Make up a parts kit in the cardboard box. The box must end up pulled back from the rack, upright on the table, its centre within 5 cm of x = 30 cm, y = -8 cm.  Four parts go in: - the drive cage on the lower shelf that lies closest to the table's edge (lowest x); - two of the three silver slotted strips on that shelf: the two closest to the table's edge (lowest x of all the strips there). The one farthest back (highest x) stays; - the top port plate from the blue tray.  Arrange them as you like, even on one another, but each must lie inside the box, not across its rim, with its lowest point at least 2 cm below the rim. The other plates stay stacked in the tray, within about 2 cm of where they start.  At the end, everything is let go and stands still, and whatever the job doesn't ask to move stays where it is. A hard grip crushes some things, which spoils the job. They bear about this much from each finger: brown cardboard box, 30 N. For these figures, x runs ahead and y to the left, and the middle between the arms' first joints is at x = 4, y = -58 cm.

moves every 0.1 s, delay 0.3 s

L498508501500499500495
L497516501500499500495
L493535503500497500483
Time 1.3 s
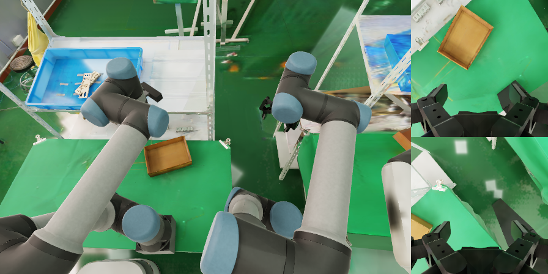C557 R560674375500600502576501435085 L437675373501600499576498435085

L489552504500496500483
L484572505500494501469
L481587506500492501471
L478599506500491501461
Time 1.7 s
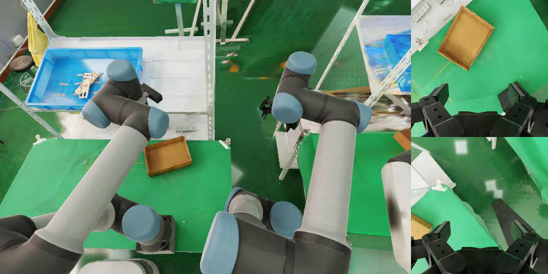C557 R560674375500600502576501435085 L436679373502600500577499436081

L477605506499491501465
L476609506499491501460
L476610506499491501464
L476611505500491501460
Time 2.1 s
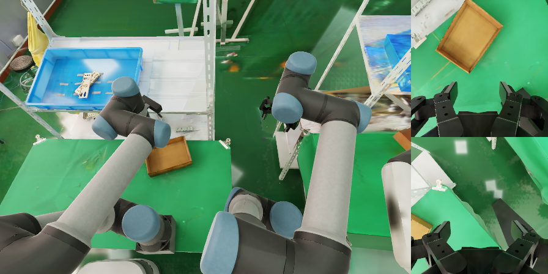C557 R560674375500600502576501435085 L432697375501600500580499440054

L477611504500491501467
L478607503500491501476
L480602502500492501484
L484589500499493500494
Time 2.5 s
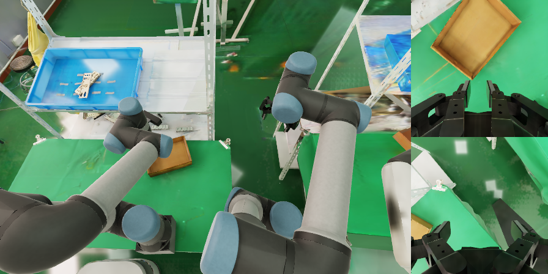C557 R560674375500600502576501435085 L427723378501600500584500446020

L487577499499495500500
L491559498499497500500
L494544497
L496529496
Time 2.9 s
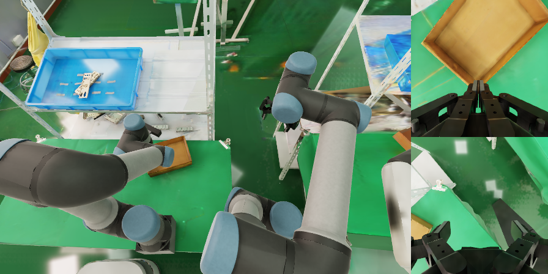C557 R560674375500600502576501435085 L423748379500600501588500452001

L497518496
L498510496
L498506497
L498503497
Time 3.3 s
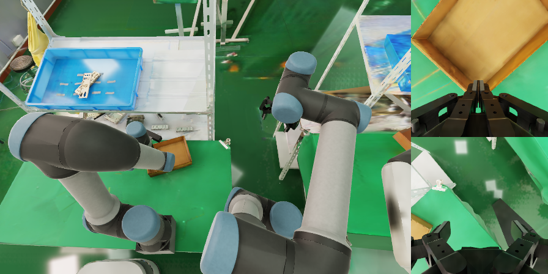C557 R560674375500600502576501435085 L421759379500600500589500454001

L499502497
L499502497
L499501497
hold
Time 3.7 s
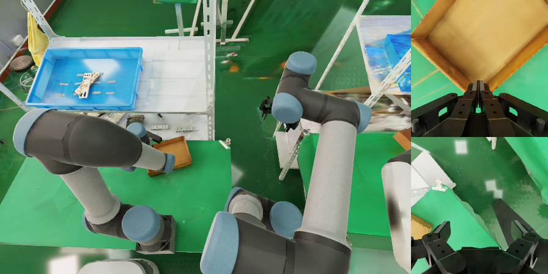C557 R560674375500600502576501435085 L421761379500600500589500454001

hold
hold
hold
hold
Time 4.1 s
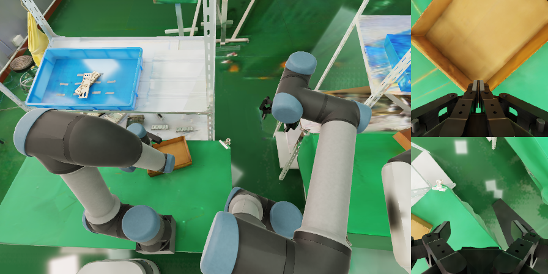C557 R560674375500600502576501435085 L421761378500600500589500454001

hold
L501507501
L501515501
L501529501
L501540500
L500546498
L499548496
L496541490
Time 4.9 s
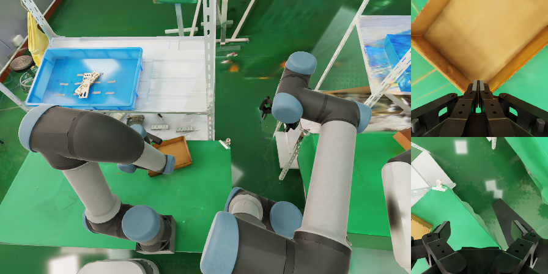C557 R560674375500600502576501435085 L421764379500600500589500454001

L493533484
L483522481499501500499
L474513480498503500499
L460507477496505500499
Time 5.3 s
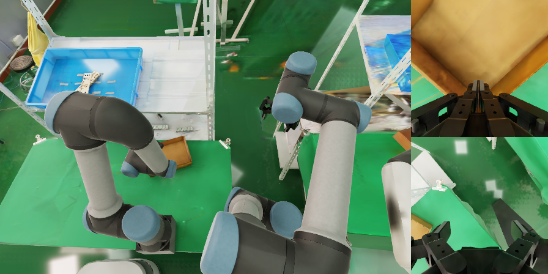C557 R560674375500600502576501435085 L420775378500600500589500454001

L449504476495507499499
L440502473494508499499
L435501472493509499499
L433500472493510499499
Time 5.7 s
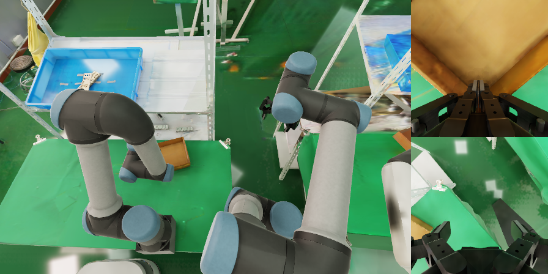C557 R560674375500600502576501435085 L415779373500600499588499452001

L431500472493510499499
L430500472493510499499
L430500472493510499499
L429499472493510498499
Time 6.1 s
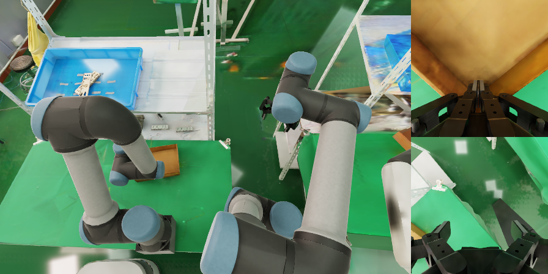C557 R560674375500600502576501435085 L400779366501600493584495446001

L429499472493510498499
L429499472493510498499
L429499472493510499499
L430499472493510499499
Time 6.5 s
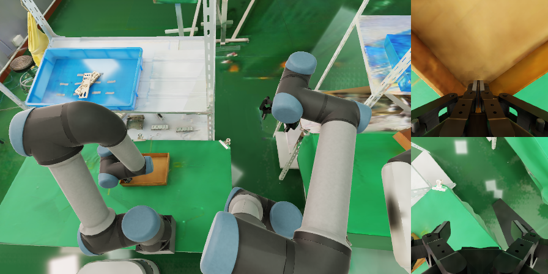C557 R560674375500600502576501435085 L383780358501599487579491439001

L430500472493510499499
L436500474494509499499
L441500476494508499499
L453501481495507499499
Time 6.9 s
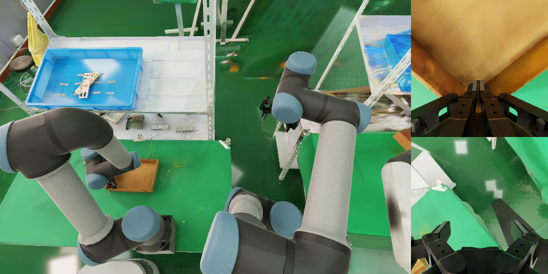C557 R560674375500600502576501435085 L367779351501598481573486433001

L462501485496505499499
L473501489497504500499
L481501493498503500499
L488501496
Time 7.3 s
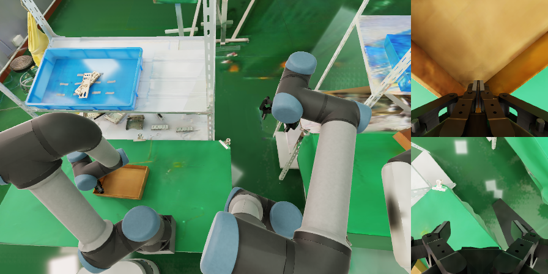C557 R560674375500600502576501435085 L353779345501597476568482429001

L493501498
L496501499
L498501499
hold
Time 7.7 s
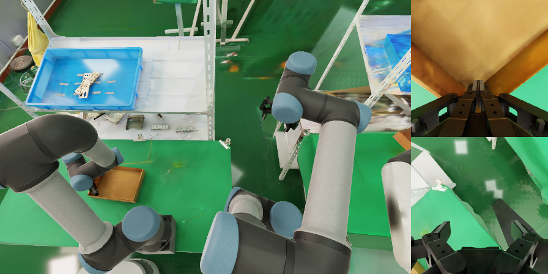C557 R560674375500600502576501435085 L348779342500597475566481428001

hold
hold
hold
hold
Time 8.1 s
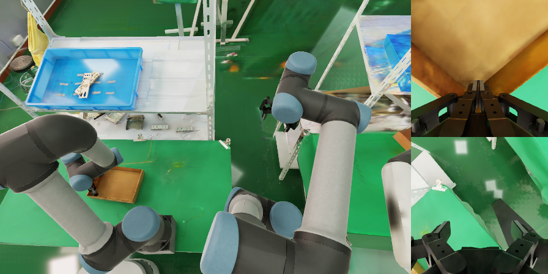C557 R560674375500600502576501435085 L347779342500597474566480427001

L502491502
L504482504
L508465507
L511451510
L510437520501497501514
L509428528501495502509
L505420540502492504516
L502415550503490505516
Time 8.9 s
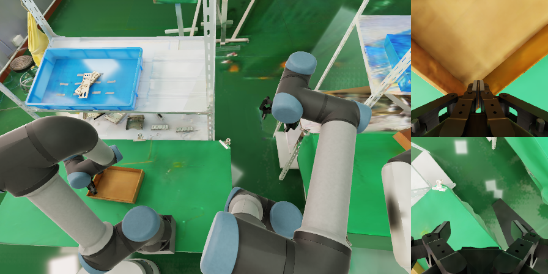C557 R560674375500600502576501435085 L348773343500597474566480428001

L499412559505488506513
L498411565506487506510
L496412569507486506513
L495413572507485506510
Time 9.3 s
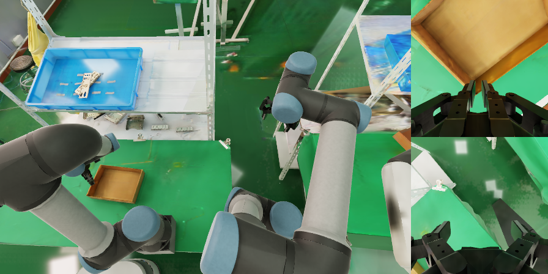C557 R560674375500600502576501435085 L349755352499597474571482431013

L494415576508484505513
L493417578509483505511
L492421582509482504513
L491424584510482503511
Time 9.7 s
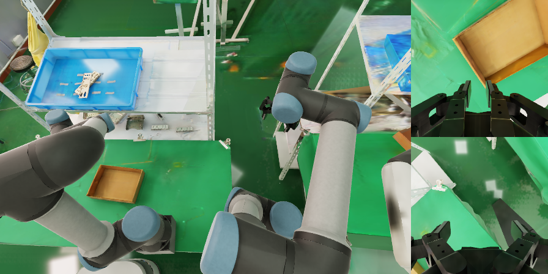C557 R560674375500600502576501435085 L347735367497598479579489439024

L490429587511481502513
L489433590511481502511
L488440594512481501513
L488445597513480500511
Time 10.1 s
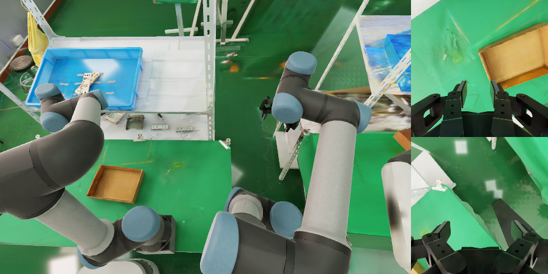C557 R560674375500600502576501435085 L344716387496599485587496451035

L487453600513480499513
L486460603514479498511
L485470606515479497507
L485479608515479496506
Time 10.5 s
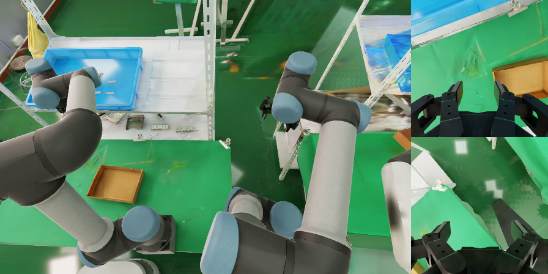C557 R560674375500600502576501435085 L340701409496600494594502466046

L486491605515480495500
L486501601514482494500
L488510588513485495500
L490516576511487495500
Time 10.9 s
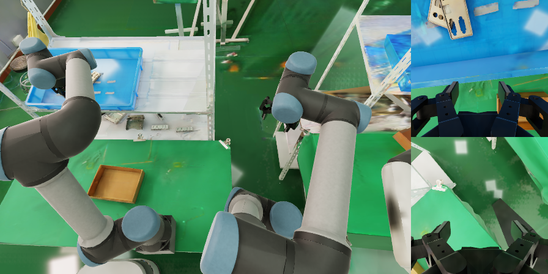C557 R560674375500600502576501435085 L335693433497600505598503483055

L494518557508491496500
L497517541506494497500
L499513526503497498500
L501508516
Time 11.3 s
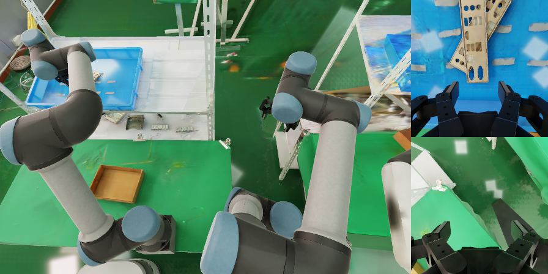C557 R560674375500600502576501435085 L331695455500599516600501497055

L501504509
L502501505
L502500504
L502500502
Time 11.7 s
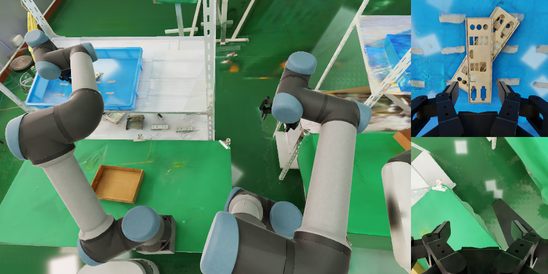C557 R560674375500600502576501435085 L329699462501598519600499501055

L502500502
hold
hold
hold
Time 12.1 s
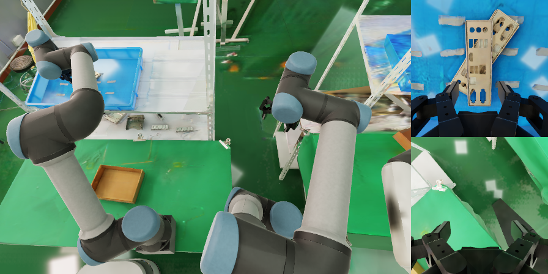C557 R560674375500600502576501435085 L330699463501598519600499501055

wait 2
L501505506501500501500
L502511513
L501520519
L500527522
L500527519
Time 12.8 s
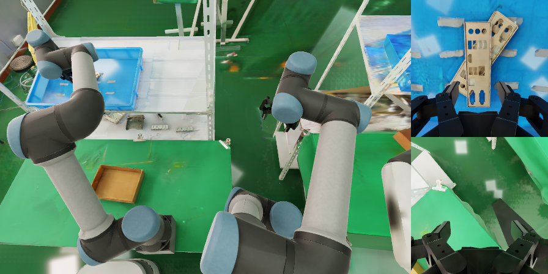C557 R560674375500600502576501435085 L330699464501598520600499501055

L499524514
L500519509
L500515506
L500510503
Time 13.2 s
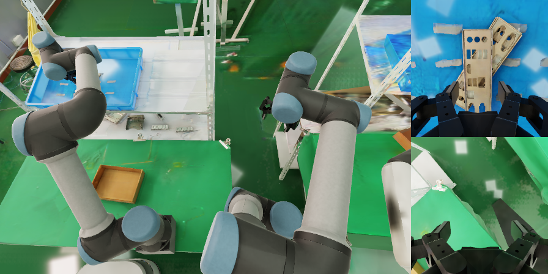C557 R560674375500600502576501435085 L330704469501598520600499501055

L500507502
L500505500
L500504500
L500503499
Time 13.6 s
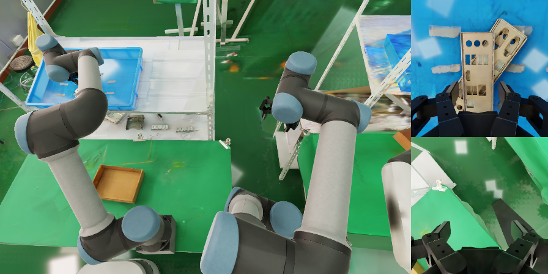C557 R560674375500600502576501435085 L330708470500598521600499501055

L500503499
L500502499
L500502499
hold
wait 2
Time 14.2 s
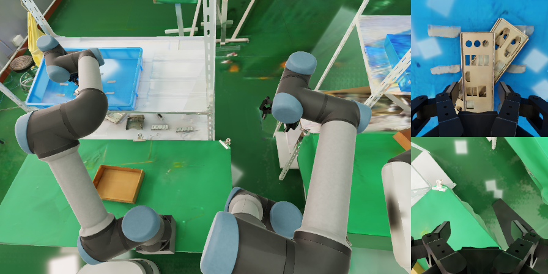C557 R560674375500600502576501435085 L330709471500598521600500501055

hold
hold
L500499500500500499481
L500499500500500499481
L499499500500500499481
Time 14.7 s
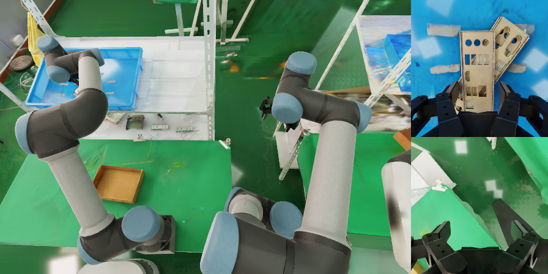C557 R560674375500600502576501435085 L330709470500598520600499501055

hold
L499499500500500500491
L499499500500500500493
L499499500500500500493
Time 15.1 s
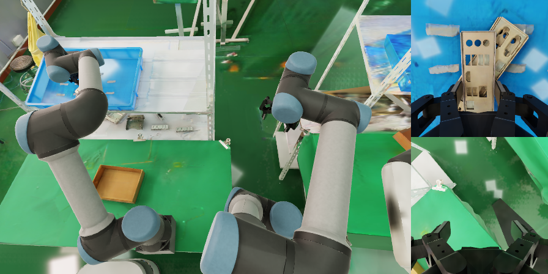C557 R560674375500600502576501435085 L330709470501598520600499501044

L499500500500500500493
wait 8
L500491498500500500460
L500483497
L500469494
L500457492
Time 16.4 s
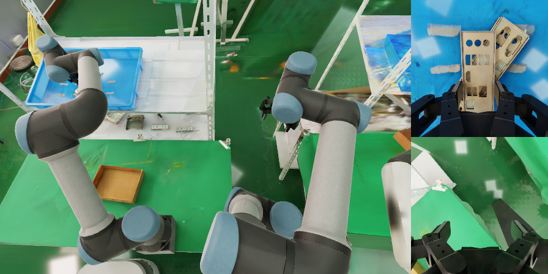C557 R560674375500600502576501435085 L330709470501598520600499501043

L499456492
L499459492
L499469494
L500478496
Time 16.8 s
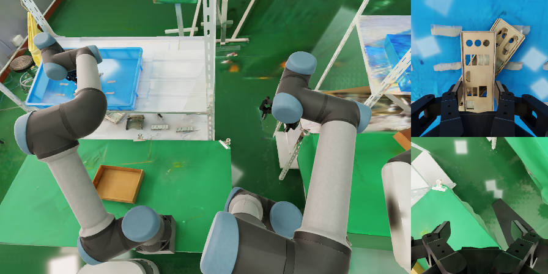C557 R560674375500600502576501435085 L330705469501598519600498501043

L500485498
L500489499
L500492499
L500495500
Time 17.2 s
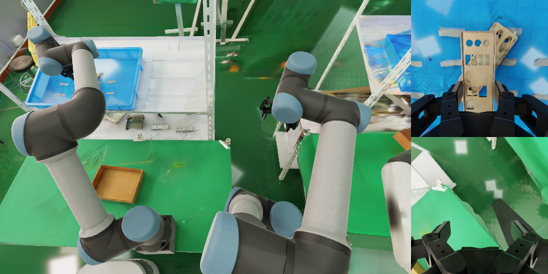C557 R560674375500600502576501435085 L330698468501598519600498501043

L500498500
hold
hold
L500502500
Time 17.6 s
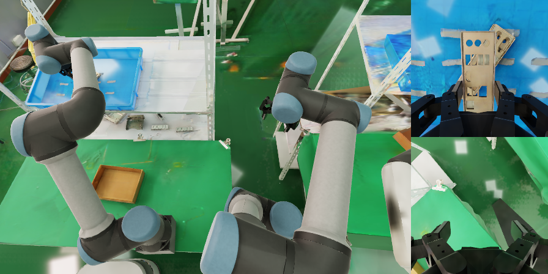C557 R560674375500600502576501435085 L330695468501598520600499501043

L500502500
L500502500
L500502500
L500502500
L500502500
L500502500
L502495493499502501490
L504489487499503501490
L510479471498509503490
L515470457498515504490
L524467436497524506490
L530468420496531507490
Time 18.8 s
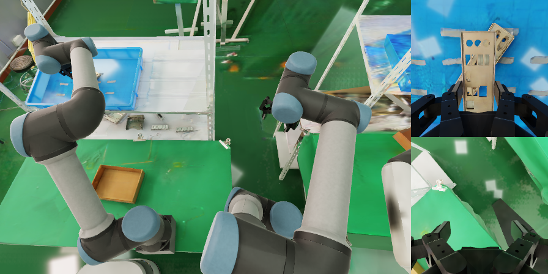C557 R560674375500600502576501435085 L330694466501598520600499500043

L536477407495537508490
L539486399495541508490
L540501395495543508490
L540513394495544507490
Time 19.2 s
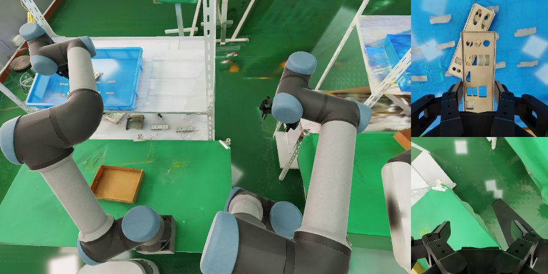C557 R560674375500600502576501435085 L335688453500599517598503482043

L539526395496544507490
L538537397496543506490
L536547401496542506490
L534555404496541505490
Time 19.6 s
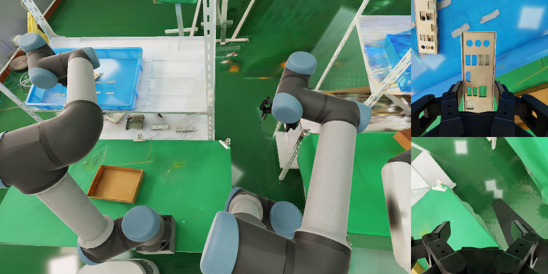C557 R560674375500600502576501435085 L345687429499599513586507449043

L532564409496540504490
L531570412496539504490
L529576417496538503490
L527580420496537503490
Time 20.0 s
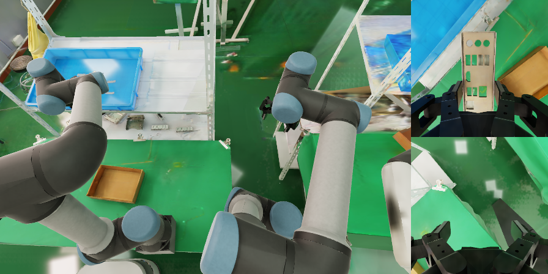C557 R560674375500600502576501435085 L355697405499600509563508423043

L525585425496535502490
L524588429496534502490
L522591433496532501490
L520593437496531501490
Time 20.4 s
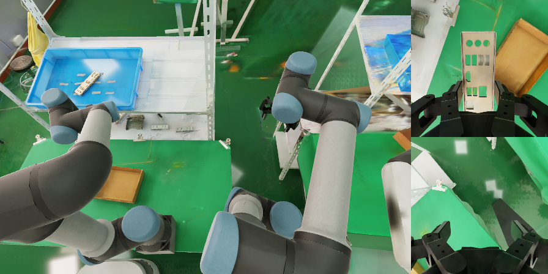C557 R560674375500600502576501435085 L362715385499600506535506407043

L518591444496527500490
L516588449497525500490
L513578459497520500490
L510568466498516500490
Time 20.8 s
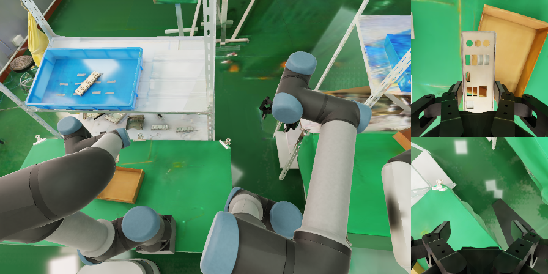C557 R560674375500600502576501435085 L368737369499600503508504400043

L507553476498512500490
L505541483499508500490
L503527490499505500490
L501516494
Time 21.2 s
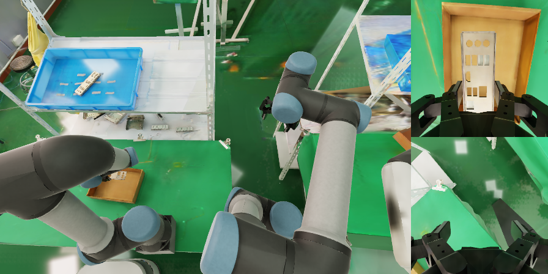C557 R560674375500600502576501435085 L372757359500600501490501400043

L500509497
L500505498
L500503499
hold
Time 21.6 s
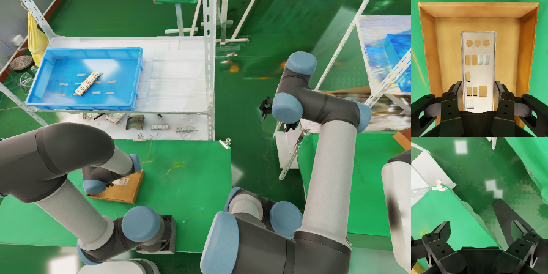C557 R560674375500600502576501435085 L373764356500600501485501401043

hold
hold
hold
hold
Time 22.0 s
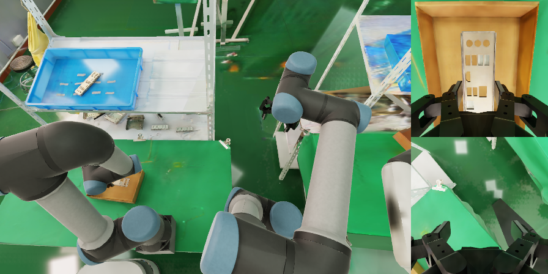C557 R560674375500600502576501435085 L373765356500600501484501401043

L499508501
L499517501500499500490
L499531501
L499541500
L499542500
L499540500
L500533499
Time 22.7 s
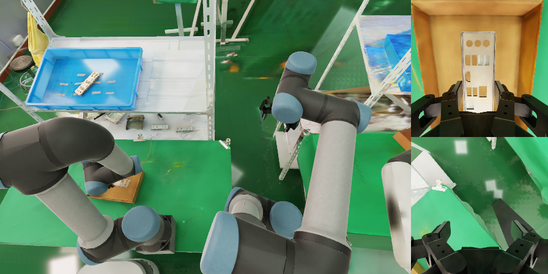C557 R560674375500600502576501435085 L373769356500600500485500401043

L500526500
L500517500500499500514
L499510501500499500512
L499505501500499500512
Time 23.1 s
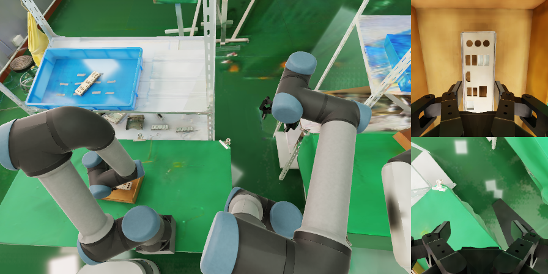C557 R560674375500600502576501435085 L373779355500600500485500401043

L499502502500499500512
L499501502500499500512
hold
hold
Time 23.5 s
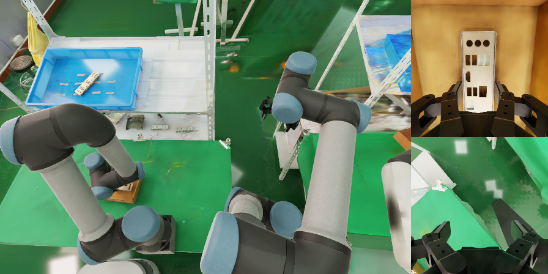C557 R560674375500600502576501435085 L373782355500600500485500401049

hold
hold
hold
hold
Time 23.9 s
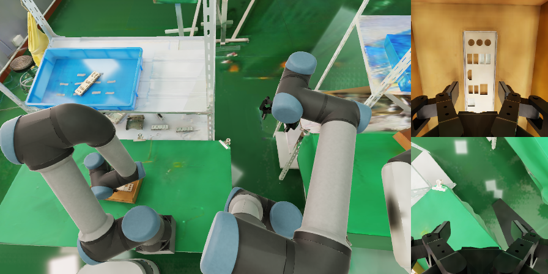C557 R560674375500600502576501435085 L373782356500600500486500401055

L500490499
L500481499
L500465500
L500452500
L504449502501499498500
L507451505502498496500
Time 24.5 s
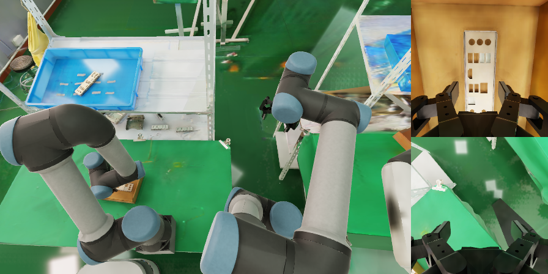C557 R560674375500600502576501435085 L373780356500600500486500401055

L520459515503492488500
L532467526503487480500
L548476543503480470500
L560481557503474462500
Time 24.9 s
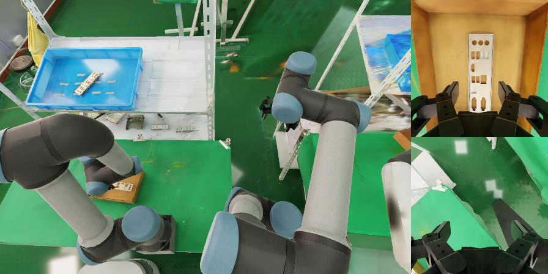C557 R560674375500600502576501435085 L373769356501600500487500401055

L569488569501472457500
L574493577499471454500
L575498582496472455500
L574502585494474456500
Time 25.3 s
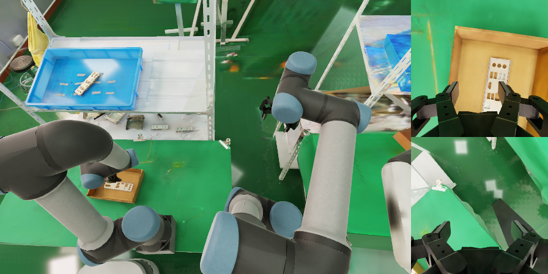C557 R560674375500600502576501435085 L383763365523597505502505400055

L573507587493477459500
L571511588492480461500
L569516589493484465500
L567519590493486469500
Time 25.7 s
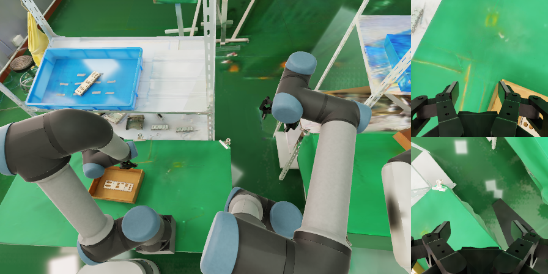C557 R560674375500600502576501435085 L400763385555583514527498404055

L565524590494489475500
L563527590494491479500
L560533590496493486500
L558537590498495492500
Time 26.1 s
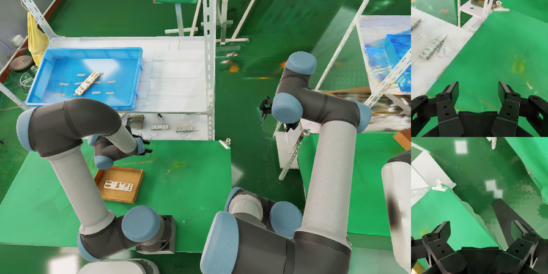C557 R560674375500600502576501435085 L416766408574564521539484409055

L554544589500497501500
L552549588503499509500
L546555582505502519500
L541559576507505528500
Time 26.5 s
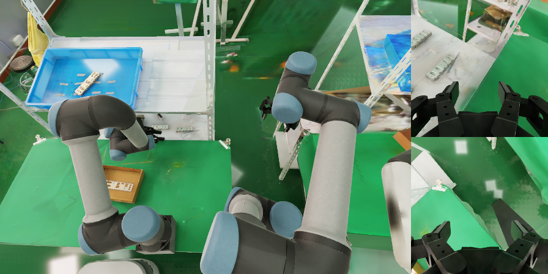C557 R560674375500600502576501435085 L429774430581554524543475413055

L534557562507507532500
L527553549507508533500
L521542534506507527500
L516533522504506520500
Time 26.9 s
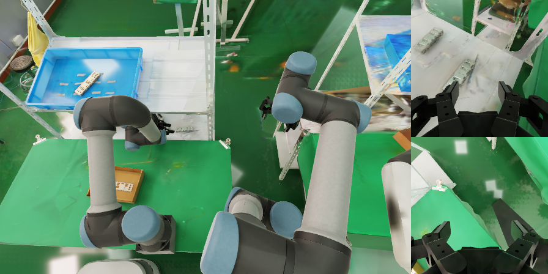C557 R560674375500600502576501435085 L439787451573564525545483412055

L511522513503504513500
L508514507501503507500
L505508503501502504500
L503504501
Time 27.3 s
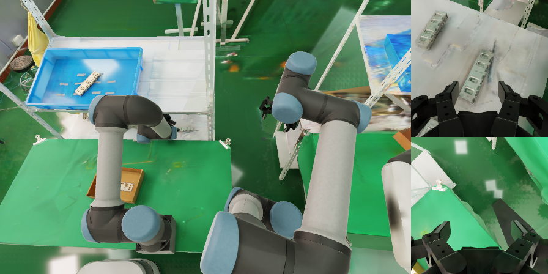C557 R560674375500600502576501435085 L444797460557578524542497409055

L503502500
L502501499
L502501499
hold
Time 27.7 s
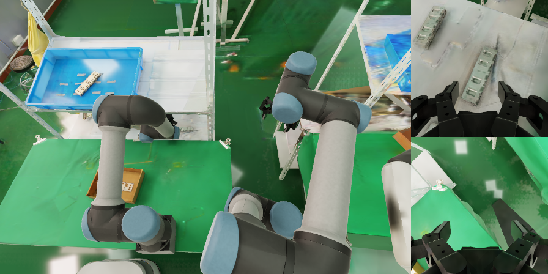C557 R560674375500600502576501435085 L445800462554581524541500409055

hold
hold
hold
hold
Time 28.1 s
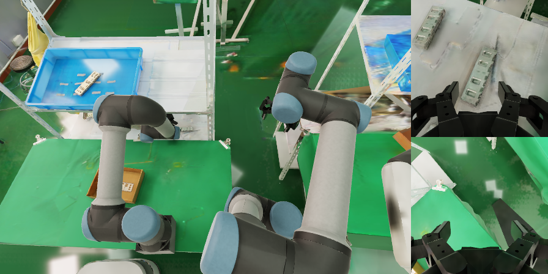C557 R560674375500600502576501435085 L445800462554581524540500408055

L505506500501503498500
L510512501503507496500
L516519505503513495500
L521524509503517493500
L521523511501515495500
L519521511500512496500
L516517509499508497500
L513514507499505498500
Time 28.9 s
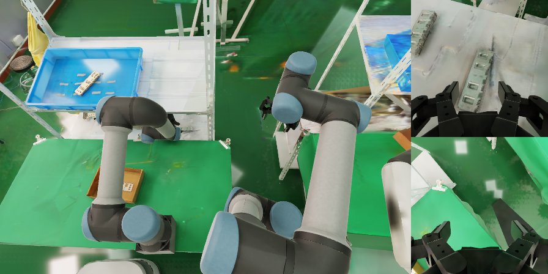C557 R560674375500600502576501435085 L449804462559578520532501405055

L509510504
L506506503
L504503502
L502501502
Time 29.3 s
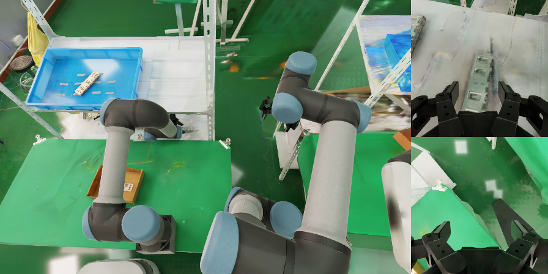C557 R560674375500600502576501435085 L453809465562577515524500403055

L501500501500500500460
L501500501500500500460
L500499501500500500460
hold
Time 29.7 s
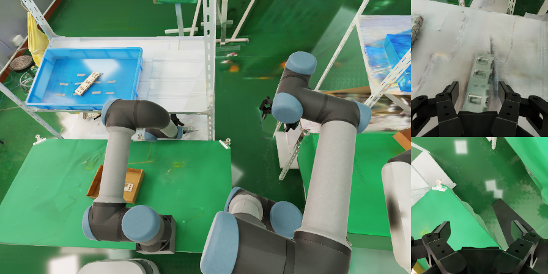C557 R560674375500600502576501435085 L454810465563577515523500403055

L500499501500500500460
L500500500500500500470
L500500500500500500470
L500500500500500500470
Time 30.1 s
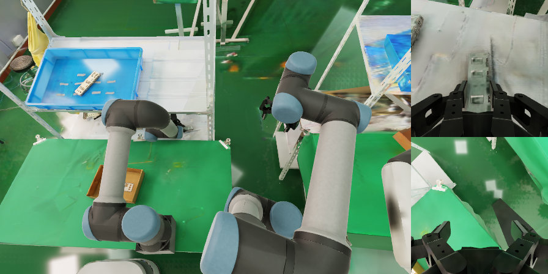C557 R560674375500600502576501435085 L454810465563576514523500403030

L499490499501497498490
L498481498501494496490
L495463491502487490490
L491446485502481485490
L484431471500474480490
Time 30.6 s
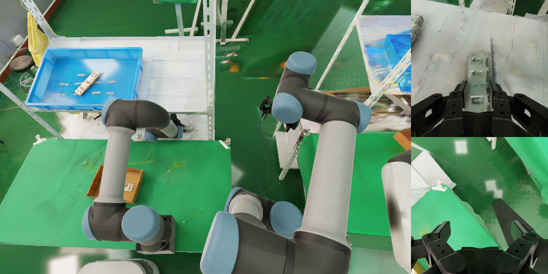C557 R560674375500600502576501435085 L454810465563576515523499403030

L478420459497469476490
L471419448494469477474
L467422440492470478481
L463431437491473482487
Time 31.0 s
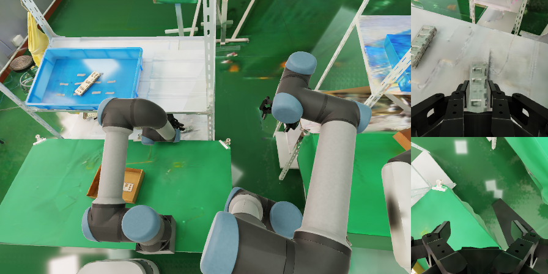C557 R560674375500600502576501435085 L452800461568569525537497407023

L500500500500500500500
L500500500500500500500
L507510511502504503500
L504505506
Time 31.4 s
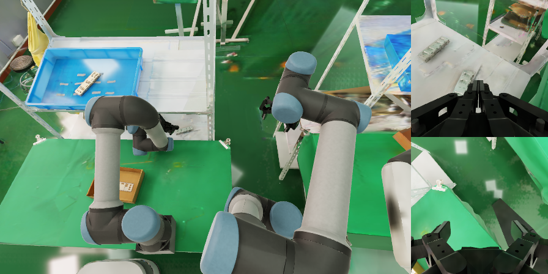C557 R560674375500600502576501435085 L446783448571558539557484419001

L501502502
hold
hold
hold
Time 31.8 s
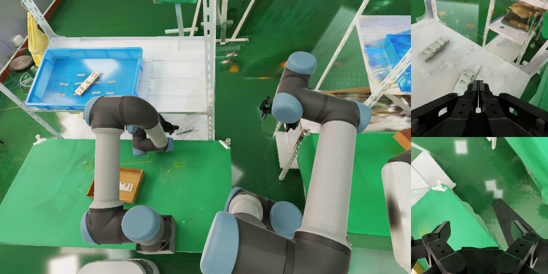C557 R560674375500600502576501435085 L446784450571559538556485418001

hold
L502504507499502501514
L504508514497503503507
L507521524496506506526
L509532532495508508526
L507540532495509512536
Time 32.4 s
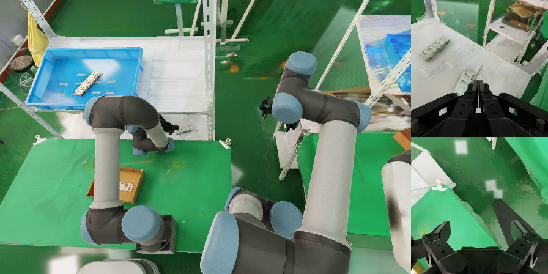C557 R560674375500600502576501435085 L447784450571559538555486418001

L505545529496509516535
L501538520497508521538
L498530512497507526529
L497519504497505527519
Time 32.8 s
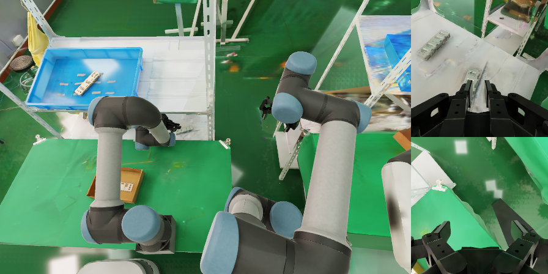C557 R560674375500600502576501435085 L448791457569565532552486416023

L497509500498504527510
L500504499499502522500
L502503500499501517500
L503501500500501511500
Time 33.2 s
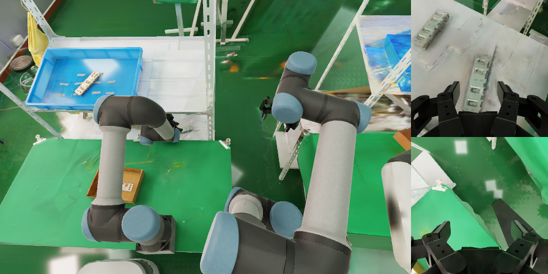C557 R560674375500600502576501435085 L448799460557578525549493413054

L503500501500500506500
L502498501500500503500
L501497500
L501497500
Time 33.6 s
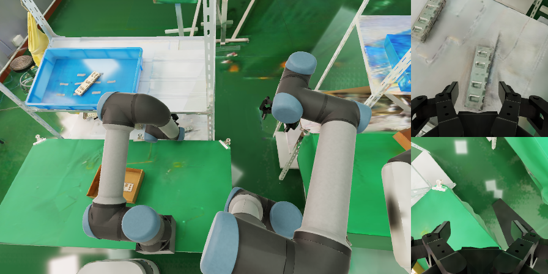C557 R560674375500600502576501435085 L448801460544587523548499412056

L500496500
L500496500
L500497500
hold
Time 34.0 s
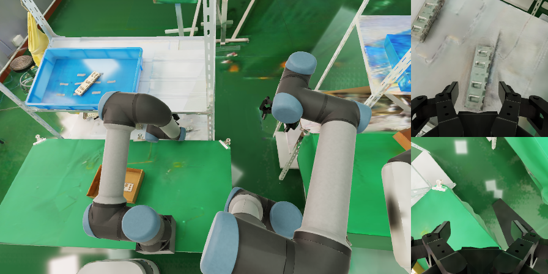C557 R560674375500600502576501435085 L448801460543587523548500412056

hold
hold
hold
hold
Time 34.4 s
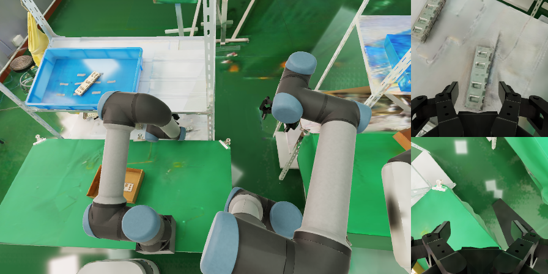C557 R560674375500600502576501435085 L448800460543587523548500412056

L506510503498500503500
L512518506497499506500
L515526508496499508500
L517532508496498508500
L515531507497499506500
L512528505498499504500
L508521503
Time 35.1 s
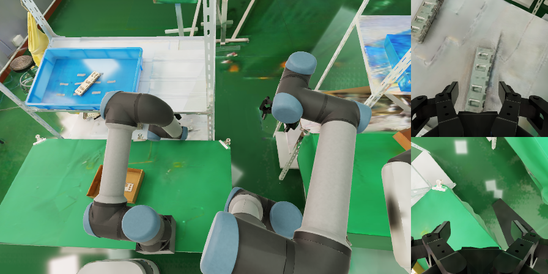C557 R560674375500600502576501435085 L450803462539589522549500413056

L505515501
L502510500
L501507500
L500505500500500500460
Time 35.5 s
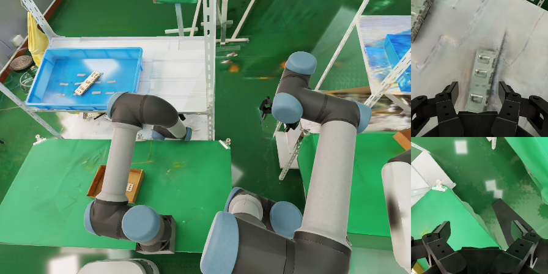C557 R560674375500600502576501435085 L453809463536591521549500413056

L500502500500500500460
L499500500500500500460
hold
L499498500500500500460
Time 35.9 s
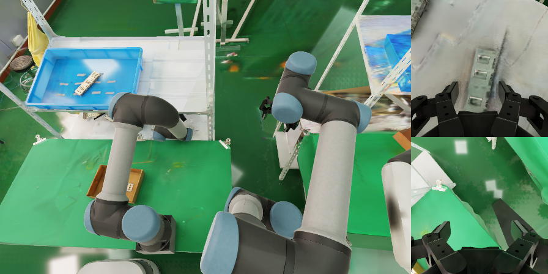C557 R560674375500600502576501435085 L454811463535591520550500413056

L499498500500500500469
L500499500500500500470
L500499500500500500470
L499492502504498500490
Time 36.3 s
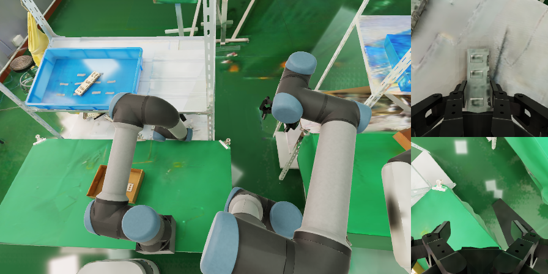C557 R560674375500600502576501435085 L454811463535591520550500413030

L498485504507496501490
L496475506516490502490
L494467509523486503490
L489456506531480503490
L484447503537475503490
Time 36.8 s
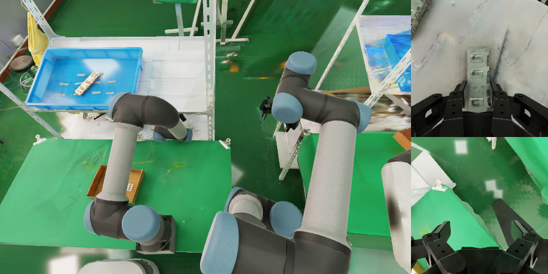C557 R560674375500600502576501435085 L453810464534591523551502414030

L476439493540472501490
L469432484541471500490
L459428469537472497490
L450427456533473496490
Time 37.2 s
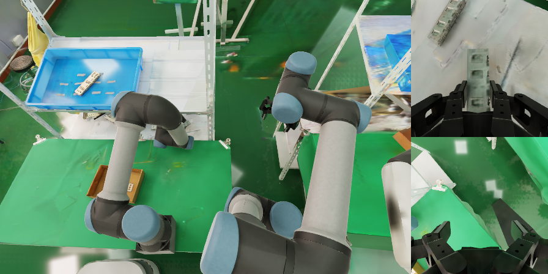C557 R560674375500600502576501435085 L451802465526584547562523425030

L444432444526476494490
L440435436520479493490
L437441431514482493490
L436446427509484492490
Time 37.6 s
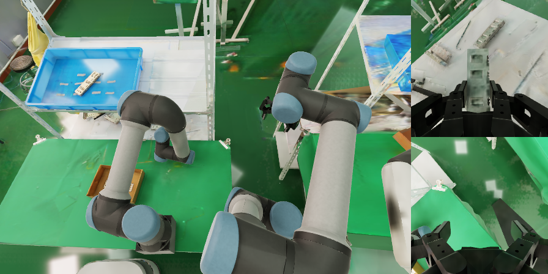C557 R560674375500600502576501435085 L442785459510565575577543452030

L434452424503486492490
L433457422499488492490
L432462420495489491490
L431467418492490491490
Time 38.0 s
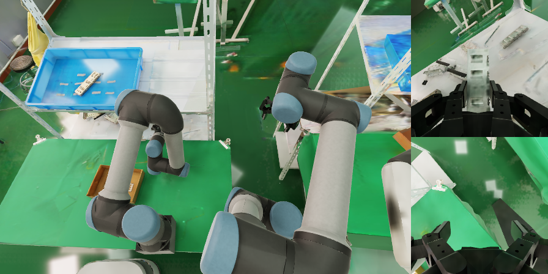C557 R560674375500600502576501435085 L427771442501554584585544471030

L431472416489491491490
L431476415487491491490
L431481414484492490490
L431485413482492490490
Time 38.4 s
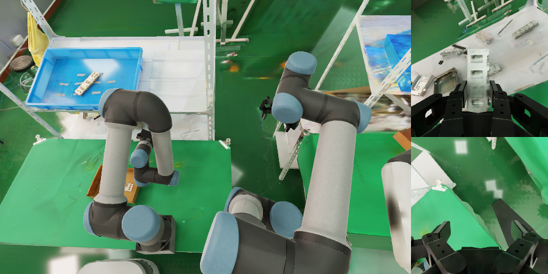C557 R560674375500600502576501435085 L411762422496557582590537478030

L430490412480493490490
L430493411479493490490
L431498411478494489490
L431502412477494489490
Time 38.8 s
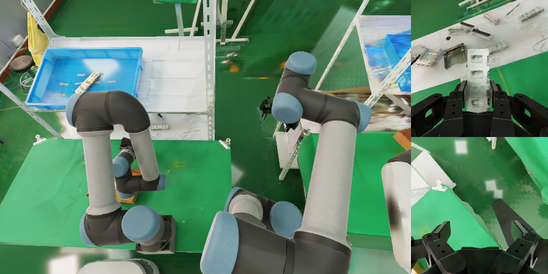C557 R560674375500600502576501435085 L395758402496567574594527481030

L436507417477495489490
L440510423478495490490
L449512434481496491490
L456514445483497492490
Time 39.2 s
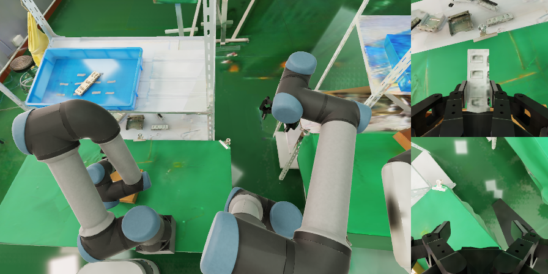C557 R560674375500600502576501435085 L378757380499580560597515482030

L467513459487498494490
L476513471491498496490
L485509483494499498490
L491506491497499499490
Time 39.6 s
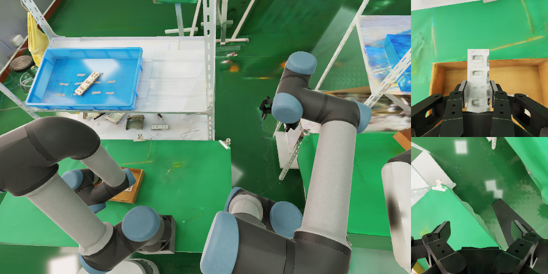C557 R560674375500600502576501435085 L366761363504589546599504484030

L495503496
L497501499
L498501500
hold
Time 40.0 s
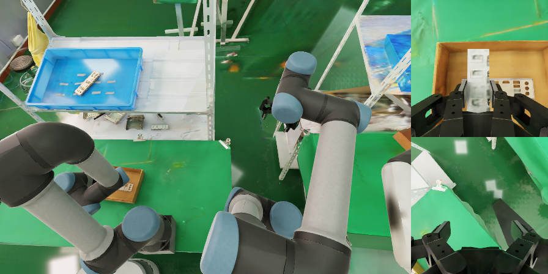C557 R560674375500600502576501435085 L362763357506591540599500485030

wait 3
L500509501
L499517502
L499529503
L499539503
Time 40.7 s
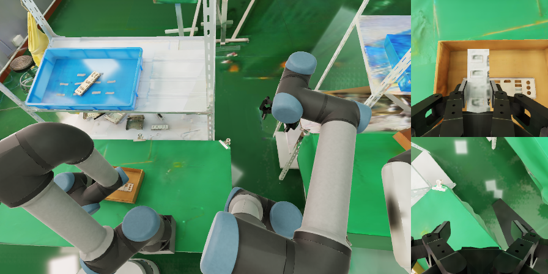C557 R560674375500600502576501435085 L361764357506591540599500485030

L500540503
L500537502
L501530502
L501524501
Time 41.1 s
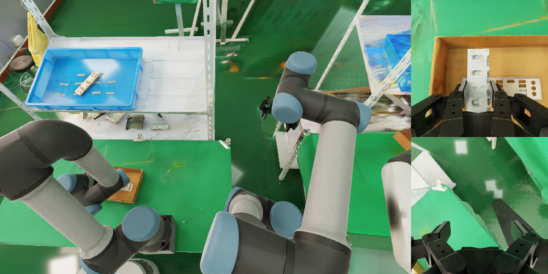C557 R560674375500600502576501435085 L361770357506592540599500485030

L501516501500499500517
L501510501500499500517
L501505501500500500517
L500502501500500500517
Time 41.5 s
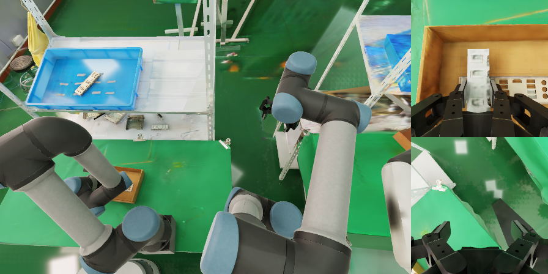C557 R560674375500600502576501435085 L361778357506592540599500485030

L500500501501500500517
hold
hold
hold
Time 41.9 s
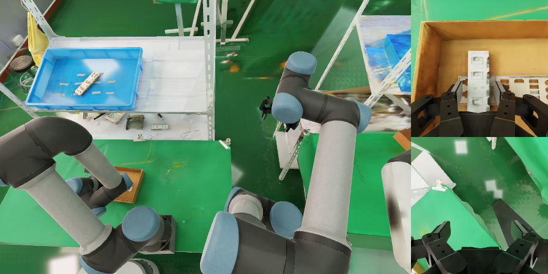C557 R560674375500600502576501435085 L361779358506592540599500486046

hold
hold
hold
L501491499
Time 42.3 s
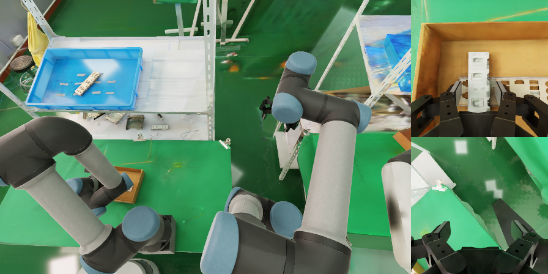C557 R560674375500600502576501435085 L361779358506591541599500486047

L501482499
L500468499
L500456500
L504454506500498502500
L508456512501496505500
L519463529504491511500
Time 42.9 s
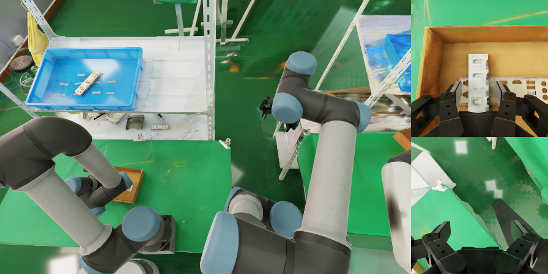C557 R560674375500600502576501435085 L361776358506591541599500486047

L529469544507487517500
L540476561510481522500
L549481574514478526500
L555488583516475526500
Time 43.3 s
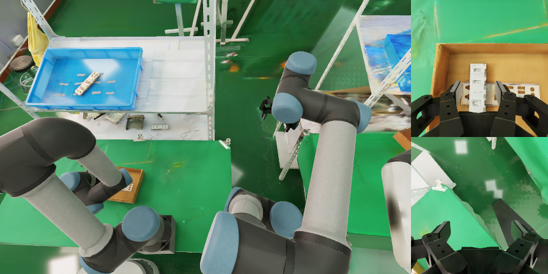C557 R560674375500600502576501435085 L363766361501591541599504489047

L559493588519474526500
L561499590521473523505
L562505590522474521505
L562510590522475518506
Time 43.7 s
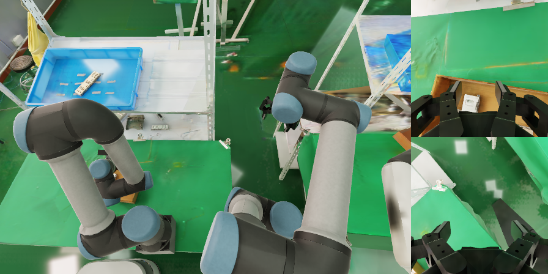C557 R560674375500600502576501435085 L372762378475585545597525507047

L563515590522476515506
L562520590522476511500
L562524590522477508500
L561529589521477503500
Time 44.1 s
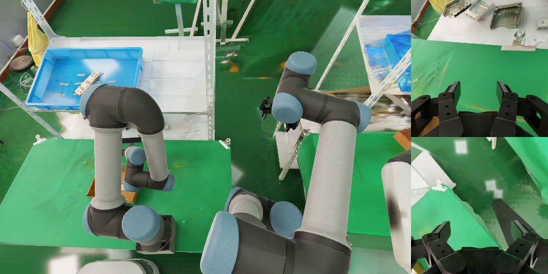C557 R560674375500600502576501435085 L385763400449571549586539533051

L560533588521477499500
L558538587519476493500
L556542586518476488500
L553548585515474480500
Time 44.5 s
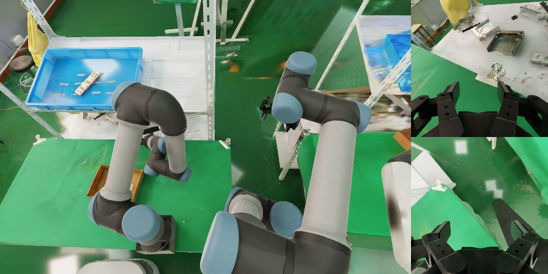C557 R560674375500600502576501435085 L398769422434558548574537556053

L551552584513472474500
L545553576509472468500
L538553568505471463500
L527547554501474464500
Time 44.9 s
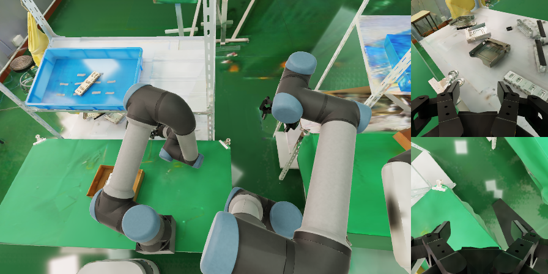C557 R560674375500600502576501435085 L411779443430557543563521575053

L519541542499477467500
L510532529498483474500
L504525520497488481500
L501517512498493488500
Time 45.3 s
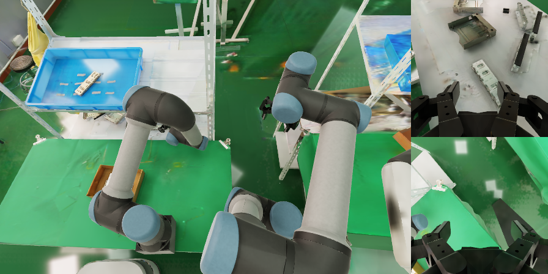C557 R560674375500600502576501435085 L420792460440573532547500588053

L499510507498496493500
L499506504499498497500
L499503502
L500502501
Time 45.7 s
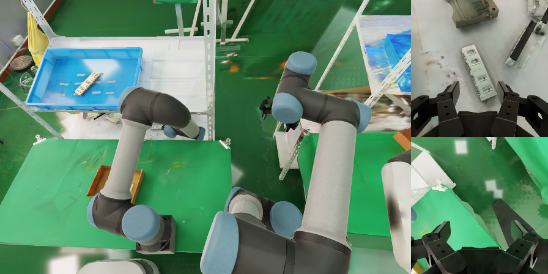C557 R560674375500600502576501435085 L421798466451583525535493593053

hold
hold
hold
hold
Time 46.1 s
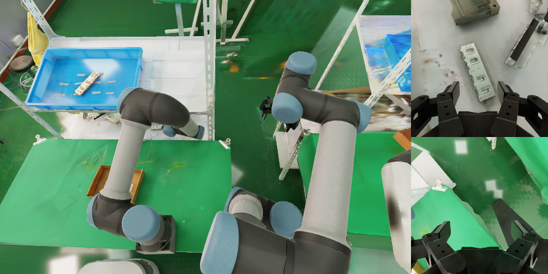C557 R560674375500600502576501435085 L421799467452585524534493594053

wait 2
L493506503
L487512505
L479520508
L474525511
L476525510
L479524509
L484520508
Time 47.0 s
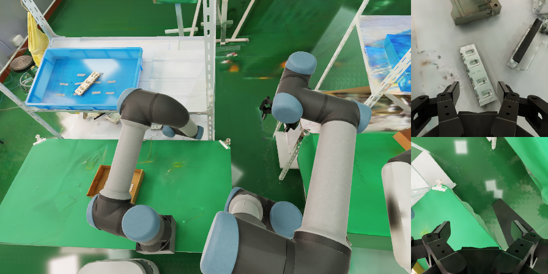C557 R560674375500600502576501435085 L419802467452584523534494594053

L487517506
L492512505
L495508503
L497504502
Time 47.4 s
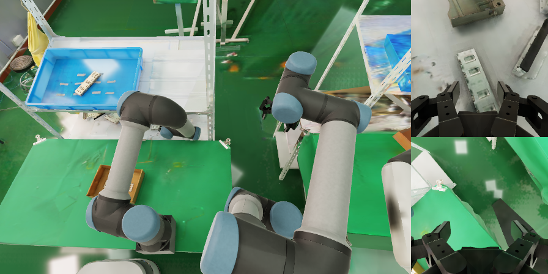C557 R560674375500600502576501435085 L413808469452584523534494594053

L498502501
L499500501500499499460
L499500500500499499460
L500500500500500499460
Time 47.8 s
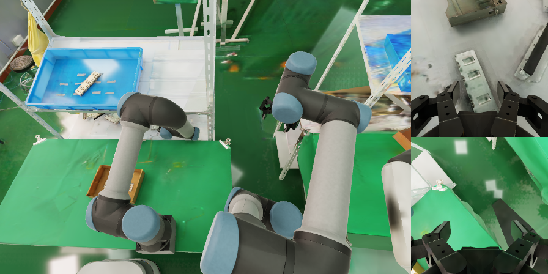C557 R560674375500600502576501435085 L412810470452584523534494594053

hold
L500499500500500500460
L500499500500500500470
L500499500500500500469
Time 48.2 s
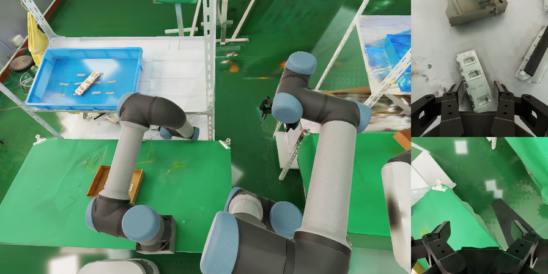C557 R560674375500600502576501435085 L412811470452585523534493594036

L500499500500500500469
L501491499502503502490
L502482498504507503490
L503469494508515507490
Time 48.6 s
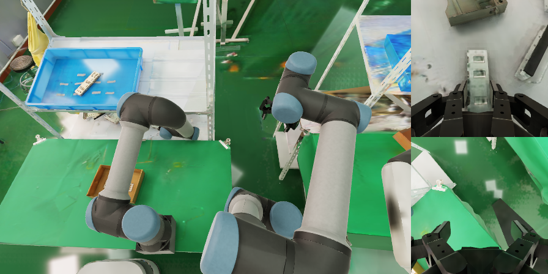C557 R560674375500600502576501435085 L412811470452585523534493594030

L505458492512522510490
L503446485515531516490
L502436478517538520490
L497427466516543525490
L493421456515546529490
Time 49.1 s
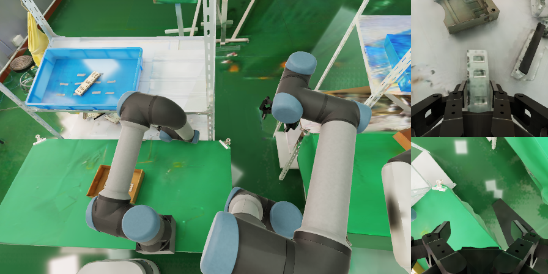C557 R560674375500600502576501435085 L412805469451581532544490589030

L486420443511546530490
L481420433508544531490
L476426423503541528490
L473432417499538525490
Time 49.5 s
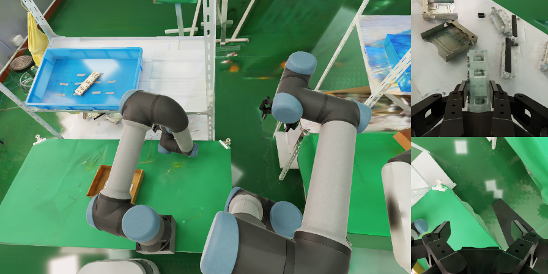C557 R560674375500600502576501435085 L412790462453566558573492568030

L470440411495534520490
L468447407492532516490
L467455403489529511490
L466461401486527508490
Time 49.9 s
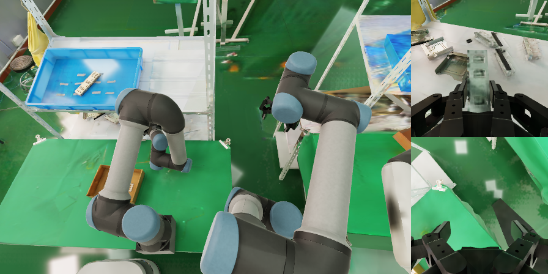C557 R560674375500600502576501435085 L407773444463555575592510538030

L466469398484525504490
L466475396483524500490
L467482394482522497490
L468487392481521494490
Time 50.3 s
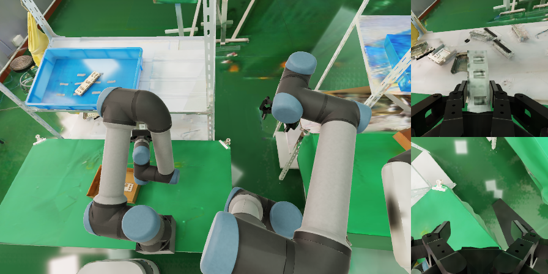C557 R560674375500600502576501435085 L399762421476559577597523512030

L470493392481519492490
L472498392480518490490
L475503398482515489490
L478507404483513489490
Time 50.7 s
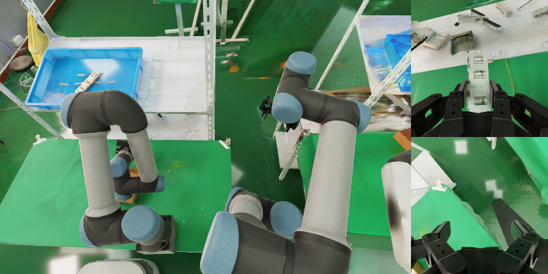C557 R560674375500600502576501435085 L392758396492571570597521490030

L483510418486510490490
L486513430488507491490
L491513449492505493490
L494514463494503495490
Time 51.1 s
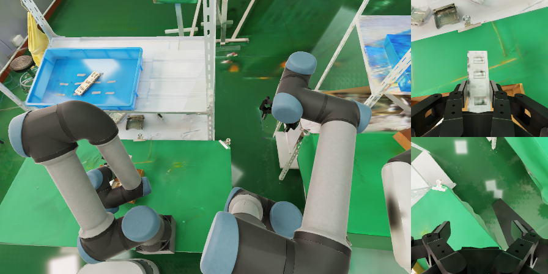C557 R560674375500600502576501435085 L386758371507582557596510475030

L496510478496502497490
L498507487
L499504493
L500502497
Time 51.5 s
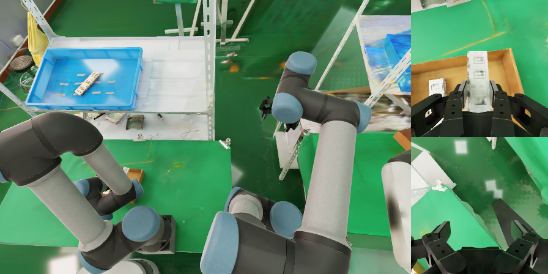C557 R560674375500600502576501435085 L383762357515585550595501469030

hold
hold
hold
hold
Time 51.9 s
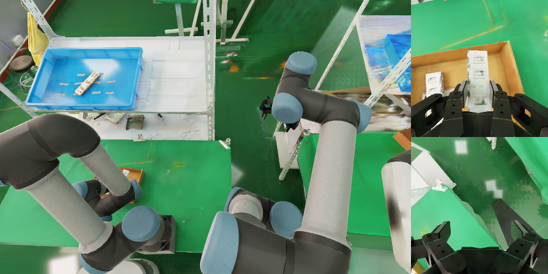C557 R560674375500600502576501435085 L383763354516586549595500469030

L500509500
L501517499
L501530499
L502541499
L501541499
L501539499
L501532500
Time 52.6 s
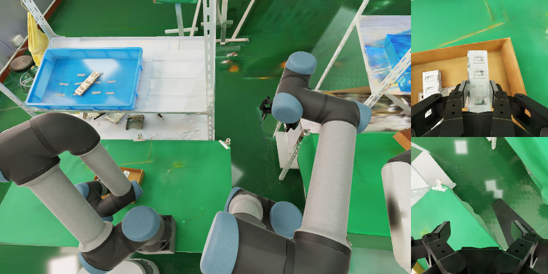C557 R560674375500600502576501435085 L383767354517586548595499469030

L501526500
L501518500501499500517
L500511500501499500517
L500506500500499500517
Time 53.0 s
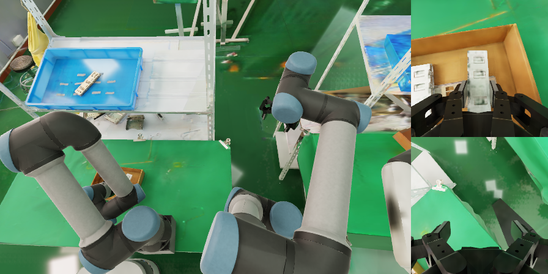C557 R560674375500600502576501435085 L384776354517586549595499469030

L500503500500500500517
L500502501500500500516
hold
hold
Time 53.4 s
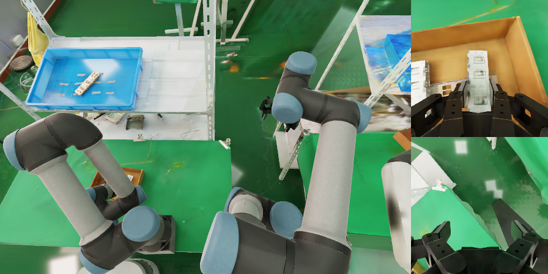C557 R560674375500600502576501435085 L384779354516586549595500469038

hold
hold
hold
hold
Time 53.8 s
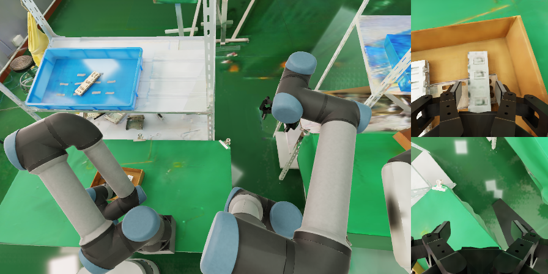C557 R560674375500600502576501435085 L384779354516586549595500469047

L500490500
L500481499
L500467499
L500456499
L499454506500498502500
L498456513500496503500
L493463533502492506494
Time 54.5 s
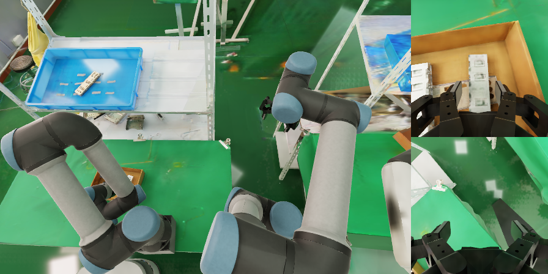C557 R560674375500600502576501435085 L384776354516586549595500469047

L489469550503487509494
L483478571505483511492
L478484586507480512490
L474491597509480512493
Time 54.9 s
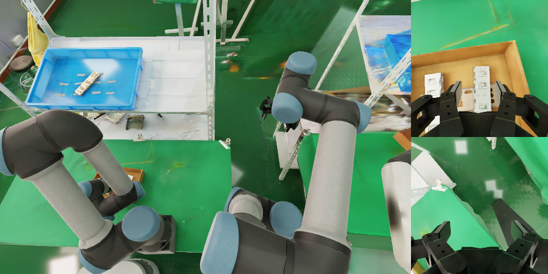C557 R560674375500600502576501435085 L383766358512586550596502472047

L472496603510480511495
L471504605511481508494
L470509605511482506500
L470516604511485504495
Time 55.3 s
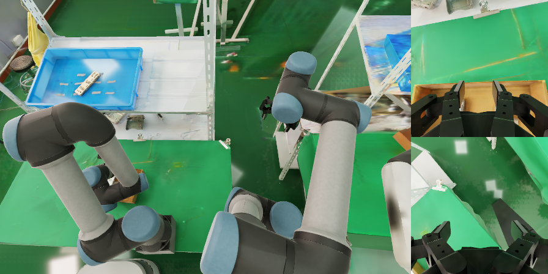C557 R560674375500600502576501435085 L377762376496584554598513487038

L470520603511487502500
L470527601509489500495
L470531600508491498500
L471537598506494496495
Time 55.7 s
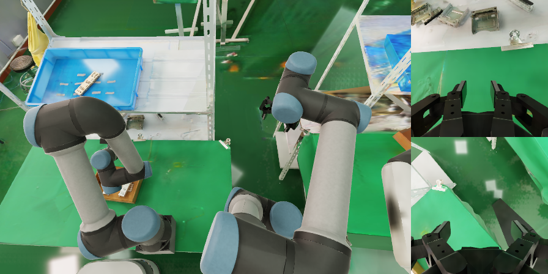C557 R560674375500600502576501435085 L369764401483579559598519503034

L472542597504496494500
L475548595501499491500
L477552593498501490500
L481555587495503488500
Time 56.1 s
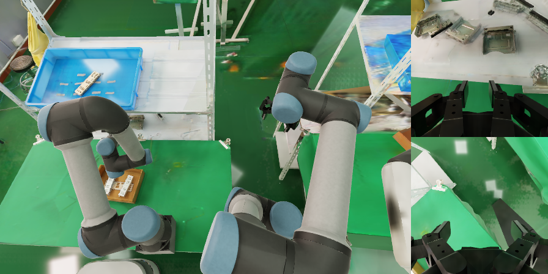C557 R560674375500600502576501435085 L361771426478574563598518512029

L485556581493505488500
L489553569492506489500
L493548559491506490500
L496539543493505492500
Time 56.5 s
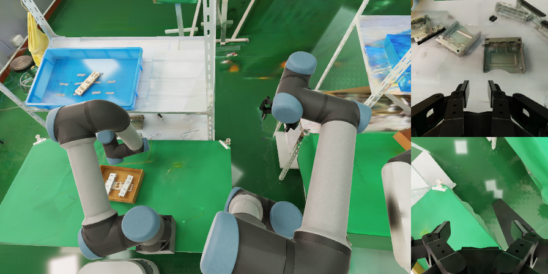C557 R560674375500600502576501435085 L355783448485576563599510512027

L497530532494504494500
L498520519496503496500
L498512510498502498500
L499507504
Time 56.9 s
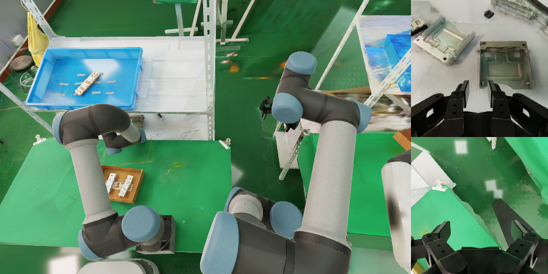C557 R560674375500600502576501435085 L352794464494580559600502507027

L499504501
L499503500
L498502499
L498501499
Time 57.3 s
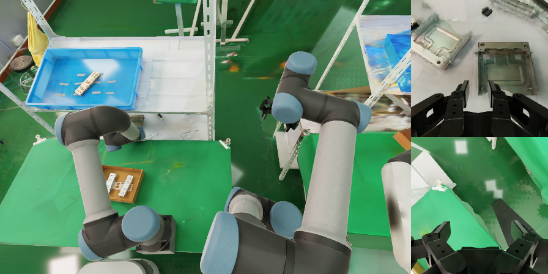C557 R560674375500600502576501435085 L352798467497582558600500505027

L499501499
hold
hold
hold
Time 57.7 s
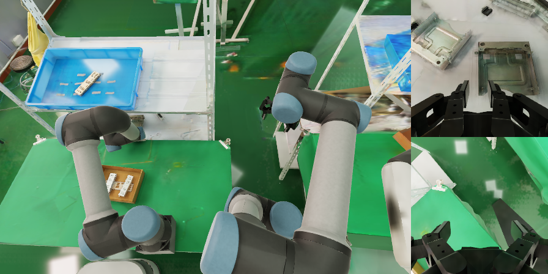C557 R560674375500600502576501435085 L352798467498582557600500504027

L500505507499500500500
L500511514497499500500
L501518524495499500500
L502523532492499500500
L502523532492500500500
L502522530493500500500
L502520523495500500500
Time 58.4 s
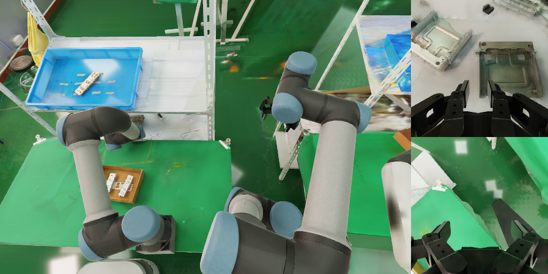C557 R560674375500600502576501435085 L352801470497583556600500505027

L502518518
L502516513
L502514511
L502510508
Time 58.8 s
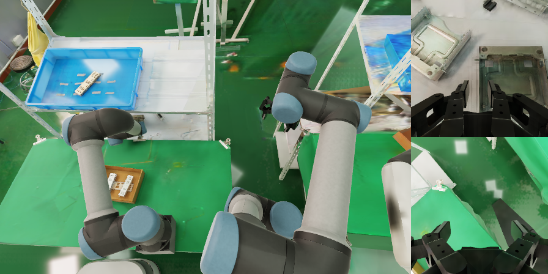C557 R560674375500600502576501435085 L351806477498586551600500505027

L502506505
L502504504
L502502502
L502501502500500500473
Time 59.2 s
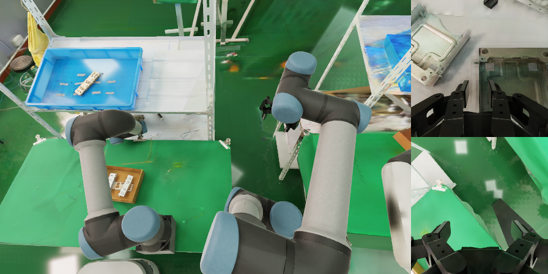C557 R560674375500600502576501435085 L351809479498587550600500505027

L502500501500500500473
L501500501500500500473
hold
L501499500500500500483
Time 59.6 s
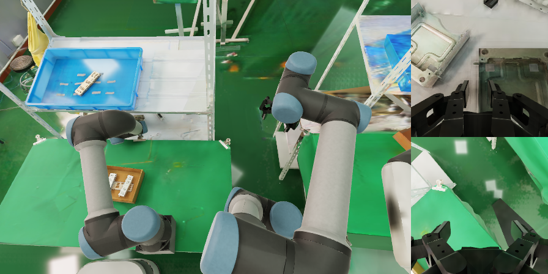C557 R560674375500600502576501435085 L351810480498587550600500505027

L500499500
hold
hold
L497491495502498501497
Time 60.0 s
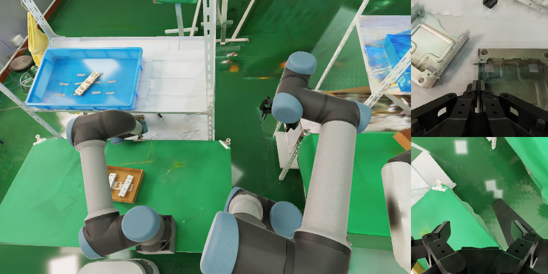C557 R560674375500600502576501435085 L352810480498587550600500505003

L494484491504497503497
L488469479507492506497
L481455470511488509497
L475440455515484513497
L471429444518481515497
L471422433520480517497
L473418426520480518497
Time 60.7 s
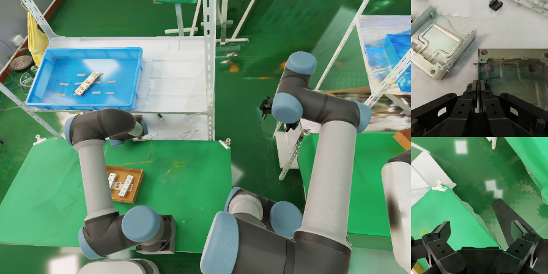C557 R560674375500600502576501435085 L350805475491584553599504511003

L477419422519482517497
L480422421517484516497
L485425419514486515497
L488428417512488514497
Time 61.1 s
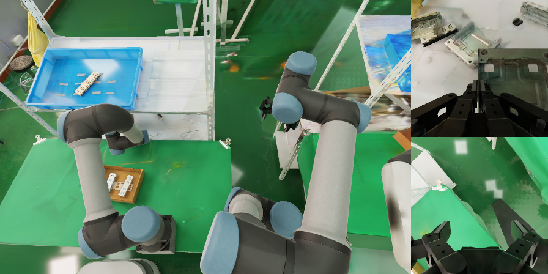C557 R560674375500600502576501435085 L343789460471574561595515527003

L493430413509490513497
L497432409506491512497
L503436404502494510497
L507440400498496508497
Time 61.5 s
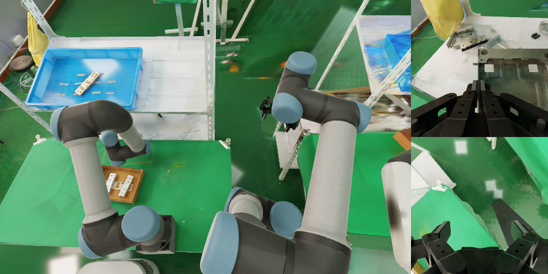C557 R560674375500600502576501435085 L340772440454561564588523541003

L512448397493500504497
L516454394489503502497
L521465392484509497497
L525475390480514493497
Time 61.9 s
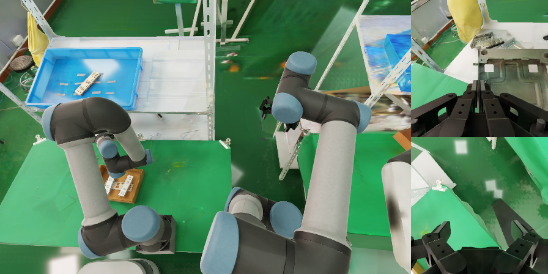C557 R560674375500600502576501435085 L341758418445556562584530546003

L528491390477521486497
L531504390475527480497
L530517401478531476497
L529525412481533473497
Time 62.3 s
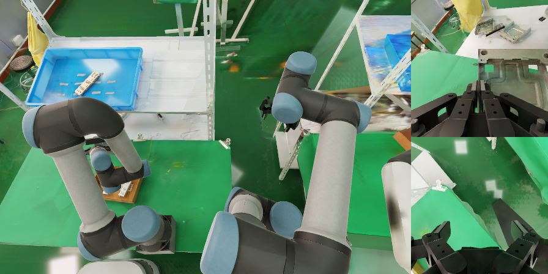C557 R560674375500600502576501435085 L347749393450565558587534537003

L524529430487530474497
L519531445492527475497
L512527462496520481497
L507523475499515486497
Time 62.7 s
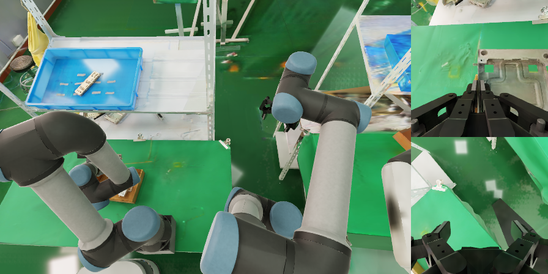C557 R560674375500600502576501435085 L354753369478583552597521509003

L503515486500509491497
L501509492500505495497
L500504496500502498497
L500502498
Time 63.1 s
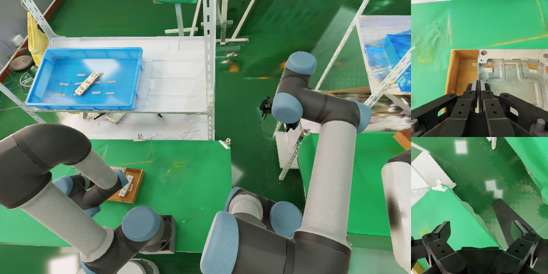C557 R560674375500600502576501435085 L359760358503587549599503489003

hold
hold
hold
hold
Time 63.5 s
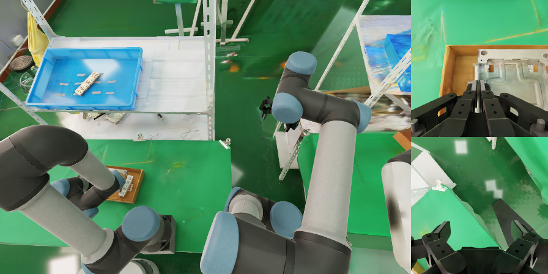C557 R560674375500600502576501435085 L359762357507587549599500486003

L499510500500501500497
L498521500
L499530501
L499535501
L499532501
L499528501
L499519501501501500519
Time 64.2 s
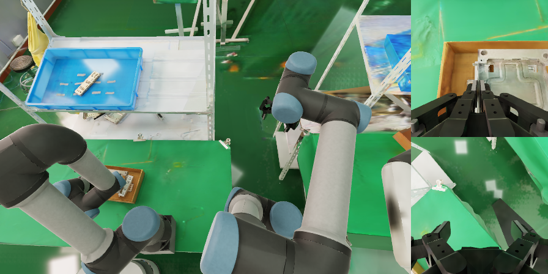C557 R560674375500600502576501435085 L359766357507587549599500486003

L500512501501501500519
L500506501501500500519
L500503501500500500519
L500501501500500500511
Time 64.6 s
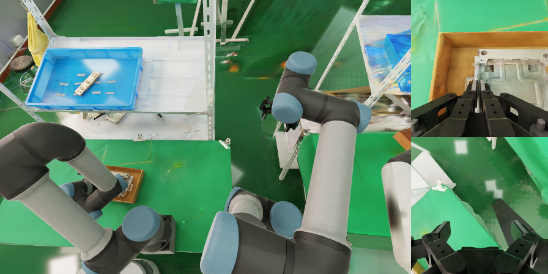C557 R560674375500600502576501435085 L359773357507587549599500485003

hold
hold
hold
L500491499
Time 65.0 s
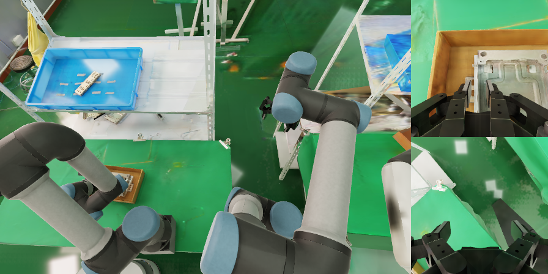C557 R560674375500600502576501435085 L359774357507587549599500485022

L500482497
L498465488500500500510
L496451479500500500510
L493446465500500500540
L492446454500500500540
L492455451500500500540
L492465451500500500540
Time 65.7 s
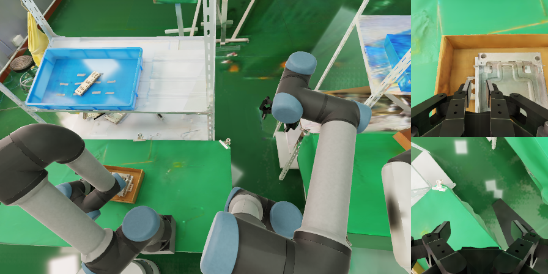C557 R560674375500600502576501435085 L358767355508587549599500485025

L494476461500500500540
L496484470500500500528
L498490481500500500519
L500494488500500500515
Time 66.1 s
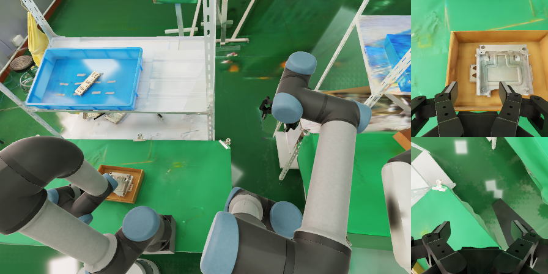C557 R560674375500600502576501435085 L356756344508587549599500485061

L500497493501500500507
L501498496
L501498498
L501499498
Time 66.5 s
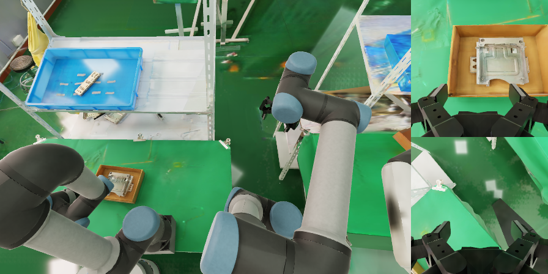C557 R560674375500600502576501435085 L355754339508587549599499485084

hold
hold
hold
hold
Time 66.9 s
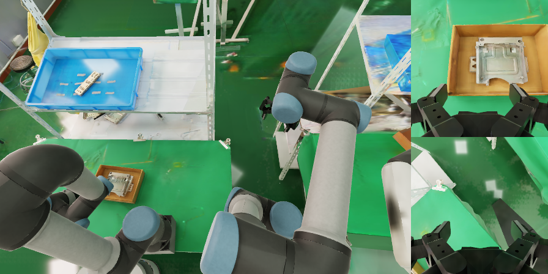C557 R560674375500600502576501435085 L356753338508587549599499485085

hold
hold
hold
hold
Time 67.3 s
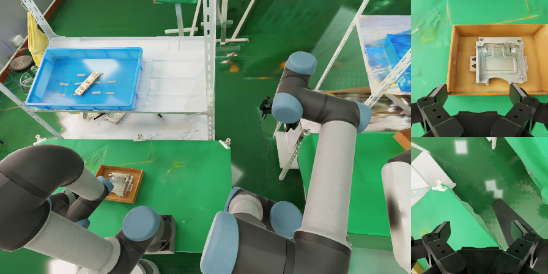C557 R560674375500600502576501435085 L356753338508586550599500485085

hold
hold
hold
hold
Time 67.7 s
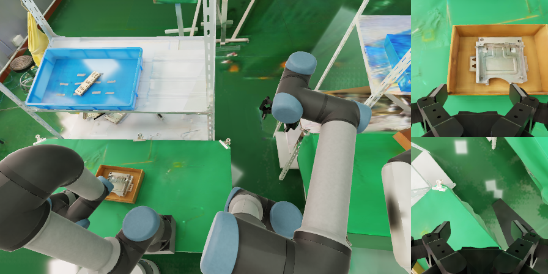C557 R560674375500600502576501435085 L356753338508586550599500485085

hold
hold
hold
hold
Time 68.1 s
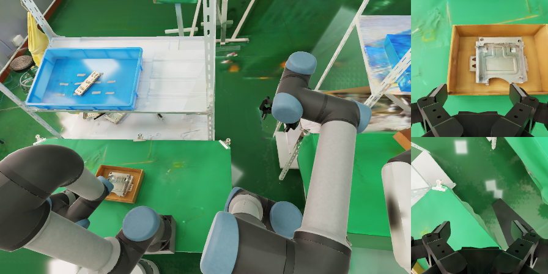C557 R560674375500600502576501435085 L356753338508586550599500485085

done
